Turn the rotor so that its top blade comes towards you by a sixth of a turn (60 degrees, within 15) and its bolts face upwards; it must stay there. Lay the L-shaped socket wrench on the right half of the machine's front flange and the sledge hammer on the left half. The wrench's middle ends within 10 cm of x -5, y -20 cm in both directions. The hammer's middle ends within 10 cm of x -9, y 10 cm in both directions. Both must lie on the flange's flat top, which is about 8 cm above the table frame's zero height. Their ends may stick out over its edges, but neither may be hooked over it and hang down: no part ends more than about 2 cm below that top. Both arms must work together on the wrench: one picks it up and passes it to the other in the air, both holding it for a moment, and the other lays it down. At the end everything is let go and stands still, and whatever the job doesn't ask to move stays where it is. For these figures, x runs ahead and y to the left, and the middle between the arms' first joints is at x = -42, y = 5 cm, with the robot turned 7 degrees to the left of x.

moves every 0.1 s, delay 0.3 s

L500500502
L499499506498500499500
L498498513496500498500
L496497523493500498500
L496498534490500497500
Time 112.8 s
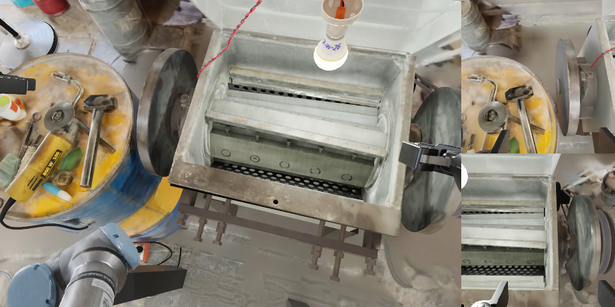C569 R563615288513588546597497477087 L384617331511588546597501475088

L495500545487500496500
L497505557485500496500
L499512568483500496500
L503521579480500497500
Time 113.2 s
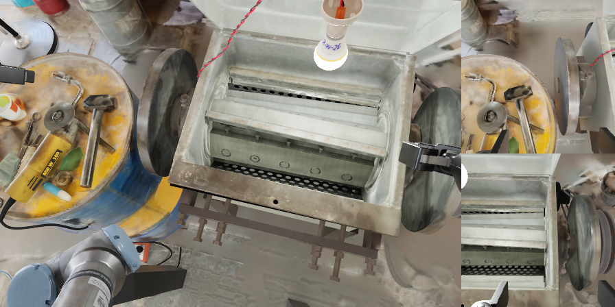C569 R563615288513588546597497477087 L383616337513590541597498475088

L509532589479500498500
L516545597477500500500
L525559602476500502500
L534573604475500503500
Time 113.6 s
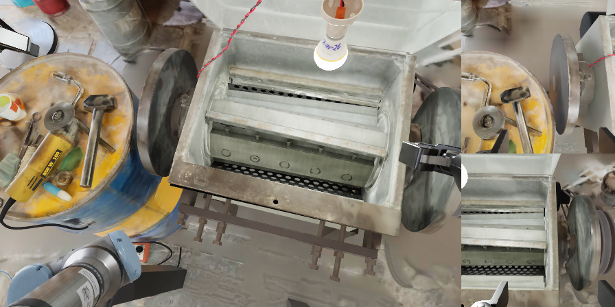C569 R563615288513588546597497477087 L382619354516595527597490476088

L530561579481500503500
L537572577481501504500
L545583575481501506500
L555599576480502508500
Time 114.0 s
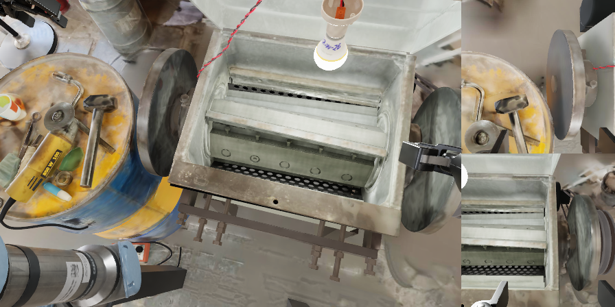C569 R563615288513588546597497477087 L388635380515599506597487478088

L546582559485502507500
L552592555485502508500
L557599548485502509500
L563610544484502510500
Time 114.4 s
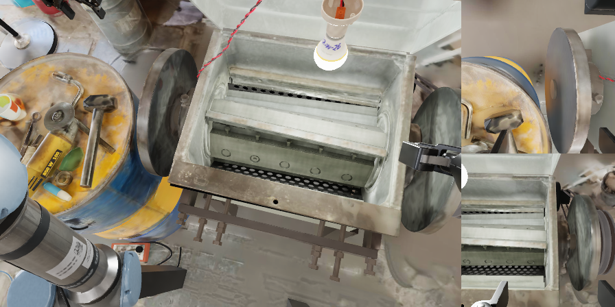C569 R563615288513588546597497477087 L397652396511599492597488479088

L551589533488502508500
L552592527488502508500
L551591520489502508500
L551592516490502509500
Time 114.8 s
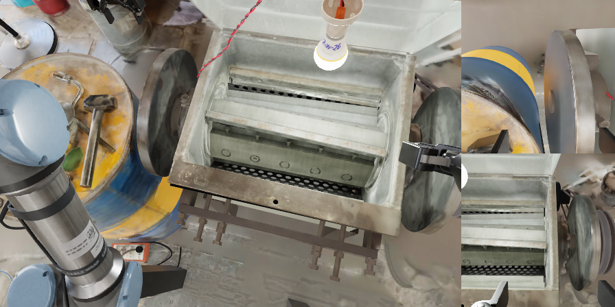C569 R563615288513588546597497477087 L412678408503598479597492479088

L548587511491503509500
L541575507492502508500
L531557503494502506500
L520538501496501504500
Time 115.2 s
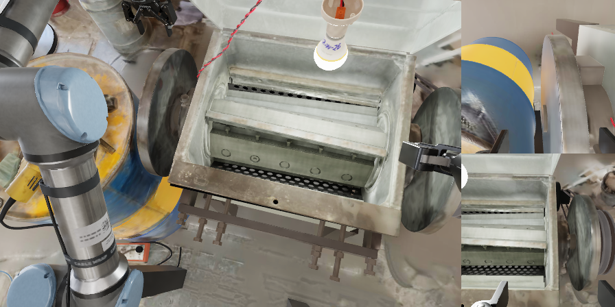C569 R563615288513588546597497477087 L423699413496595470597497477088

L512522500
L507512500
L504506500
L502503500
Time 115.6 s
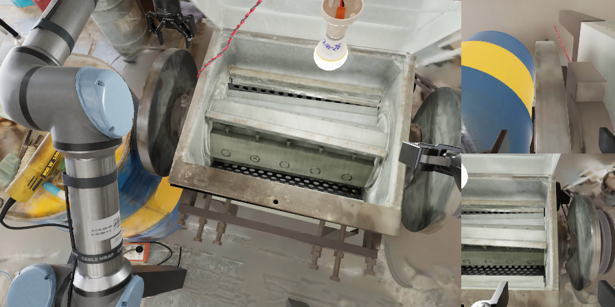C569 R563615288513588546597497477087 L429709413492594467597500476088

L501502500
hold
hold
hold
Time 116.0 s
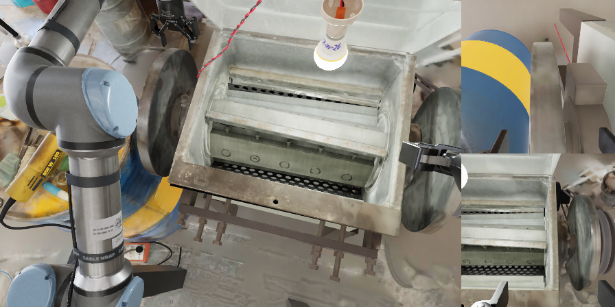C569 R563615288513588546597497477087 L430710413492594466597500476088

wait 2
L499502500500500500484
L499503499500500499484
L498505499500500499484
L498506498
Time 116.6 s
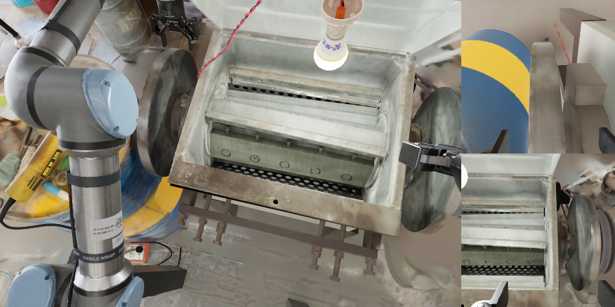C569 R563615288513588546597497477087 L430711413491594466597500476088

L497506498500500500492
L497505498
L497504499
L497503499501500500486
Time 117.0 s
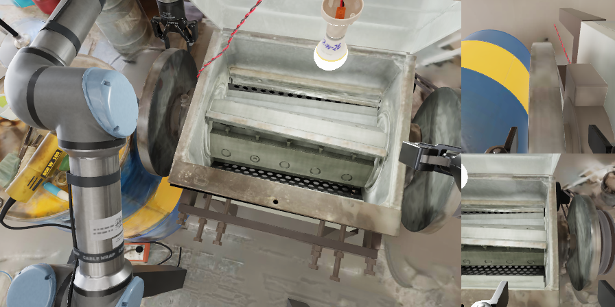C569 R563615288513588546597497477087 L430712413492594466597500476072

L497502499501500500487
L497502499501500500487
L497502499
L497502500500500500494
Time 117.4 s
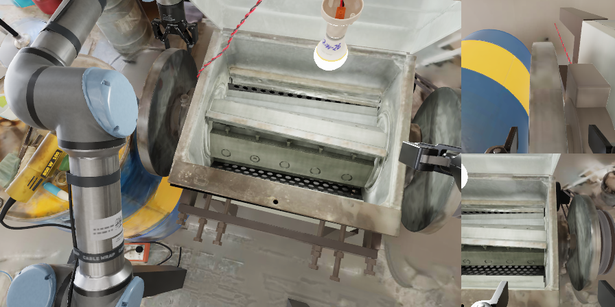C569 R563615288513588546597497477087 L429714412492594466597500476072

L497501500
L497501500
L498502499
L498503499
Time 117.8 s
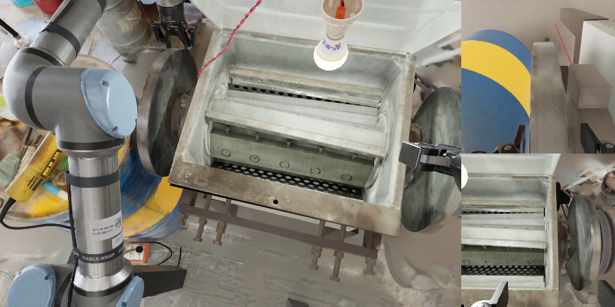C569 R563615288513588546597497477087 L429714412492594467597500476058

L498503499
L498502499500500499460
L498500500500500499460
L498500500500500499460
hold
L499498501501500500460
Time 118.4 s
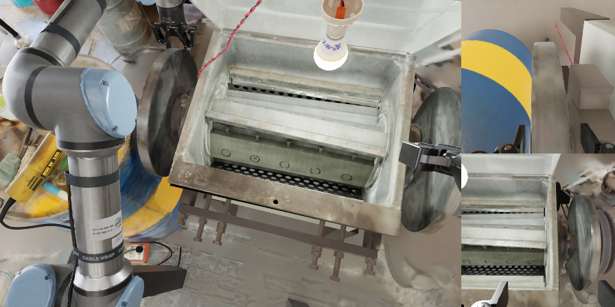C569 R563615288513588546597497477087 L429715412492594466597500476058

L501498500501500500464
L501498500501500500464
L501498500500500500464
L501499500
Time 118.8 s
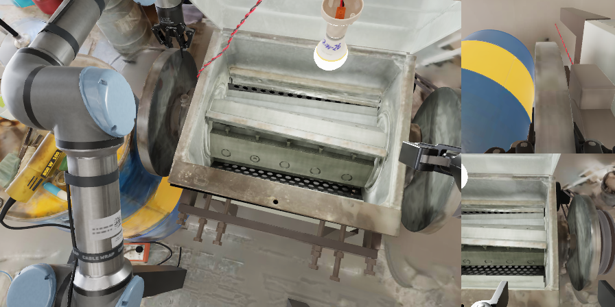C569 R563615288513588546597497477087 L428715412492594467597500476037

L502499500
L501499500
hold
hold
hold
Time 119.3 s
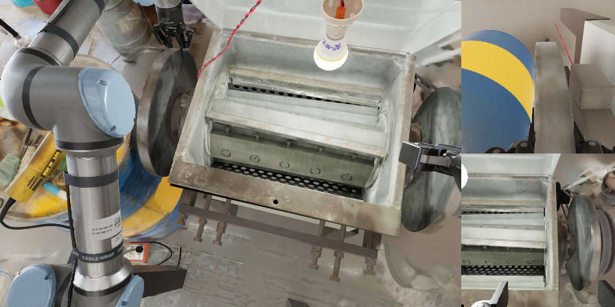C569 R563615288513588546597497477087 L428715412492594467597500476037

L501499500
hold
L501497499
L501496498
L500494496
L500492494
L499490492
L499489490
L498488489
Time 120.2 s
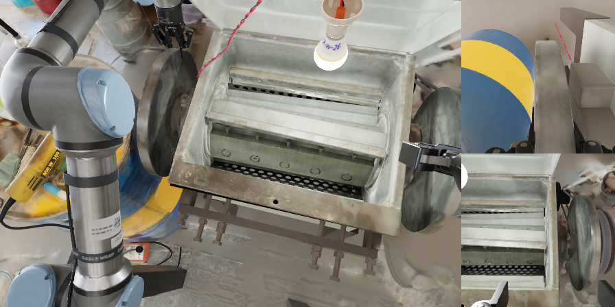C569 R563615288513588546597497477087 L428714411492594467597500476037

L498487488
L498487488
L498487488
L498488487
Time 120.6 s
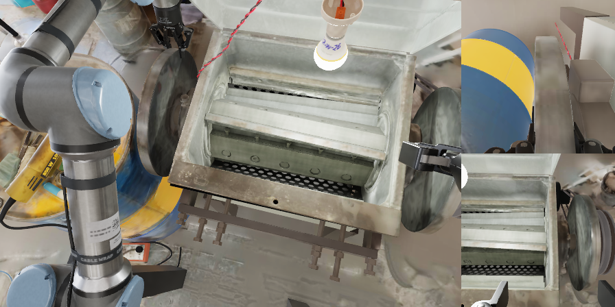C569 R563615288513588546597497477087 L427712409492594467597500476037

L498488487
L498488487
L498488487
L498488486
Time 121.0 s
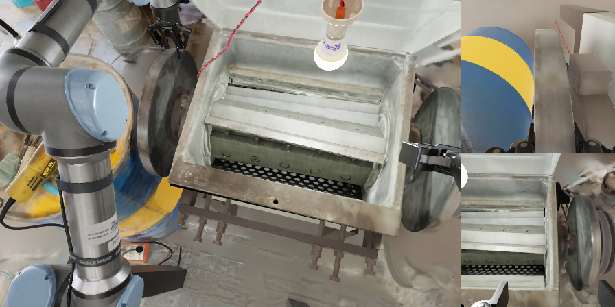C569 R563615288513588546597497477087 L427709407492594467597500476037

L497489486
L497489486
L497489486
L497490485
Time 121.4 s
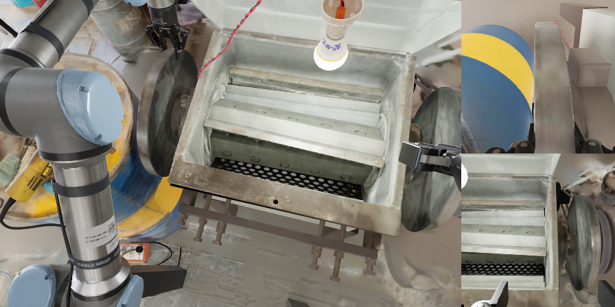C569 R563615288513588546597497477087 L426707404492594467597500476037

L497490485
L497490485
L497491485
L497491485
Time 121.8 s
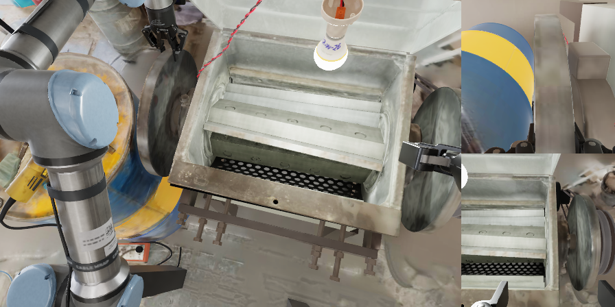C569 R563615288513588546597497477087 L425704401492594467597500476037

L497491485
L497492485
L497492484
L497492484
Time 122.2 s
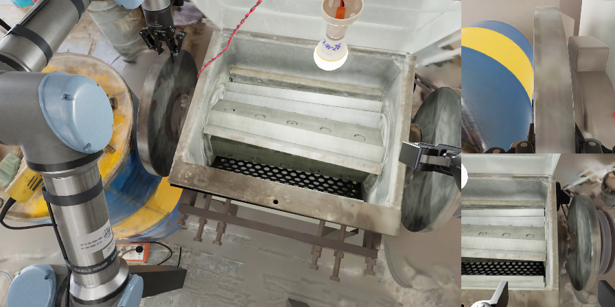C569 R563615288513588546597497477087 L424702398492594467597500476037

L497492484
L497493484
L497493484
L497494485
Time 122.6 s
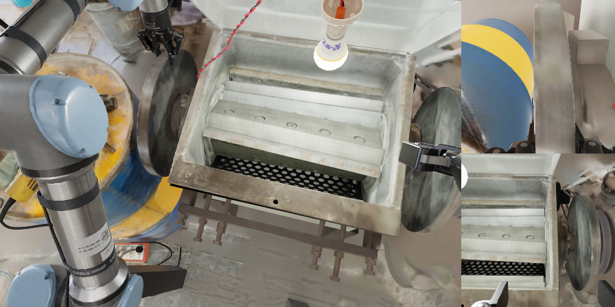C569 R563615288513588546597497477087 L424700395492594467597500476037

L497494485
L497494485
L497495485
L497495485
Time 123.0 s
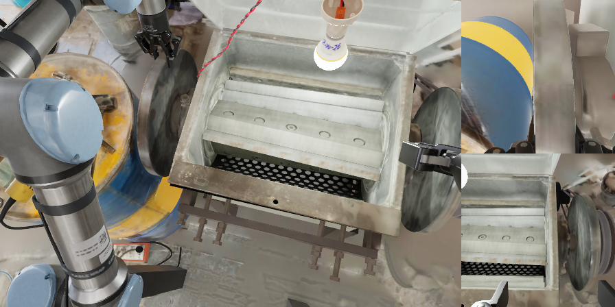C569 R563615288513588546597497477087 L423699392492594467597500476037

L497495484
L497495484
L497496484
L497496484
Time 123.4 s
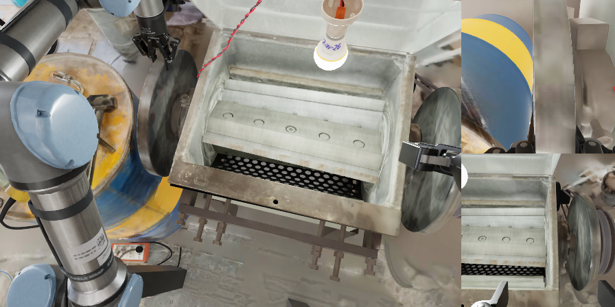C569 R563615288513588546597497477087 L422698389492594467597500476037

L498496485
L498497485
L498497485
L498497485
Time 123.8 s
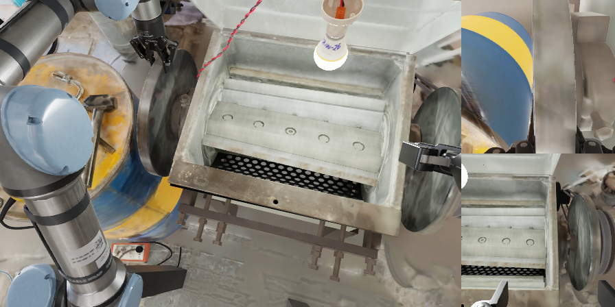C569 R563615288513588546597497477087 L421697386492594467597500476037

L498497485
L498497485
L498498485
L498498485
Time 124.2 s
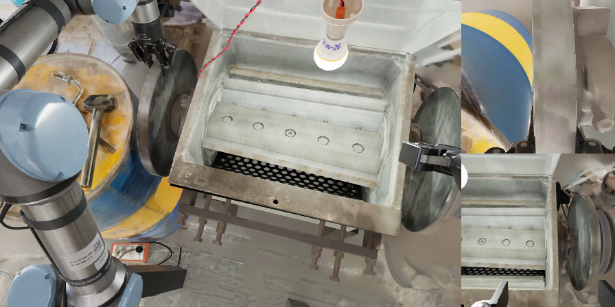C569 R563615288513588546597497477087 L421696383492594467597500476037

L498498485
L498498485
L498499485
L498499485
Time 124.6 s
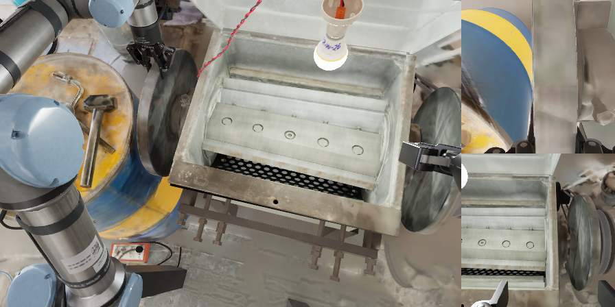C569 R563615288513588546597497477087 L420695379492594467597500476037

L498499485
L498499486
L498499486
L498500486
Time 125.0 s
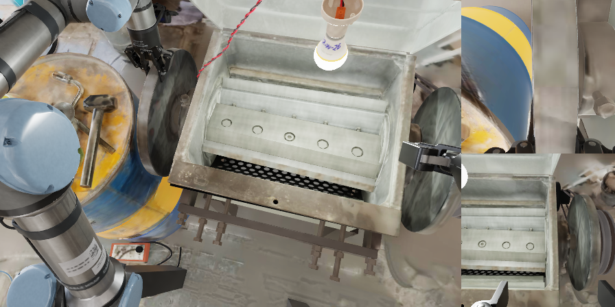C569 R563615288513588546597497477087 L419695377492594467597500476037

L498500486
L498500486
L498500486
L498500486
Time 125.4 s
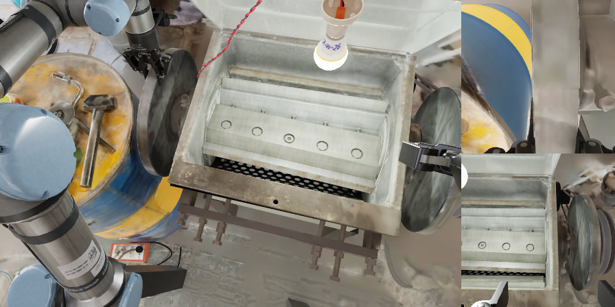C569 R563615288513588546597497477087 L419695374492594467597500476037

L498501486
L498501486
L498501486
L498501487
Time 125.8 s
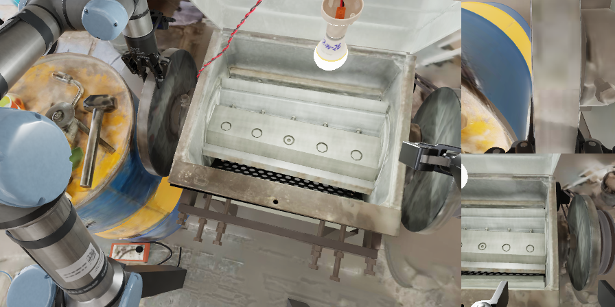C569 R563615288513588546597497477087 L418694371492594467597500476037

L498501487
L498501487499500500524
L498502487499500500524
L500487494499500500532
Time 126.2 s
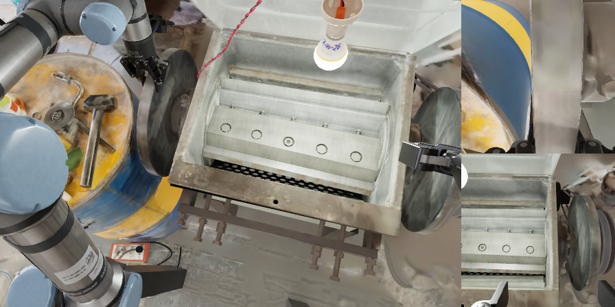C569 R563615288513588546597497477087 L417695369492594467597500476037

L502473501499500500532
L505452511500500500531
L506435522501500500516
L506445519
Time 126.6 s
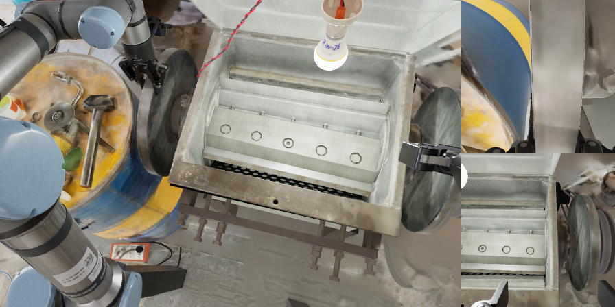C569 R563615288513588546597497477087 L417692367492594466597500476059

L504459514
L503476508
L502487504
L501495502
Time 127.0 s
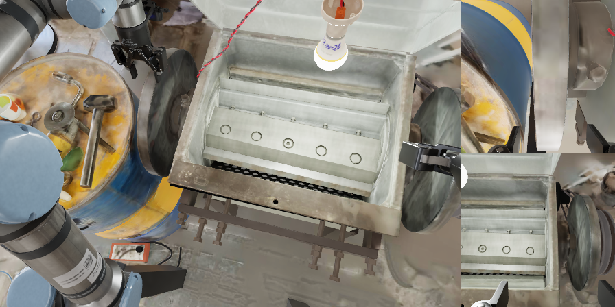C569 R563615288513588546597497477087 L418680371492594467597500476068

hold
L500504499
L499506499
L499506499
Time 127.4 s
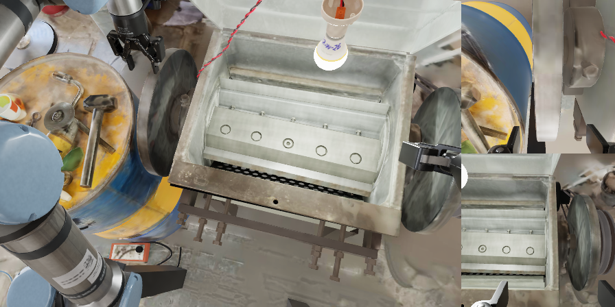C569 R563615288513588546597497477087 L419676372492594467597500476068

L499506498
L499504498
L499502499
hold
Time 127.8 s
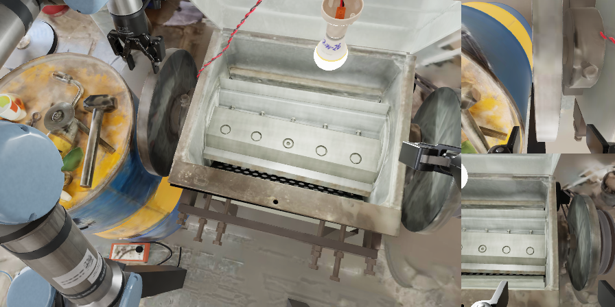C569 R563615288513588546597497477087 L419677372492594467597500476068

hold
hold
hold
hold
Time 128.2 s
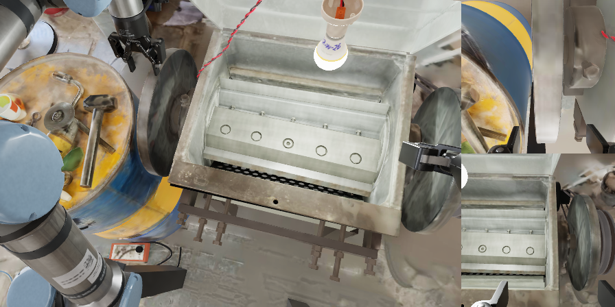C569 R563615288513588546597497477087 L418678372492594467597500476068

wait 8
L498501501499502499500
L495502504499503498500
L492504506499506496500
L488506509499508494500
L484508512498511493500
L480509515498513491500
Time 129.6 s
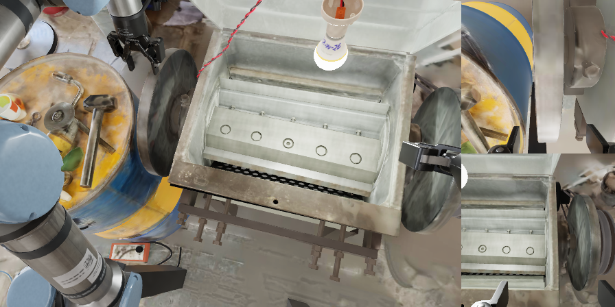C569 R563615288513588546597497477087 L418677372493594467597499475068

L475511517498515489500
L471512519499517488500
L468513521499519486500
L464514522500521485500
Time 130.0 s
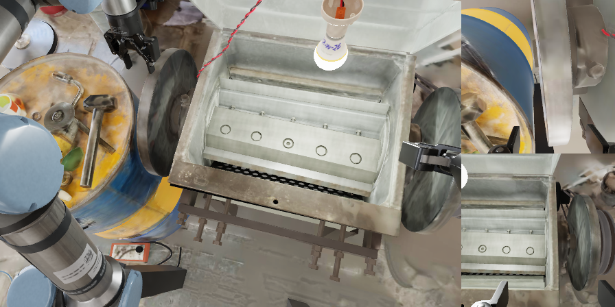C569 R563615288513588546597497477087 L413679376496594466593491464068

L461515523500523484500
L458516524501525483500
L454517524501526482500
L452518525502527481500
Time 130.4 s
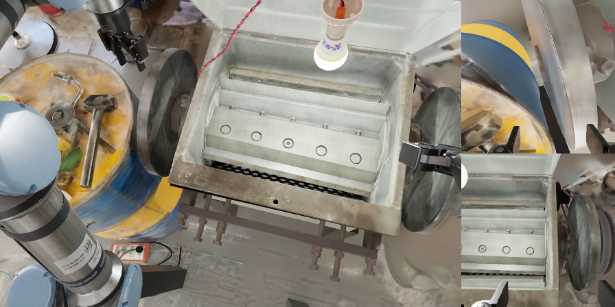C569 R563615288513588546597497477087 L406682380501594466585482451068

L449519524503528481500
L446520524505528480500
L444520523506529480500
L442520522507529480500
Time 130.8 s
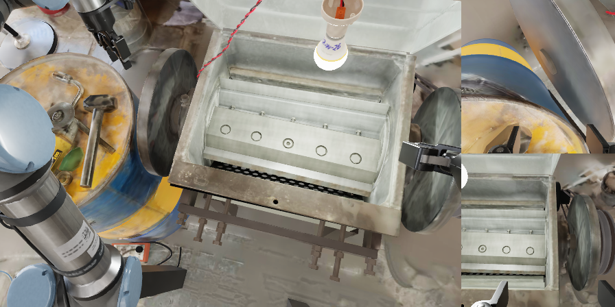C569 R563615288513588546597497477087 L393686386509594467567470432068

L441520520508530480500
L440520519509530481500
L439520517510530481500
L439520516511529482500
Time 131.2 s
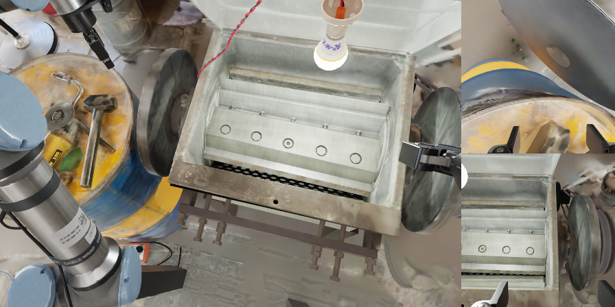C569 R563615288513588546597497477087 L381690391516594469546465418068

L439520514511528482500
L440520512512528483500
L441519510512527484500
L442519509513526485500
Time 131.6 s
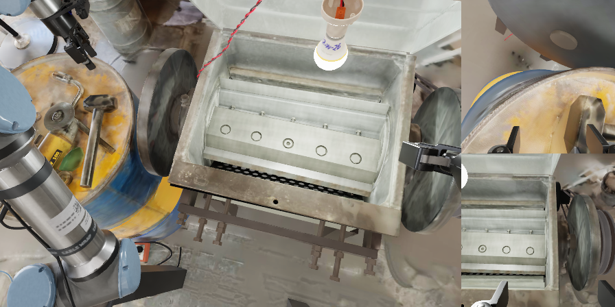C569 R563615288513588546597497477087 L365695395524593473515468406068

L444518507513525486500
L447517506513523487500
L450516504512522489500
L454515503512520490500
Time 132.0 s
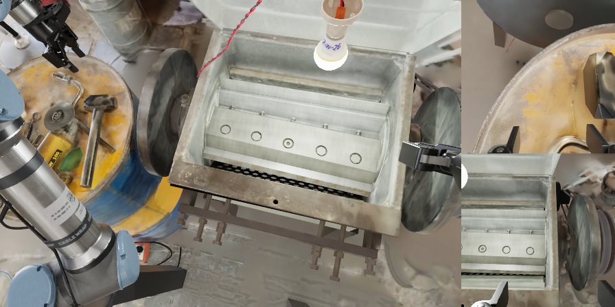C569 R563615288513588546597497477087 L353699397529593476494477403068

L457514502511518491500
L462512501510516492500
L467511501509514493500
L472509500508512495500
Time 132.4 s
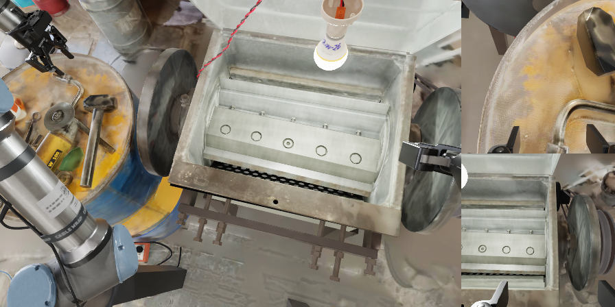C569 R563615288513588546597497477087 L341702398534592480475488404068

L478508500506509496500
L484506500504507497500
L490504500503504498500
L494503500502502499500
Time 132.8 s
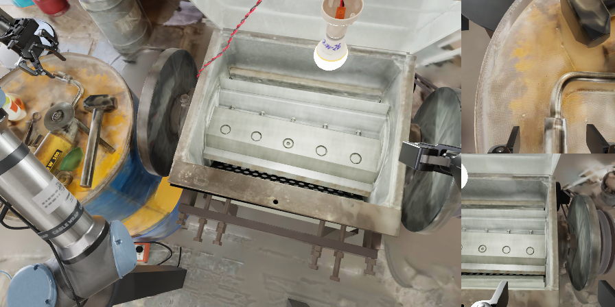C569 R563615288513588546597497477087 L333704398536592483463497407068

L497502500
L499502500
L500502499
hold
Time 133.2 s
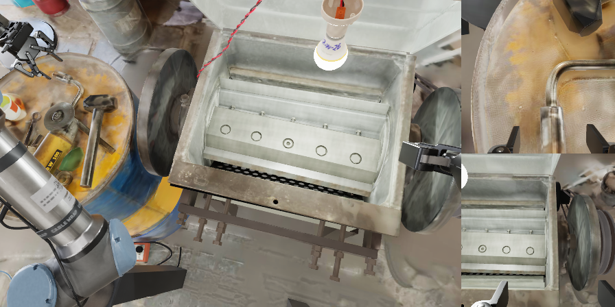C569 R563615288513588546597497477087 L331705398537592484460500408068

hold
hold
hold
hold
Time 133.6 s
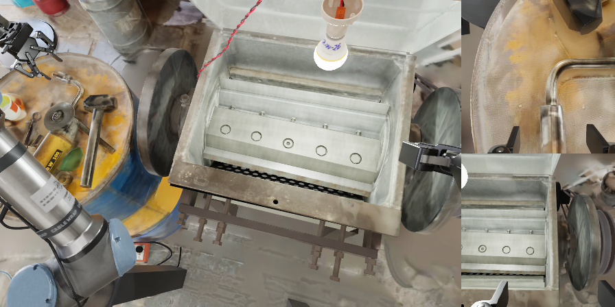C569 R563615288513588546597497477087 L331705398537592484460500408068

hold
L499504500499500500491
L499507499499500499491
L498511499499499499491
L497513499
L497514499
L498513498
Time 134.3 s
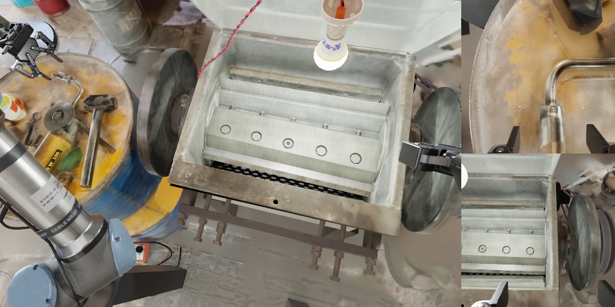C569 R563615288513588546597497477087 L331706397537591484460500408063

L498513498
L499510498
L500509498
L501509499
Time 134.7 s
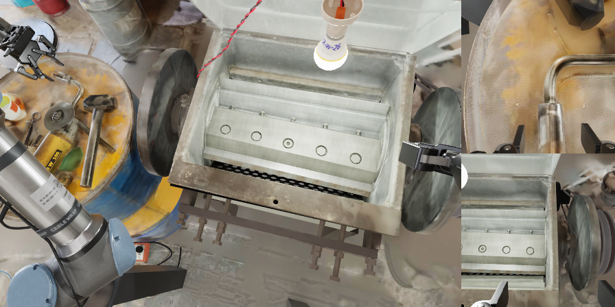C569 R563615288513588546597497477087 L330709397538591484461500408059

L502509499
L502508499
L503508499
L503507499
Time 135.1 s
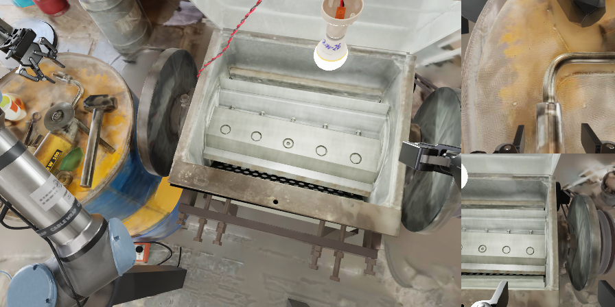C569 R563615288513588546597497477087 L330711397538591484461500408059

L503507499
L503506499
L503506499
L503506499
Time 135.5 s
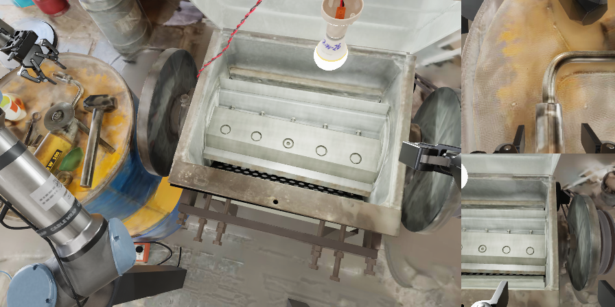C569 R563615288513588546597497477087 L330712397538591484461500408059

L503506499
L503506499
L503506499
L503506500
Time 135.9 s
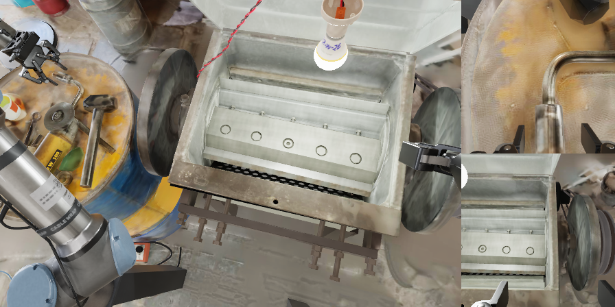C569 R563615288513588546597497477087 L331713396538591484461500408059

L503506500
L503506500
L503505499
L502504499
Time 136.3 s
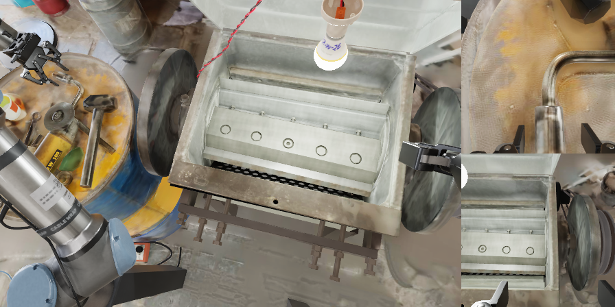C569 R563615288513588546597497477087 L331714396538591484461500408059

L502503500
L501502500
L501502500
L501502500
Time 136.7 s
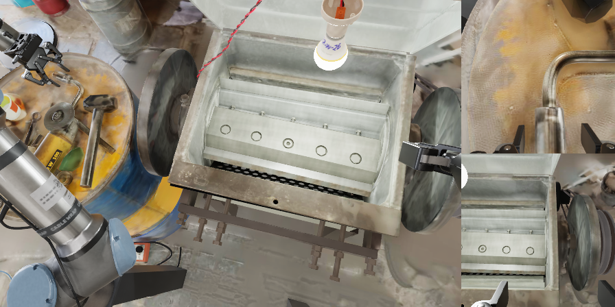C569 R563615288513588546597497477087 L331715396538591484461500408059

hold
hold
hold
hold
hold
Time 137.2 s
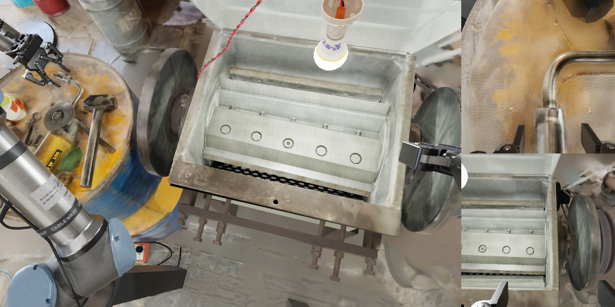C569 R563615288513588546597497477087 L332716396538591484461500408059

hold
L500499500500499500460
L500499500500499500460
L500499500500499500460
hold
L499498500500500500460
L499498500500500500466
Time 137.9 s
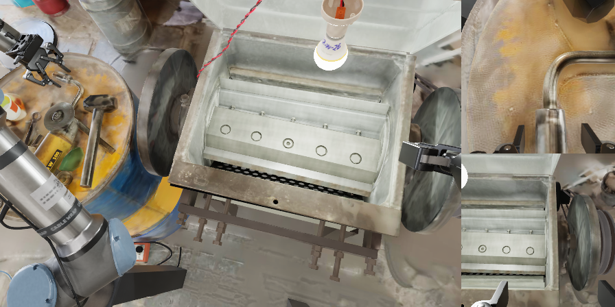C569 R563615288513588546597497477087 L332716396538591484462500408050

L497489504500500500469
L495481508500500500469
L492470512500500500469
L490462515
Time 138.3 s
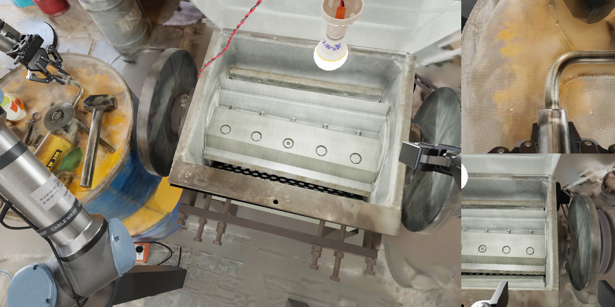C569 R563615288513588546597497477087 L332716396539591484462499408031

L493448512
L496436508
L507427497
L517421488
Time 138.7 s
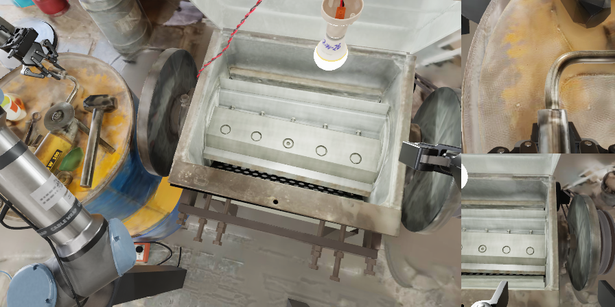C569 R563615288513588546597497477087 L330708399539591483462499408031

L527423479
L534427474
L533439474
L530450476
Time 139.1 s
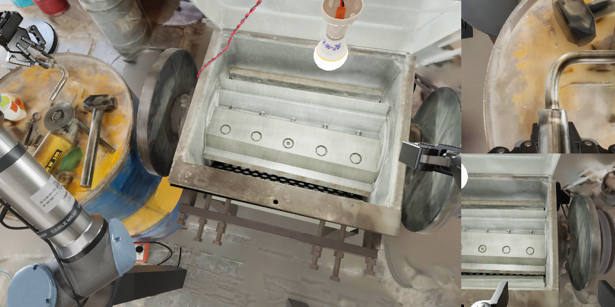C569 R563615288513588546597497477087 L332691398539591483462499407031

L521466483
L514479489
L508488494
L505494497
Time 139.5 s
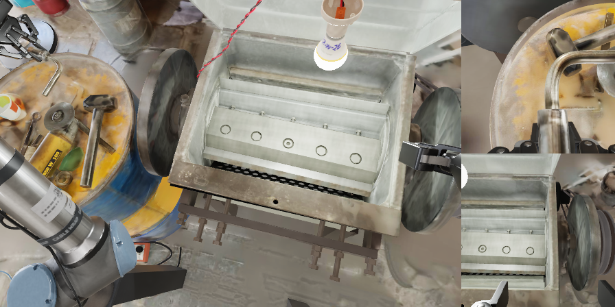C569 R563615288513588546597497477087 L340676392539591484462499407031

L503497498
L502498499
hold
hold
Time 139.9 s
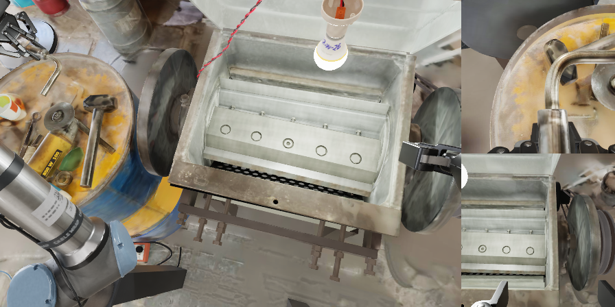C569 R563615288513588546597497477087 L341674390539591484462499407031

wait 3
L505500500
L520496499501499501490
L543492496501497503490
L571486491501495504490
L600481483501493505490
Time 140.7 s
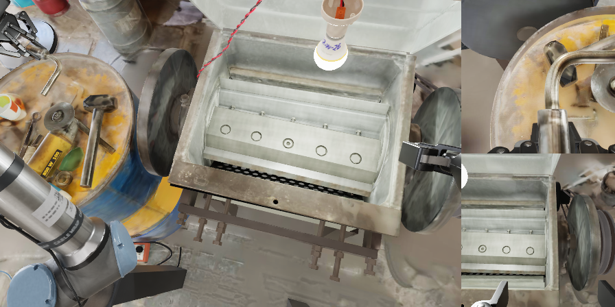C569 R563615288513588546597497477087 L343674390538591484462499407031

L625478471501492505490
L603482474501493504490
L617482462501492503490
L629483447502491503490
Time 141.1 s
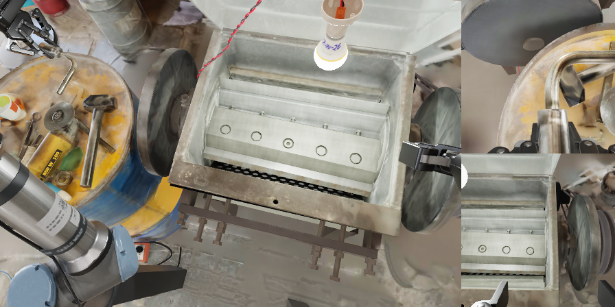C569 R563615288513588546597497477087 L364670387536592486467499406031

L605487454501492502490
L618487437502491501490
L625490419502490500490
L600493432501492500490
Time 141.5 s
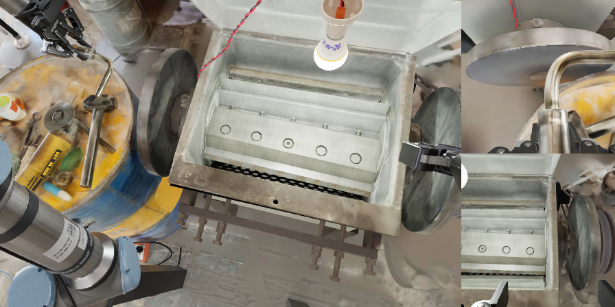C569 R563615288513588546597497477087 L390666379534593489472499404031

L608496414501491499490
L577498434501493499490
L584501417501492498490
L587504401501491497490
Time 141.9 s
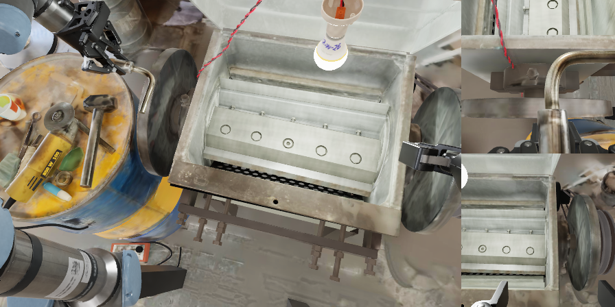C569 R563615288513588546597497477087 L417663363534594493479500402031

L570504417500493497490
L570507405500492497490
L565510400499492496490
L560513394499492495490
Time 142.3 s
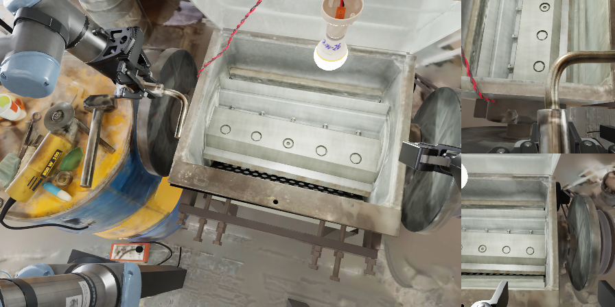C569 R563615288513588546597497477087 L438664343536593496486501401031

L553515397498493495490
L541514410498494495490
L529512432499496496490
L518508456499497497490
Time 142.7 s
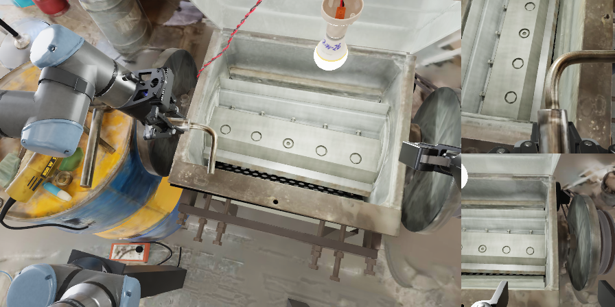C569 R563615288513588546597497477087 L455666316540592498493501400031

L510505475
L505503487
L502502494
L501501498
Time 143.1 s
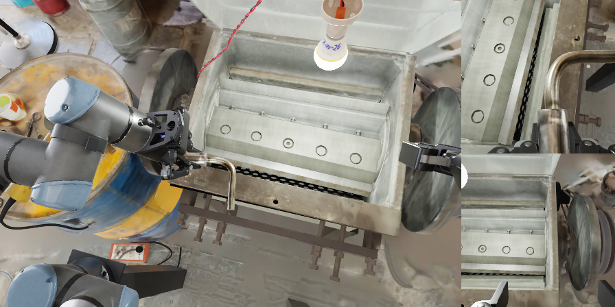C569 R563615288513588546597497477087 L460668304543590498496500400031

hold
hold
hold
R497502502500498500500
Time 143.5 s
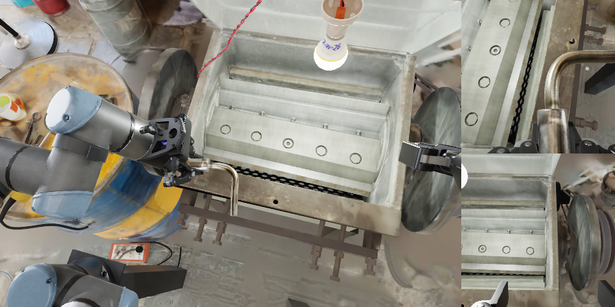C569 R563615288513588546597497477087 L461669302543590498496500400031

R489507509499493500500
R475516518498486501500
R458526529497476501500
R440536538496466502500
R423545544496457503500
R408553546496449503500
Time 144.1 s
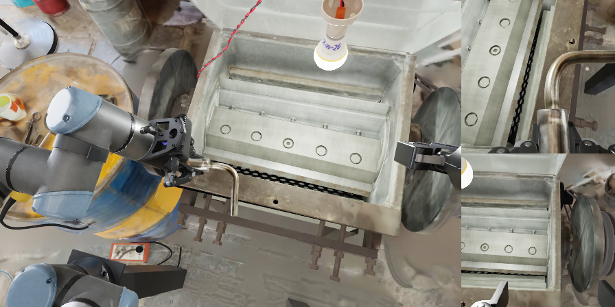C569 R559617290510588546599497484087 L461669302543590498496500400031

R395559543497443504500
R385563537499439505500
R410549526500452504500
R406549518502451505500
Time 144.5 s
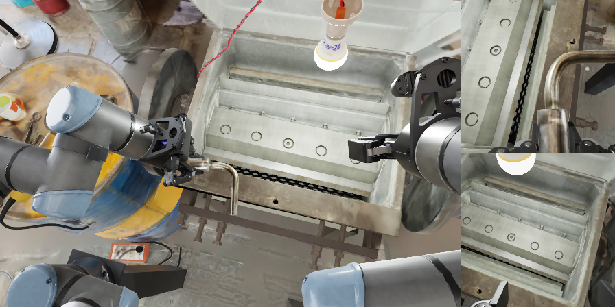C569 R537630302489590542597500526087 L461669303543590498496500400031

R404549511503449507500
R397551504505445508500
R395552497507443509500
R399549489508445510500
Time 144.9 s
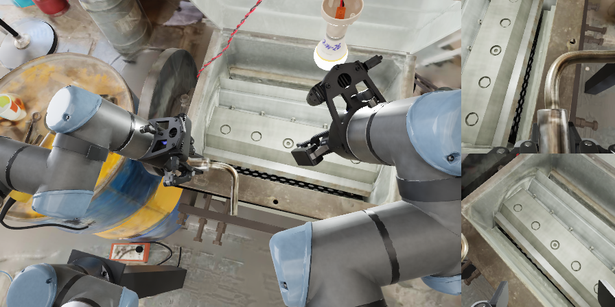C569 R517641307471589534580503560087 L461669303543590498496500400031

R408544484509449511500
R421538481508456511500
R436530481507464509500
R454522484506474507500
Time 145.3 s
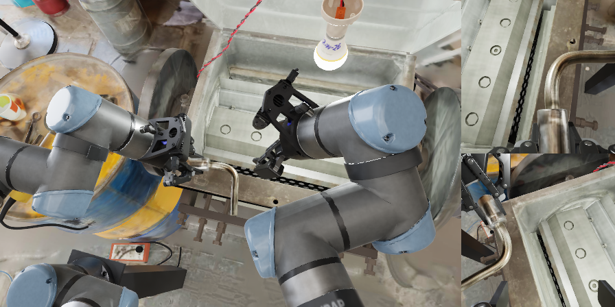C569 R490654306449584519540503592087 L461669303543590498496500400031

R470514489504483505500
R483508493502490503500
R491504496501495502500
R496502498
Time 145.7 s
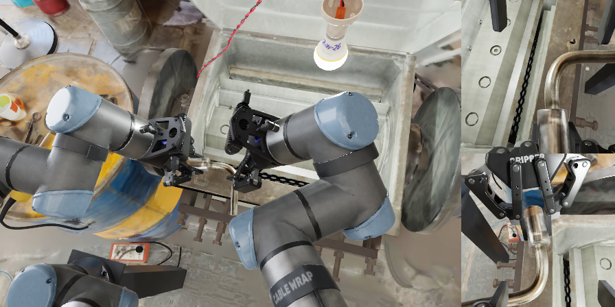C569 R477660302441580509516500599087 L461669303543590498496500400031

R498501499
hold
hold
hold
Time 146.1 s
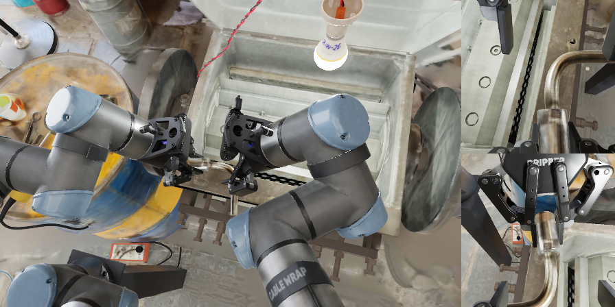C569 R476661301439579508513500599087 L461669303543590498496500400031

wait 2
R498503500500500499474
R496506501500500499474
R494509502500500499474
R493511502
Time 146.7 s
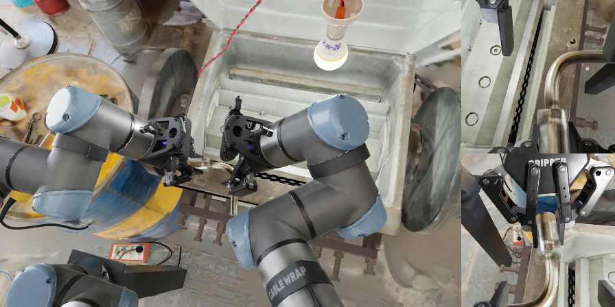C569 R476661301439579508513500599087 L461669303543590498496500400031

R493511502500501500487
R494510502
R494509502
R496507502
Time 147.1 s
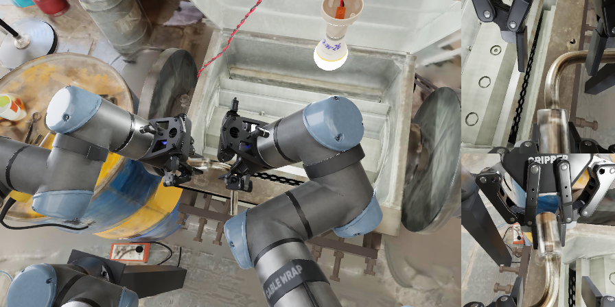C569 R474663301439579508513500599061 L461669303543590498496500400031

R496506501500501500478
R497506501500500500478
R497506501500500499478
R497506501
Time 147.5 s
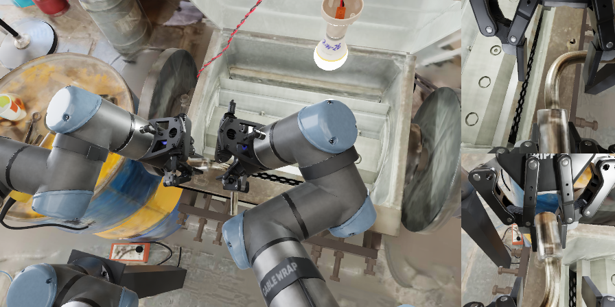C569 R473665302439579508513500599061 L461669303543590498496500400031

R497505501500500499491
R497505501
R497504501
R498504501
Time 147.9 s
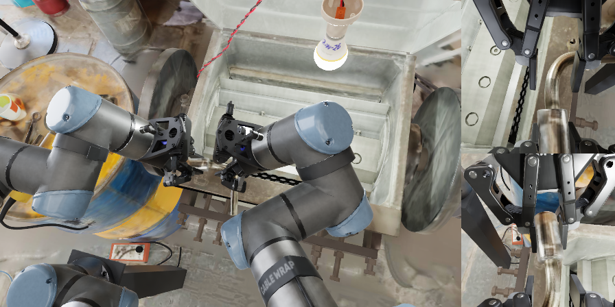C569 R472666302440579508513500599039 L461669303543590498496500400031

R498504501
R498504501
R498504501
R498504501
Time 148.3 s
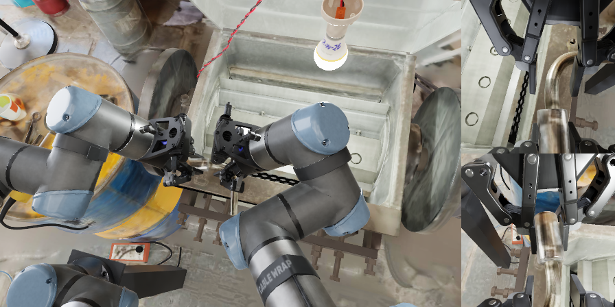C569 R471667302440579508513500599039 L461669303543590498496500400031

R498504501
R498504501
R498503501
R499503501
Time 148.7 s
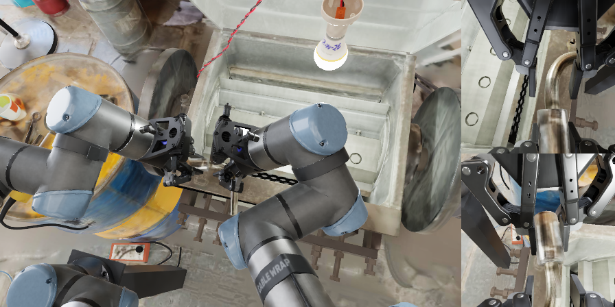C569 R470668302440579508513500599039 L461669303543590498496500400031

R500502501499501500460
R500501501499501500460
R501500501499501500460
hold
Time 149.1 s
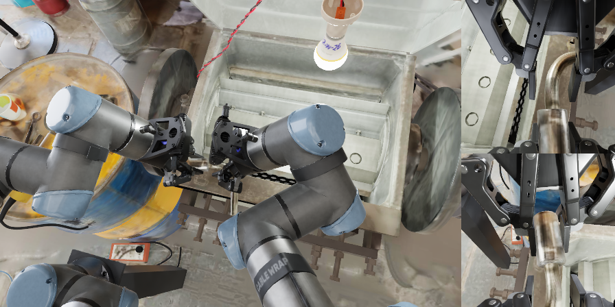C569 R470669302440579508513500599039 L461669303543590498496500400031

R501499501500500500473
R501499501500500500481
R500499501500500500481
R500499501501500500481
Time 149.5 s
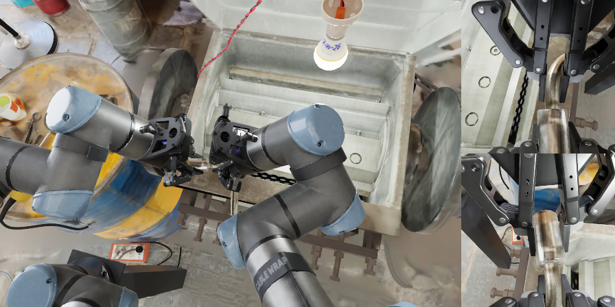C569 R470669302440580508514501599018 L461669303543590498496500400031

hold
hold
L499500500500500501530
L499499499500500501529
L499499499500500501529
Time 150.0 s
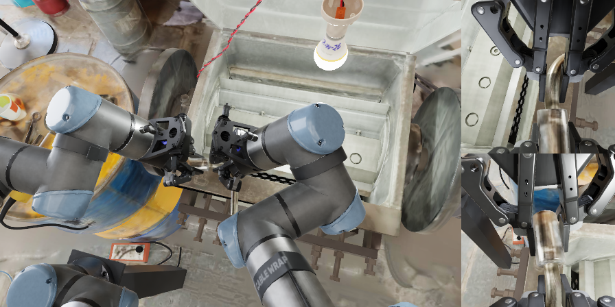C569 R470669302440580508514501599018 L461669303543590498496500400031

L499500499500500500529
L495490500500500500528
L491480501500500500512
L484465501500500500505
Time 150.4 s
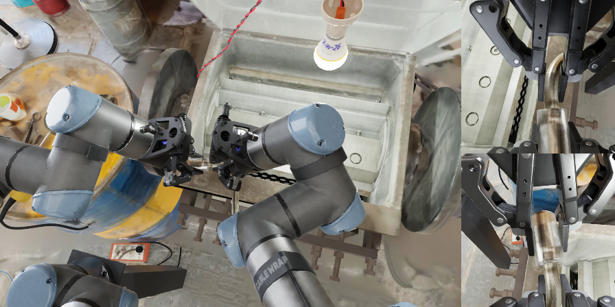C569 R470669303440580508514500599017 L461669303542591498496500400048

L478453502500500500505
L477452502500500500508
L478454502500500500508
L484466501500500500505
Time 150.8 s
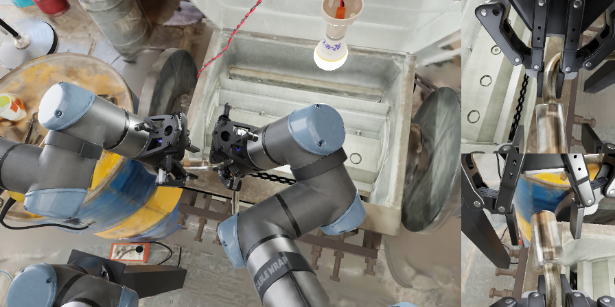C569 R470669302440579508514500599017 L458663303542591498496500400060

L490478500
L495487500
L497493500
L499496501
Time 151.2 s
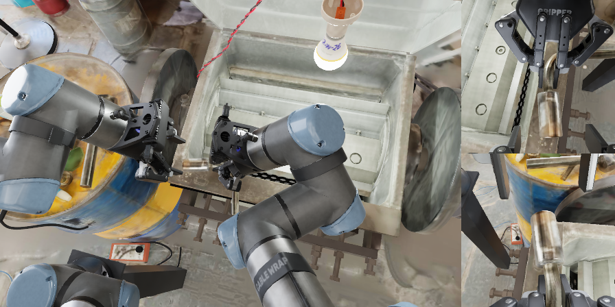C569 R470669302440579508514500599017 L453653303542591498496500400068

L499498501
hold
hold
hold
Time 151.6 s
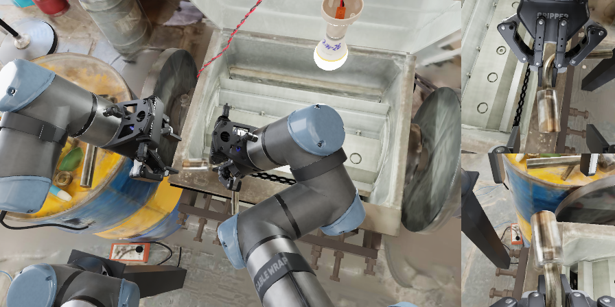C569 R470669302440579508514500599017 L453652303542591498496500400068

hold
R502501500
R508504502500499499490
R517508504500497497490
R528514506500496496490
R539518507501493494490
R549523507501491493490
R559526506501489493490
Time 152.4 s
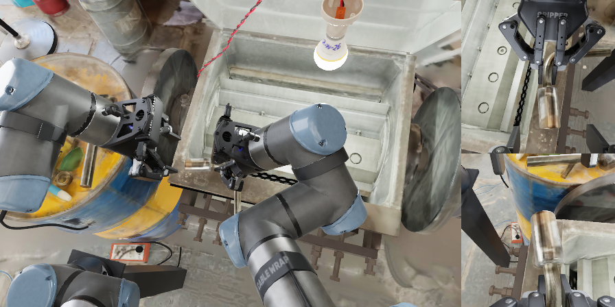C569 R472670303441580508512500599017 L453652303542591498496500400068

R567529504500488493490
R574531500500486493490
R579531495499485495490
R581530490498484496490
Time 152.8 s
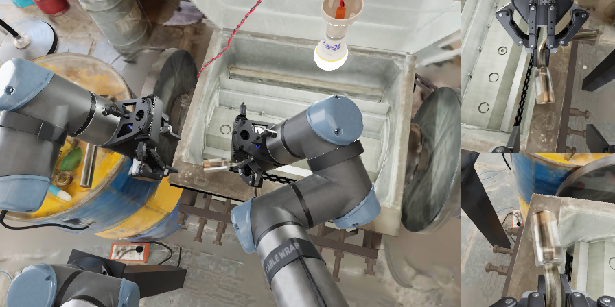C569 R484676305445584504505498600017 L453652303542591498496500400068

R582529485498483498490
R580527480497483500490
R577524476497484502490
R573521473498484504490
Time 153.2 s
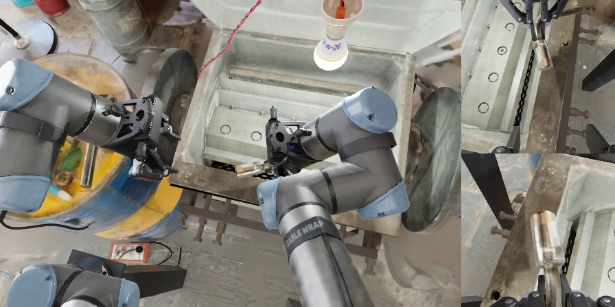C569 R503683304449586497492499600017 L453652303542591498496500400068

R567518471498485505490
R560515470498487506490
R552512471499488507490
R543509474499490507490
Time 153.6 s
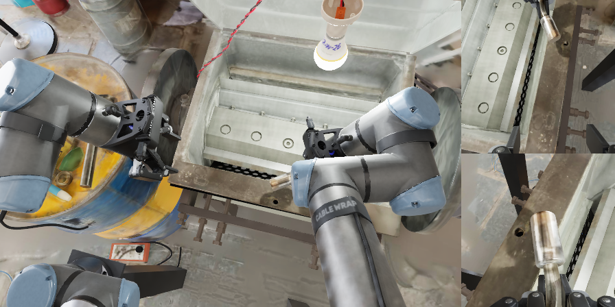C569 R522689299449585488478501598017 L453652303542591498496500400068

R534507478499492506490
R524504483500494505490
R515503489500497503490
R508501494
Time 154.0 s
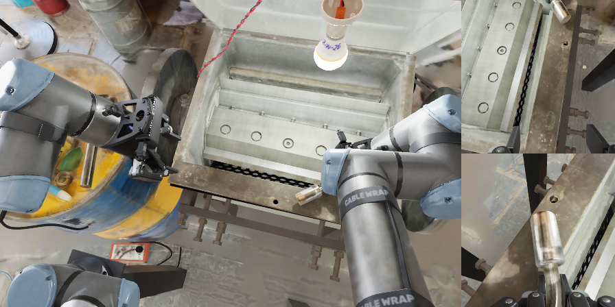C569 R535692292446582481468501595017 L453652303542591498496500400068

R504501497
R502500498
hold
hold
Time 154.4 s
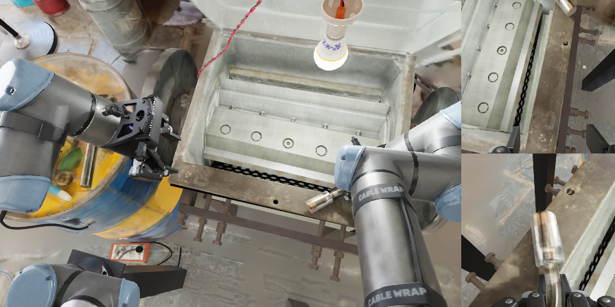C569 R538692290445581480466500594017 L453652303542591498496500400068

hold
hold
hold
hold
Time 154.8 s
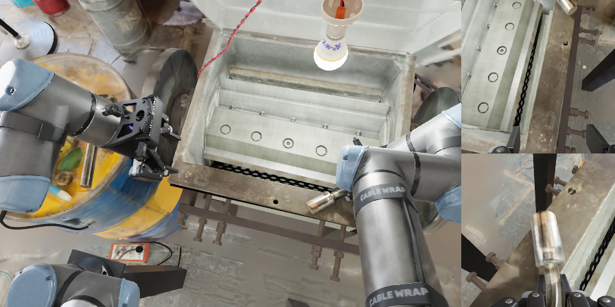C569 R538692289445581480466500594017 L453652303542591498496500400068

R499501500
R499502500
R499503500
R499504500
R499505500
R500504500
R500504500
R500504500500499501490
R500504500
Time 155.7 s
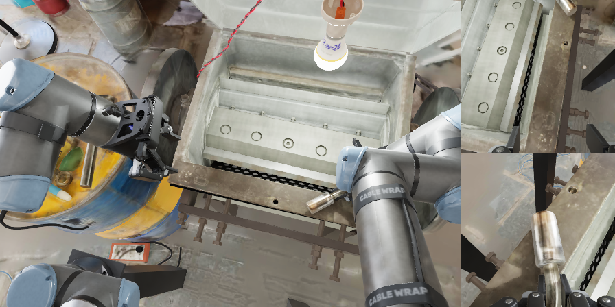C569 R538693289445581481467500594017 L453652303542591498496500400068

R500504500
R500504500
R500504501
R500504501
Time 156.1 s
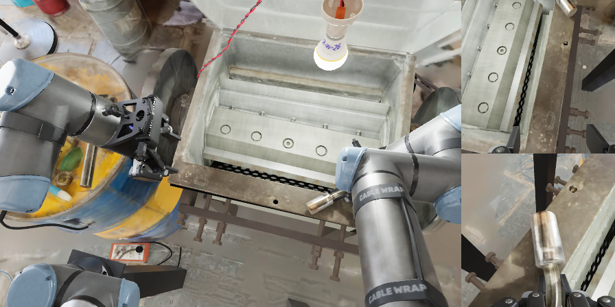C569 R538694289444581480466500594017 L453652303542591498496500400068

R500504501
R500505500
R500500500
hold
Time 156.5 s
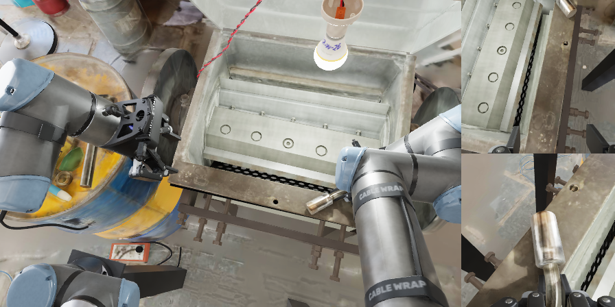C569 R538695289444580480466499594017 L453652303542591498496500400068

R500499500
R500498500
R501497500
R501497500
R501497501500500500524
R501497501501500500524
R501498501501500500524
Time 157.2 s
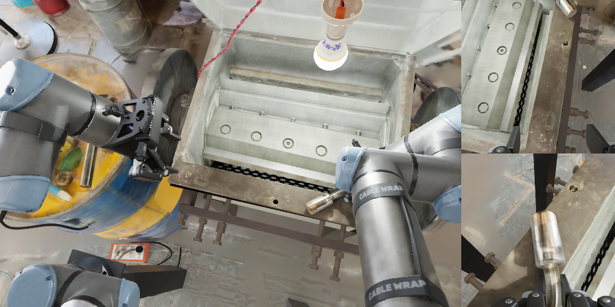C569 R538695289444580480466500594017 L453652303542591498496500400068

R501498501501500500524
R506492503500500500518
R510486504
R519474506500500500510
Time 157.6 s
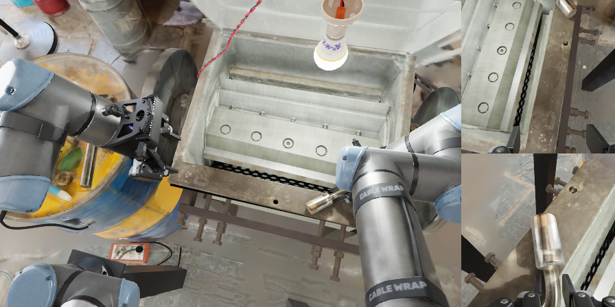C569 R538694289444580480466499594040 L453652303542591498496500400068

R526464508500500500510
R531457510500500500533
R533453510500500500533
R530458509500500500538
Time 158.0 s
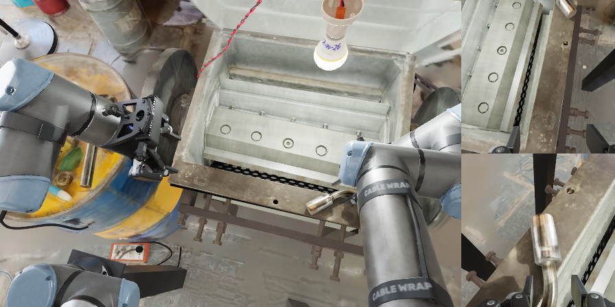C569 R541690291444580480466499594041 L453652303542591498496500400068

R526463508500500500536
R519475505500500500523
R512484503499500500512
R507492501
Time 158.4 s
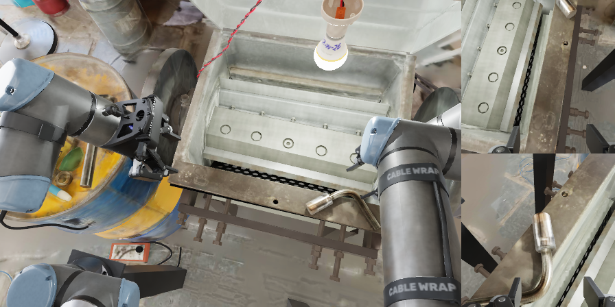C569 R548679293444580481466499594075 L453652303542591498496500400068

R503497500
hold
hold
hold
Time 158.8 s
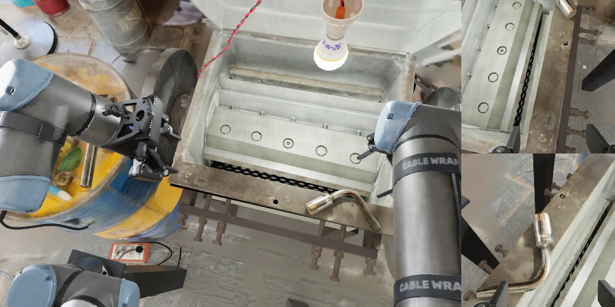C569 R551675294444580481466499594087 L453652303542591498496500400068

hold
hold
hold
hold
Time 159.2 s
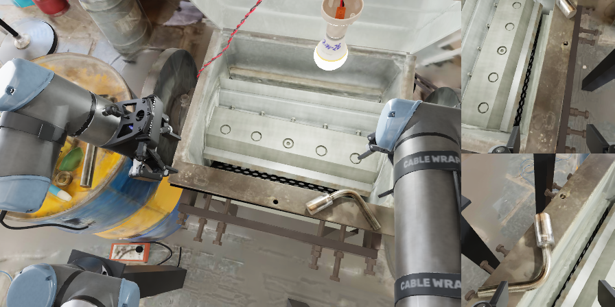C569 R551675294444580480466499594087 L453652303542591498496500400068

hold
L499502502500499500500
L494506508499496502500
L487513517497490505500
L477523529496484509500
L466532540494477512500
L456540550493470515500
L445547558492463518500
L435553563492458520500
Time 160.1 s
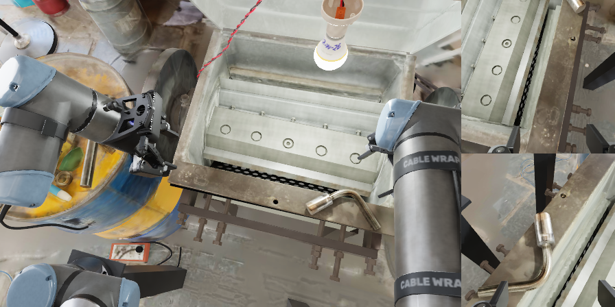C569 R551675294444580480466500594087 L449655308538592500505498400068

L426558566493453522500
L418561566494450523500
L411562564496447524500
L406561560498446524500
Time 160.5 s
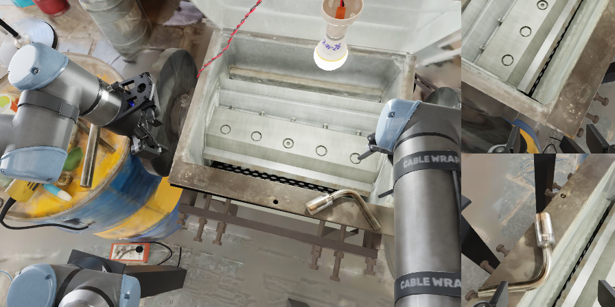C569 R551675294444580480466500594087 L436666322524597503536494407068

L403560554500445524500
L402557548501446524500
L404553541503448523500
L408549534504451522500
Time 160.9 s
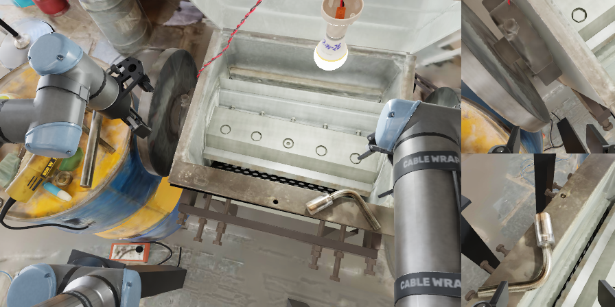C569 R551675294444580480466499594087 L412682339499600505576504435068

L414544527505455521500
L423538521506460519500
L434532515506466517500
L446525510505472514500
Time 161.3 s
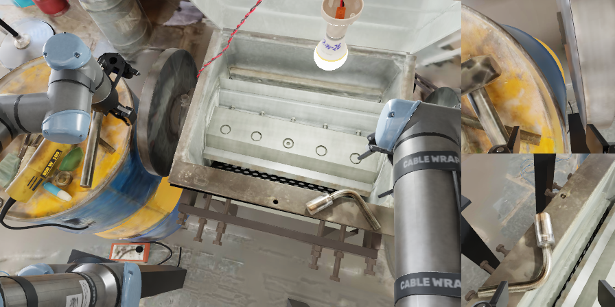C569 R551675294444580480466499594087 L389694348479598503593521471068

L461518506504480510500
L475512503502487507500
L485507501501493504500
L492504500500496502500
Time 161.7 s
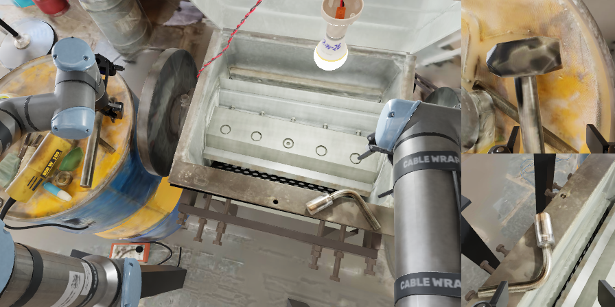C569 R551675294444580480466499594087 L376700351467594501594533496068

L496502499
L498502499
hold
hold
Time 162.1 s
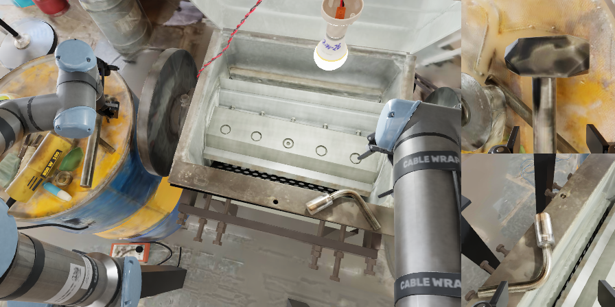C569 R551675294444580480466499594087 L373702351464593500593536500068

hold
hold
hold
L497504500500500500493
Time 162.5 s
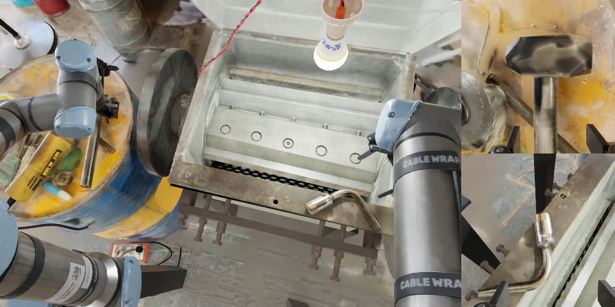C569 R551675294444580480466499594087 L373702351464593499593536501068

L495508500500500500493
L493511500501500500493
L493512500
L494512500500500500491
L494512500500500500494
L495512499500500500494
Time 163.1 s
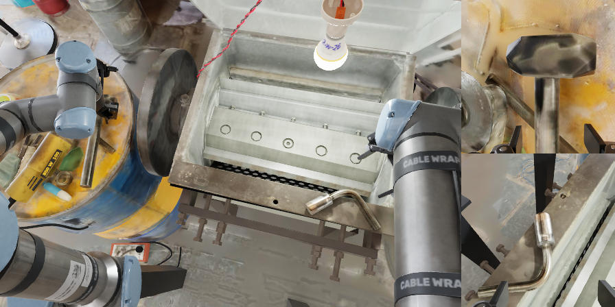C569 R551675294444580480466499594087 L372704351464593500593536501061

L495512499500501500494
L496511499
L496510500
L496509500
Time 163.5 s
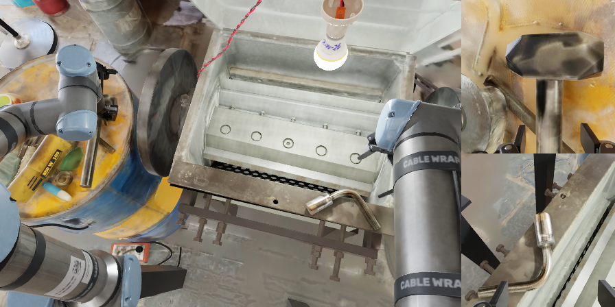C569 R551675294444580480466499594087 L370706351464593500593536501055

L497508500
L497508500
L498506500
L498506500
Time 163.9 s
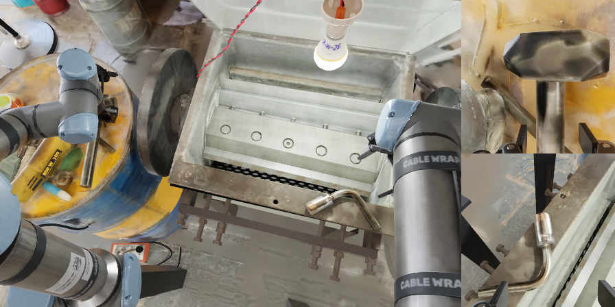C569 R551675294444580480466499594087 L369709351464593500593536501055

L498505500
L499505499
L499505499
L499505499
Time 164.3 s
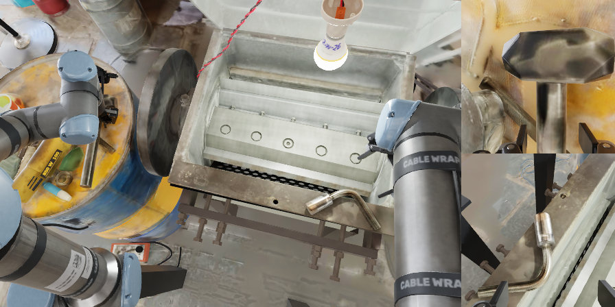C569 R551675294444580480466499594087 L369710351464593500593536501055

L499504500
L499504500
L499504500
L499504500
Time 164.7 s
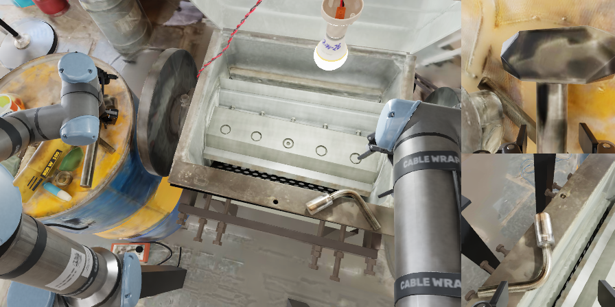C569 R551675294444580480466499594087 L368711351464593500593536501055

L499504500
L499504500
L499505500
L499504500
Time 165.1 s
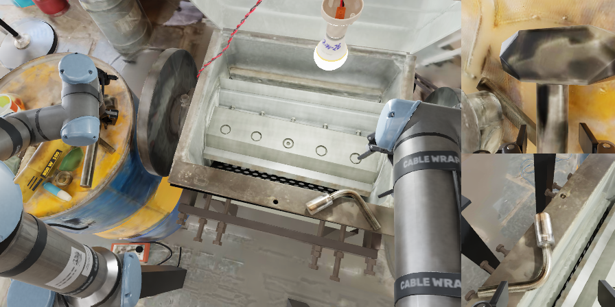C569 R551675294444580480466499594087 L368712351464593500593536501055

L500503500
L500502500
hold
hold
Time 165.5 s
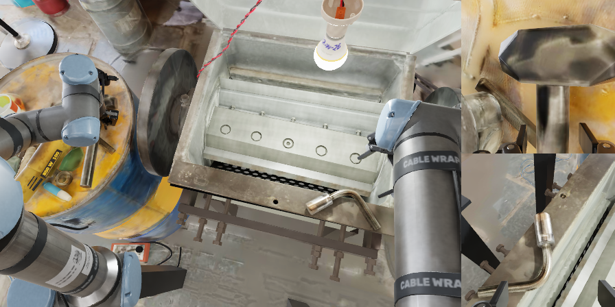C569 R551675294444580480466499594087 L368713351464593500593536501055

hold
L501500499500500500460
L501499499500500500460
L501499499500500500460
L500499500
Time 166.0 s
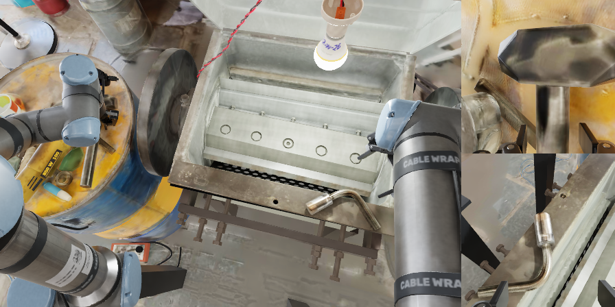C569 R551675294444580480466499594087 L368713351464593500593536500055

L500499500500500500460
L501499500500500500468
L501499500500500500468
L500499500500500500468
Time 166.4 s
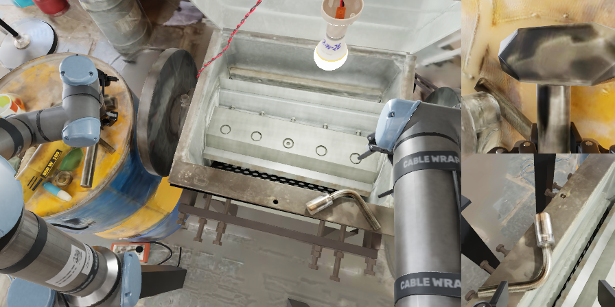C569 R551675294444580480466499594087 L367713351464593500593536500033

L504490500
L507481501
L513466501
L517452502
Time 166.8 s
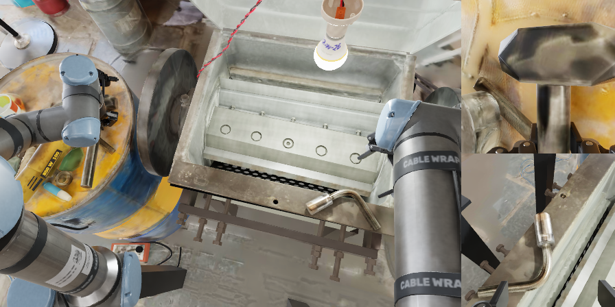C569 R551675294444580480466499594087 L368713350464593499593536500033

L522441497
L526433493
L529428487
L531425483
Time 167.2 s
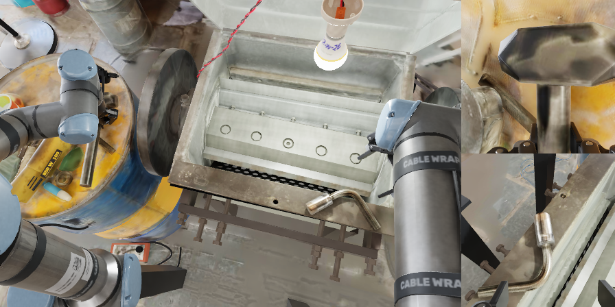C569 R551675294444580480466499594087 L371706350464593499593536500033

L532423480
L533423478
L531426479
L530429479
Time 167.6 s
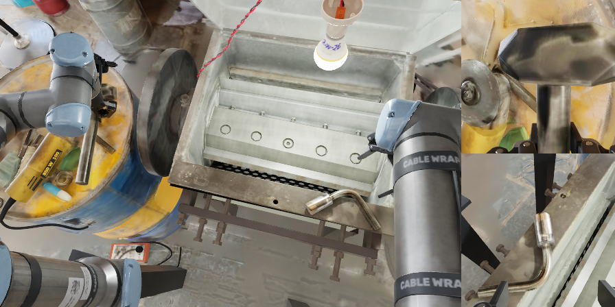C569 R551675294444580480466499594087 L379689346464593499593536500033

L525440483
L521449486
L514464491
L508477495
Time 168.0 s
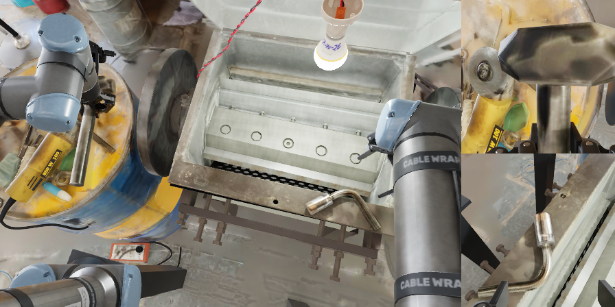C569 R551675294444580480466499594087 L387671341464593499593536500033

L504486498
L502492500
L500495501
L500496502
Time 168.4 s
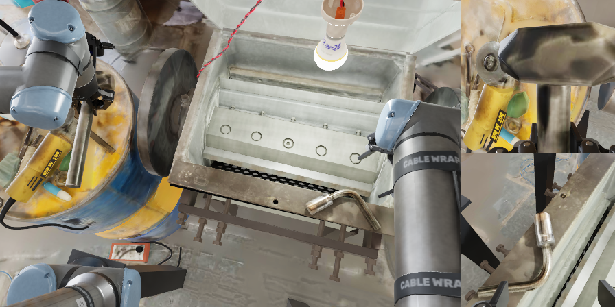C569 R551675294444580480466499594087 L390664339464593499593536500033

L499497502
L499498502
hold
hold
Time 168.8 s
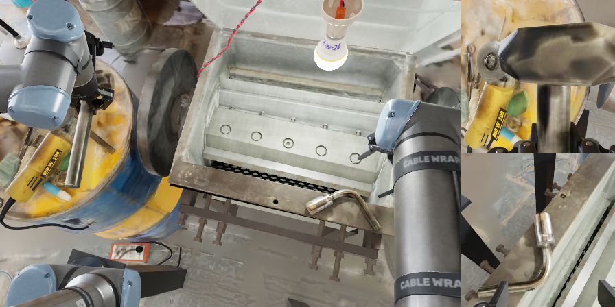C569 R551675294444580480466499594087 L390663339464593499593536500033

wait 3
L501502500500499500490
L505503499500498499490
L510505498501495498490
L518508497501492497490
L525511495502489496490
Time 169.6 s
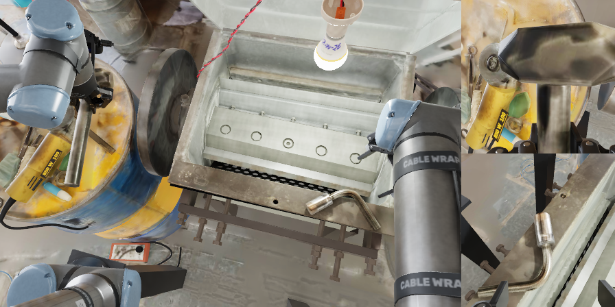C569 R551675294444580480466499594087 L390663339464593500593536501033

L533514494502486496490
L539516492503483495490
L545518490503480495490
L551520487503477495490
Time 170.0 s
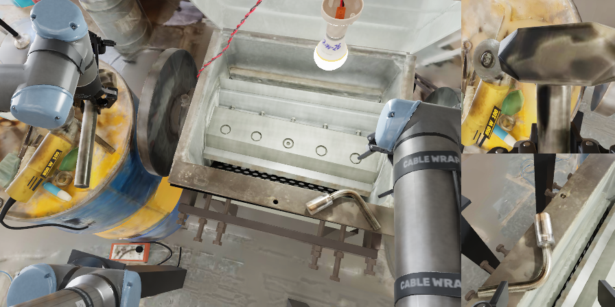C569 R551675294444580480466499594087 L394665338466594499594534508033

L555522484502474495490
L559523480501472495490
L562524477501470495490
L564524473500469496490
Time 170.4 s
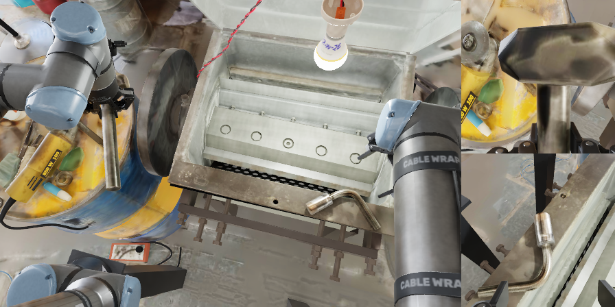C569 R551675294444580480466499594087 L405669336471595496592529525033

L565524470500467497490
L565524467499466498490
L564524464498466499490
L563523461497466500490
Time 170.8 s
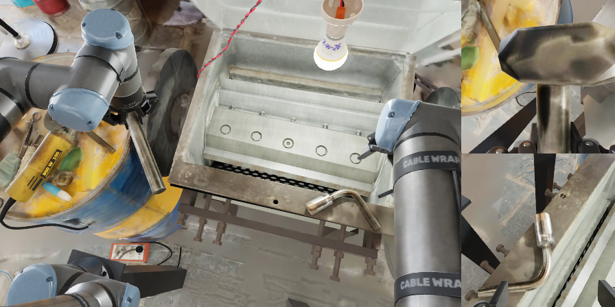C569 R551675294444580480466499594087 L420675331476597491584526548033

L561522459496466501490
L558521458496467502490
L555520457496468503490
L551518457496469505490
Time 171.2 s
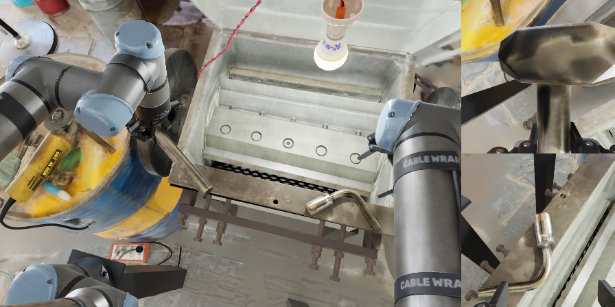C569 R551675294444580480466499594087 L435681323481597483568526569033

L547517458496471505490
L542515460496473506490
L537513463496476506490
L532511466496479506490
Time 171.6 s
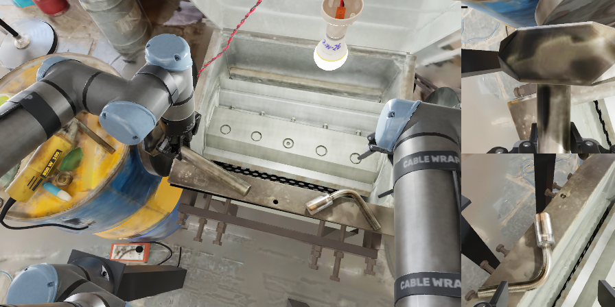C569 R551675294444580480466499594087 L448685314484596476546529584033

L527509471496482505490
L521508476497486504490
L515506482498490503490
L510504488498494502490
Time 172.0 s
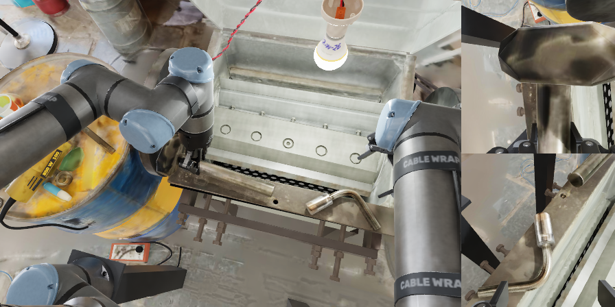C569 R551675294444580480466499594087 L457688306485594470528533590033

L506502492499496501490
L503501495
L502501496
L501501497
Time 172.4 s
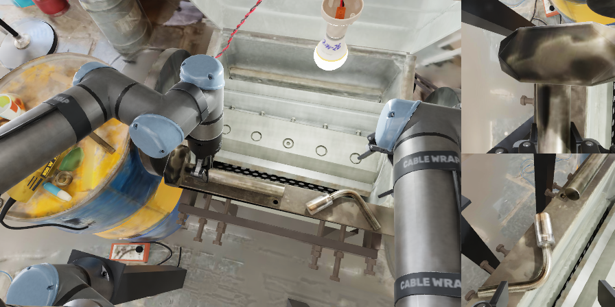C569 R551675294444580480466499594087 L460689302485593467520535591033

L500501497
L500501498
L500501498
hold
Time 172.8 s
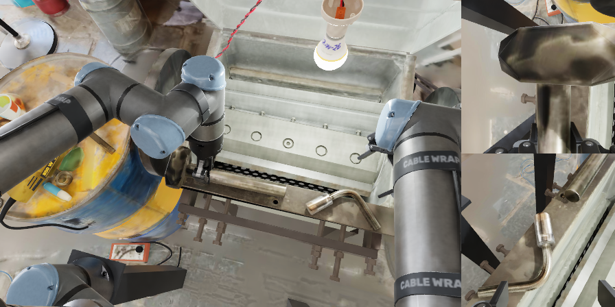C569 R551675294444580480466499594087 L461689302485593467519535592033

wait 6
L500501500
L500502500
L500503500
L500504500
L500504500
L500504500
L500504500
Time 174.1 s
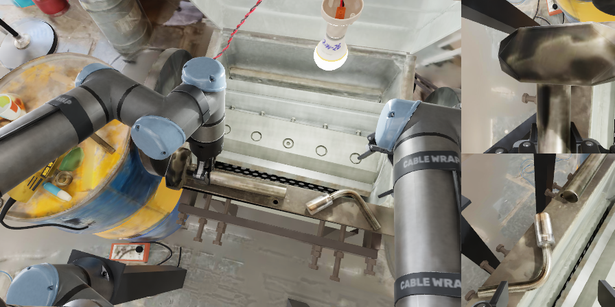C569 R551675294444580480466499594087 L461690301485593467519536591033

L500504499
L500504499
L500504499
L500504499
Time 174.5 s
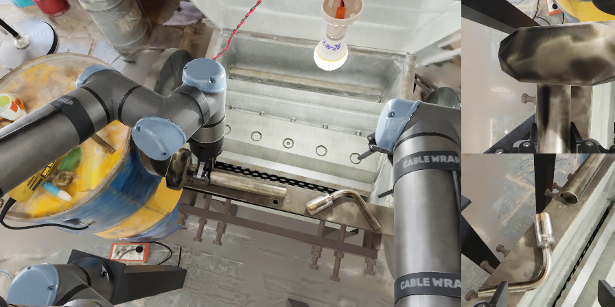C569 R551675294444580480466499594087 L461691301485593467519536591033

L500504500
L500504500
L500504500
L500504500
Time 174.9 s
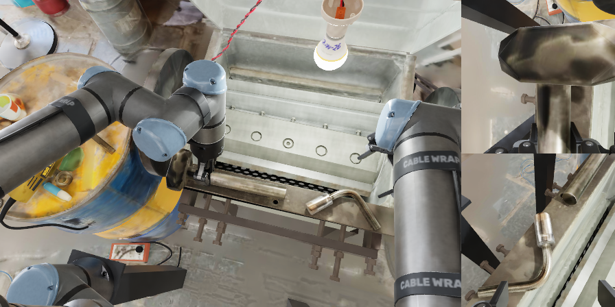C569 R551675294444580480466499594087 L461692301485593467519536591033

L500504500
L500504500
L500504500
L500505500
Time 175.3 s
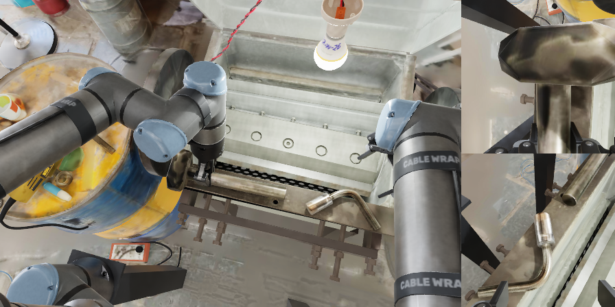C569 R551675294444580480466499594087 L461693301485593467519536591033

L500500500
hold
hold
hold
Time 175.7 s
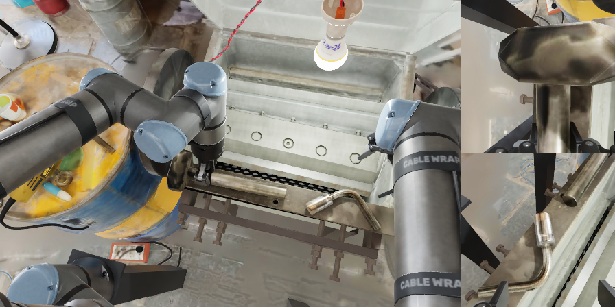C569 R551675294444580480466499594087 L461693301485593467519536592033

L500498500500500500523
L500498500500500500523
L500498501500500500523
L500498501500500500523
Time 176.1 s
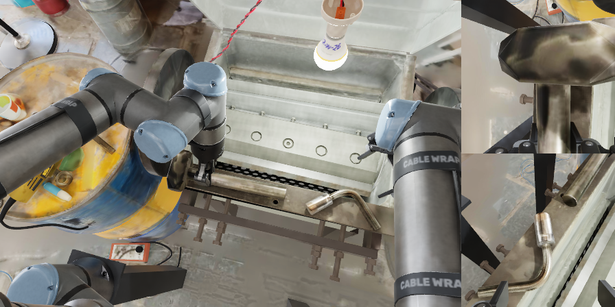C569 R551675294444580480466499594087 L461693301485593467519536591033

L502487505500500500522
L504477508500500500506
L506460514500500500519
L508447519500500500519
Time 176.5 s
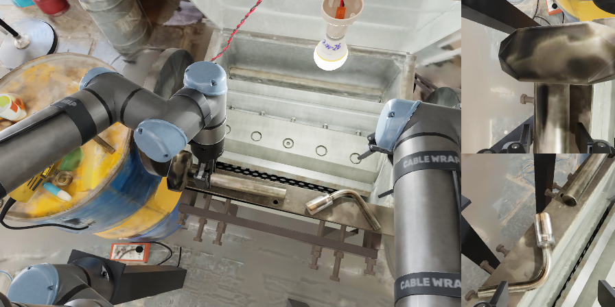C569 R551675294444580480466499594087 L461692301485593466519536591056

L508445520500500500532
L508448519500500500532
L506462514500500500524
L503475509500500500513
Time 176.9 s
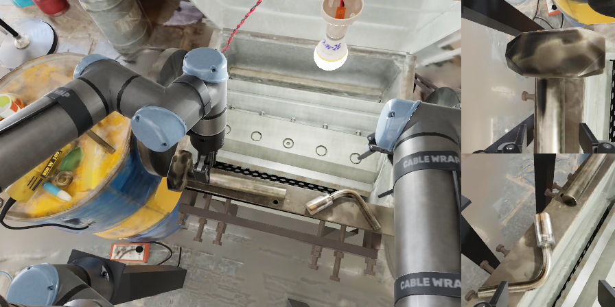C569 R551675294444580480466499594087 L462683304485593467519536591064

L502487505500500500506
L500494502
L500498501
hold
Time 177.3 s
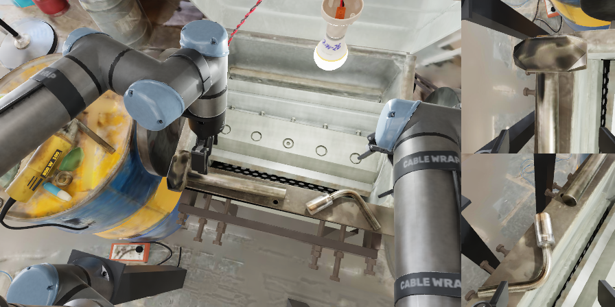C569 R551675294444580480466499594087 L464674308485593467519536591087

hold
hold
hold
hold
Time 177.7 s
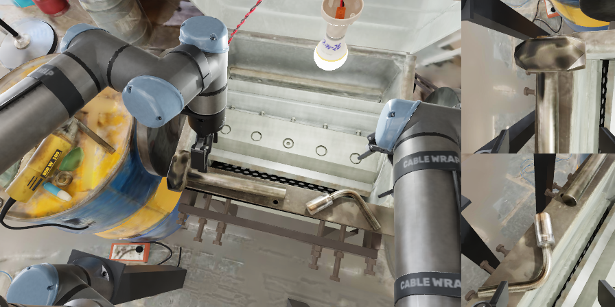C569 R551675294444580480466499594087 L464673308485593467519536591087

hold
hold
hold
hold
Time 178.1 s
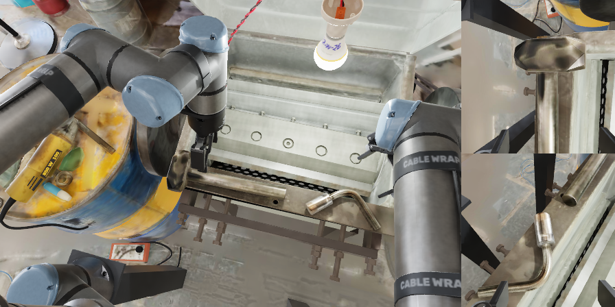C569 R551675294444580480466499594087 L464673308485593467519536591087

hold
hold
hold
hold
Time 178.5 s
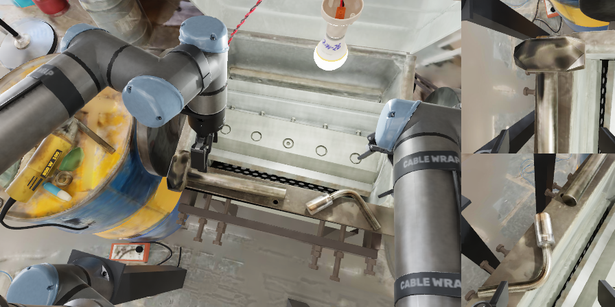C569 R551675294444580480466499594087 L464673308485593467519536591087

hold
hold
hold
hold
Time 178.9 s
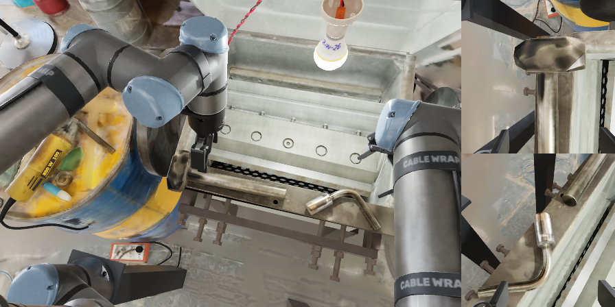C569 R551675294444580480466499594087 L464673308485593467519536591087

done
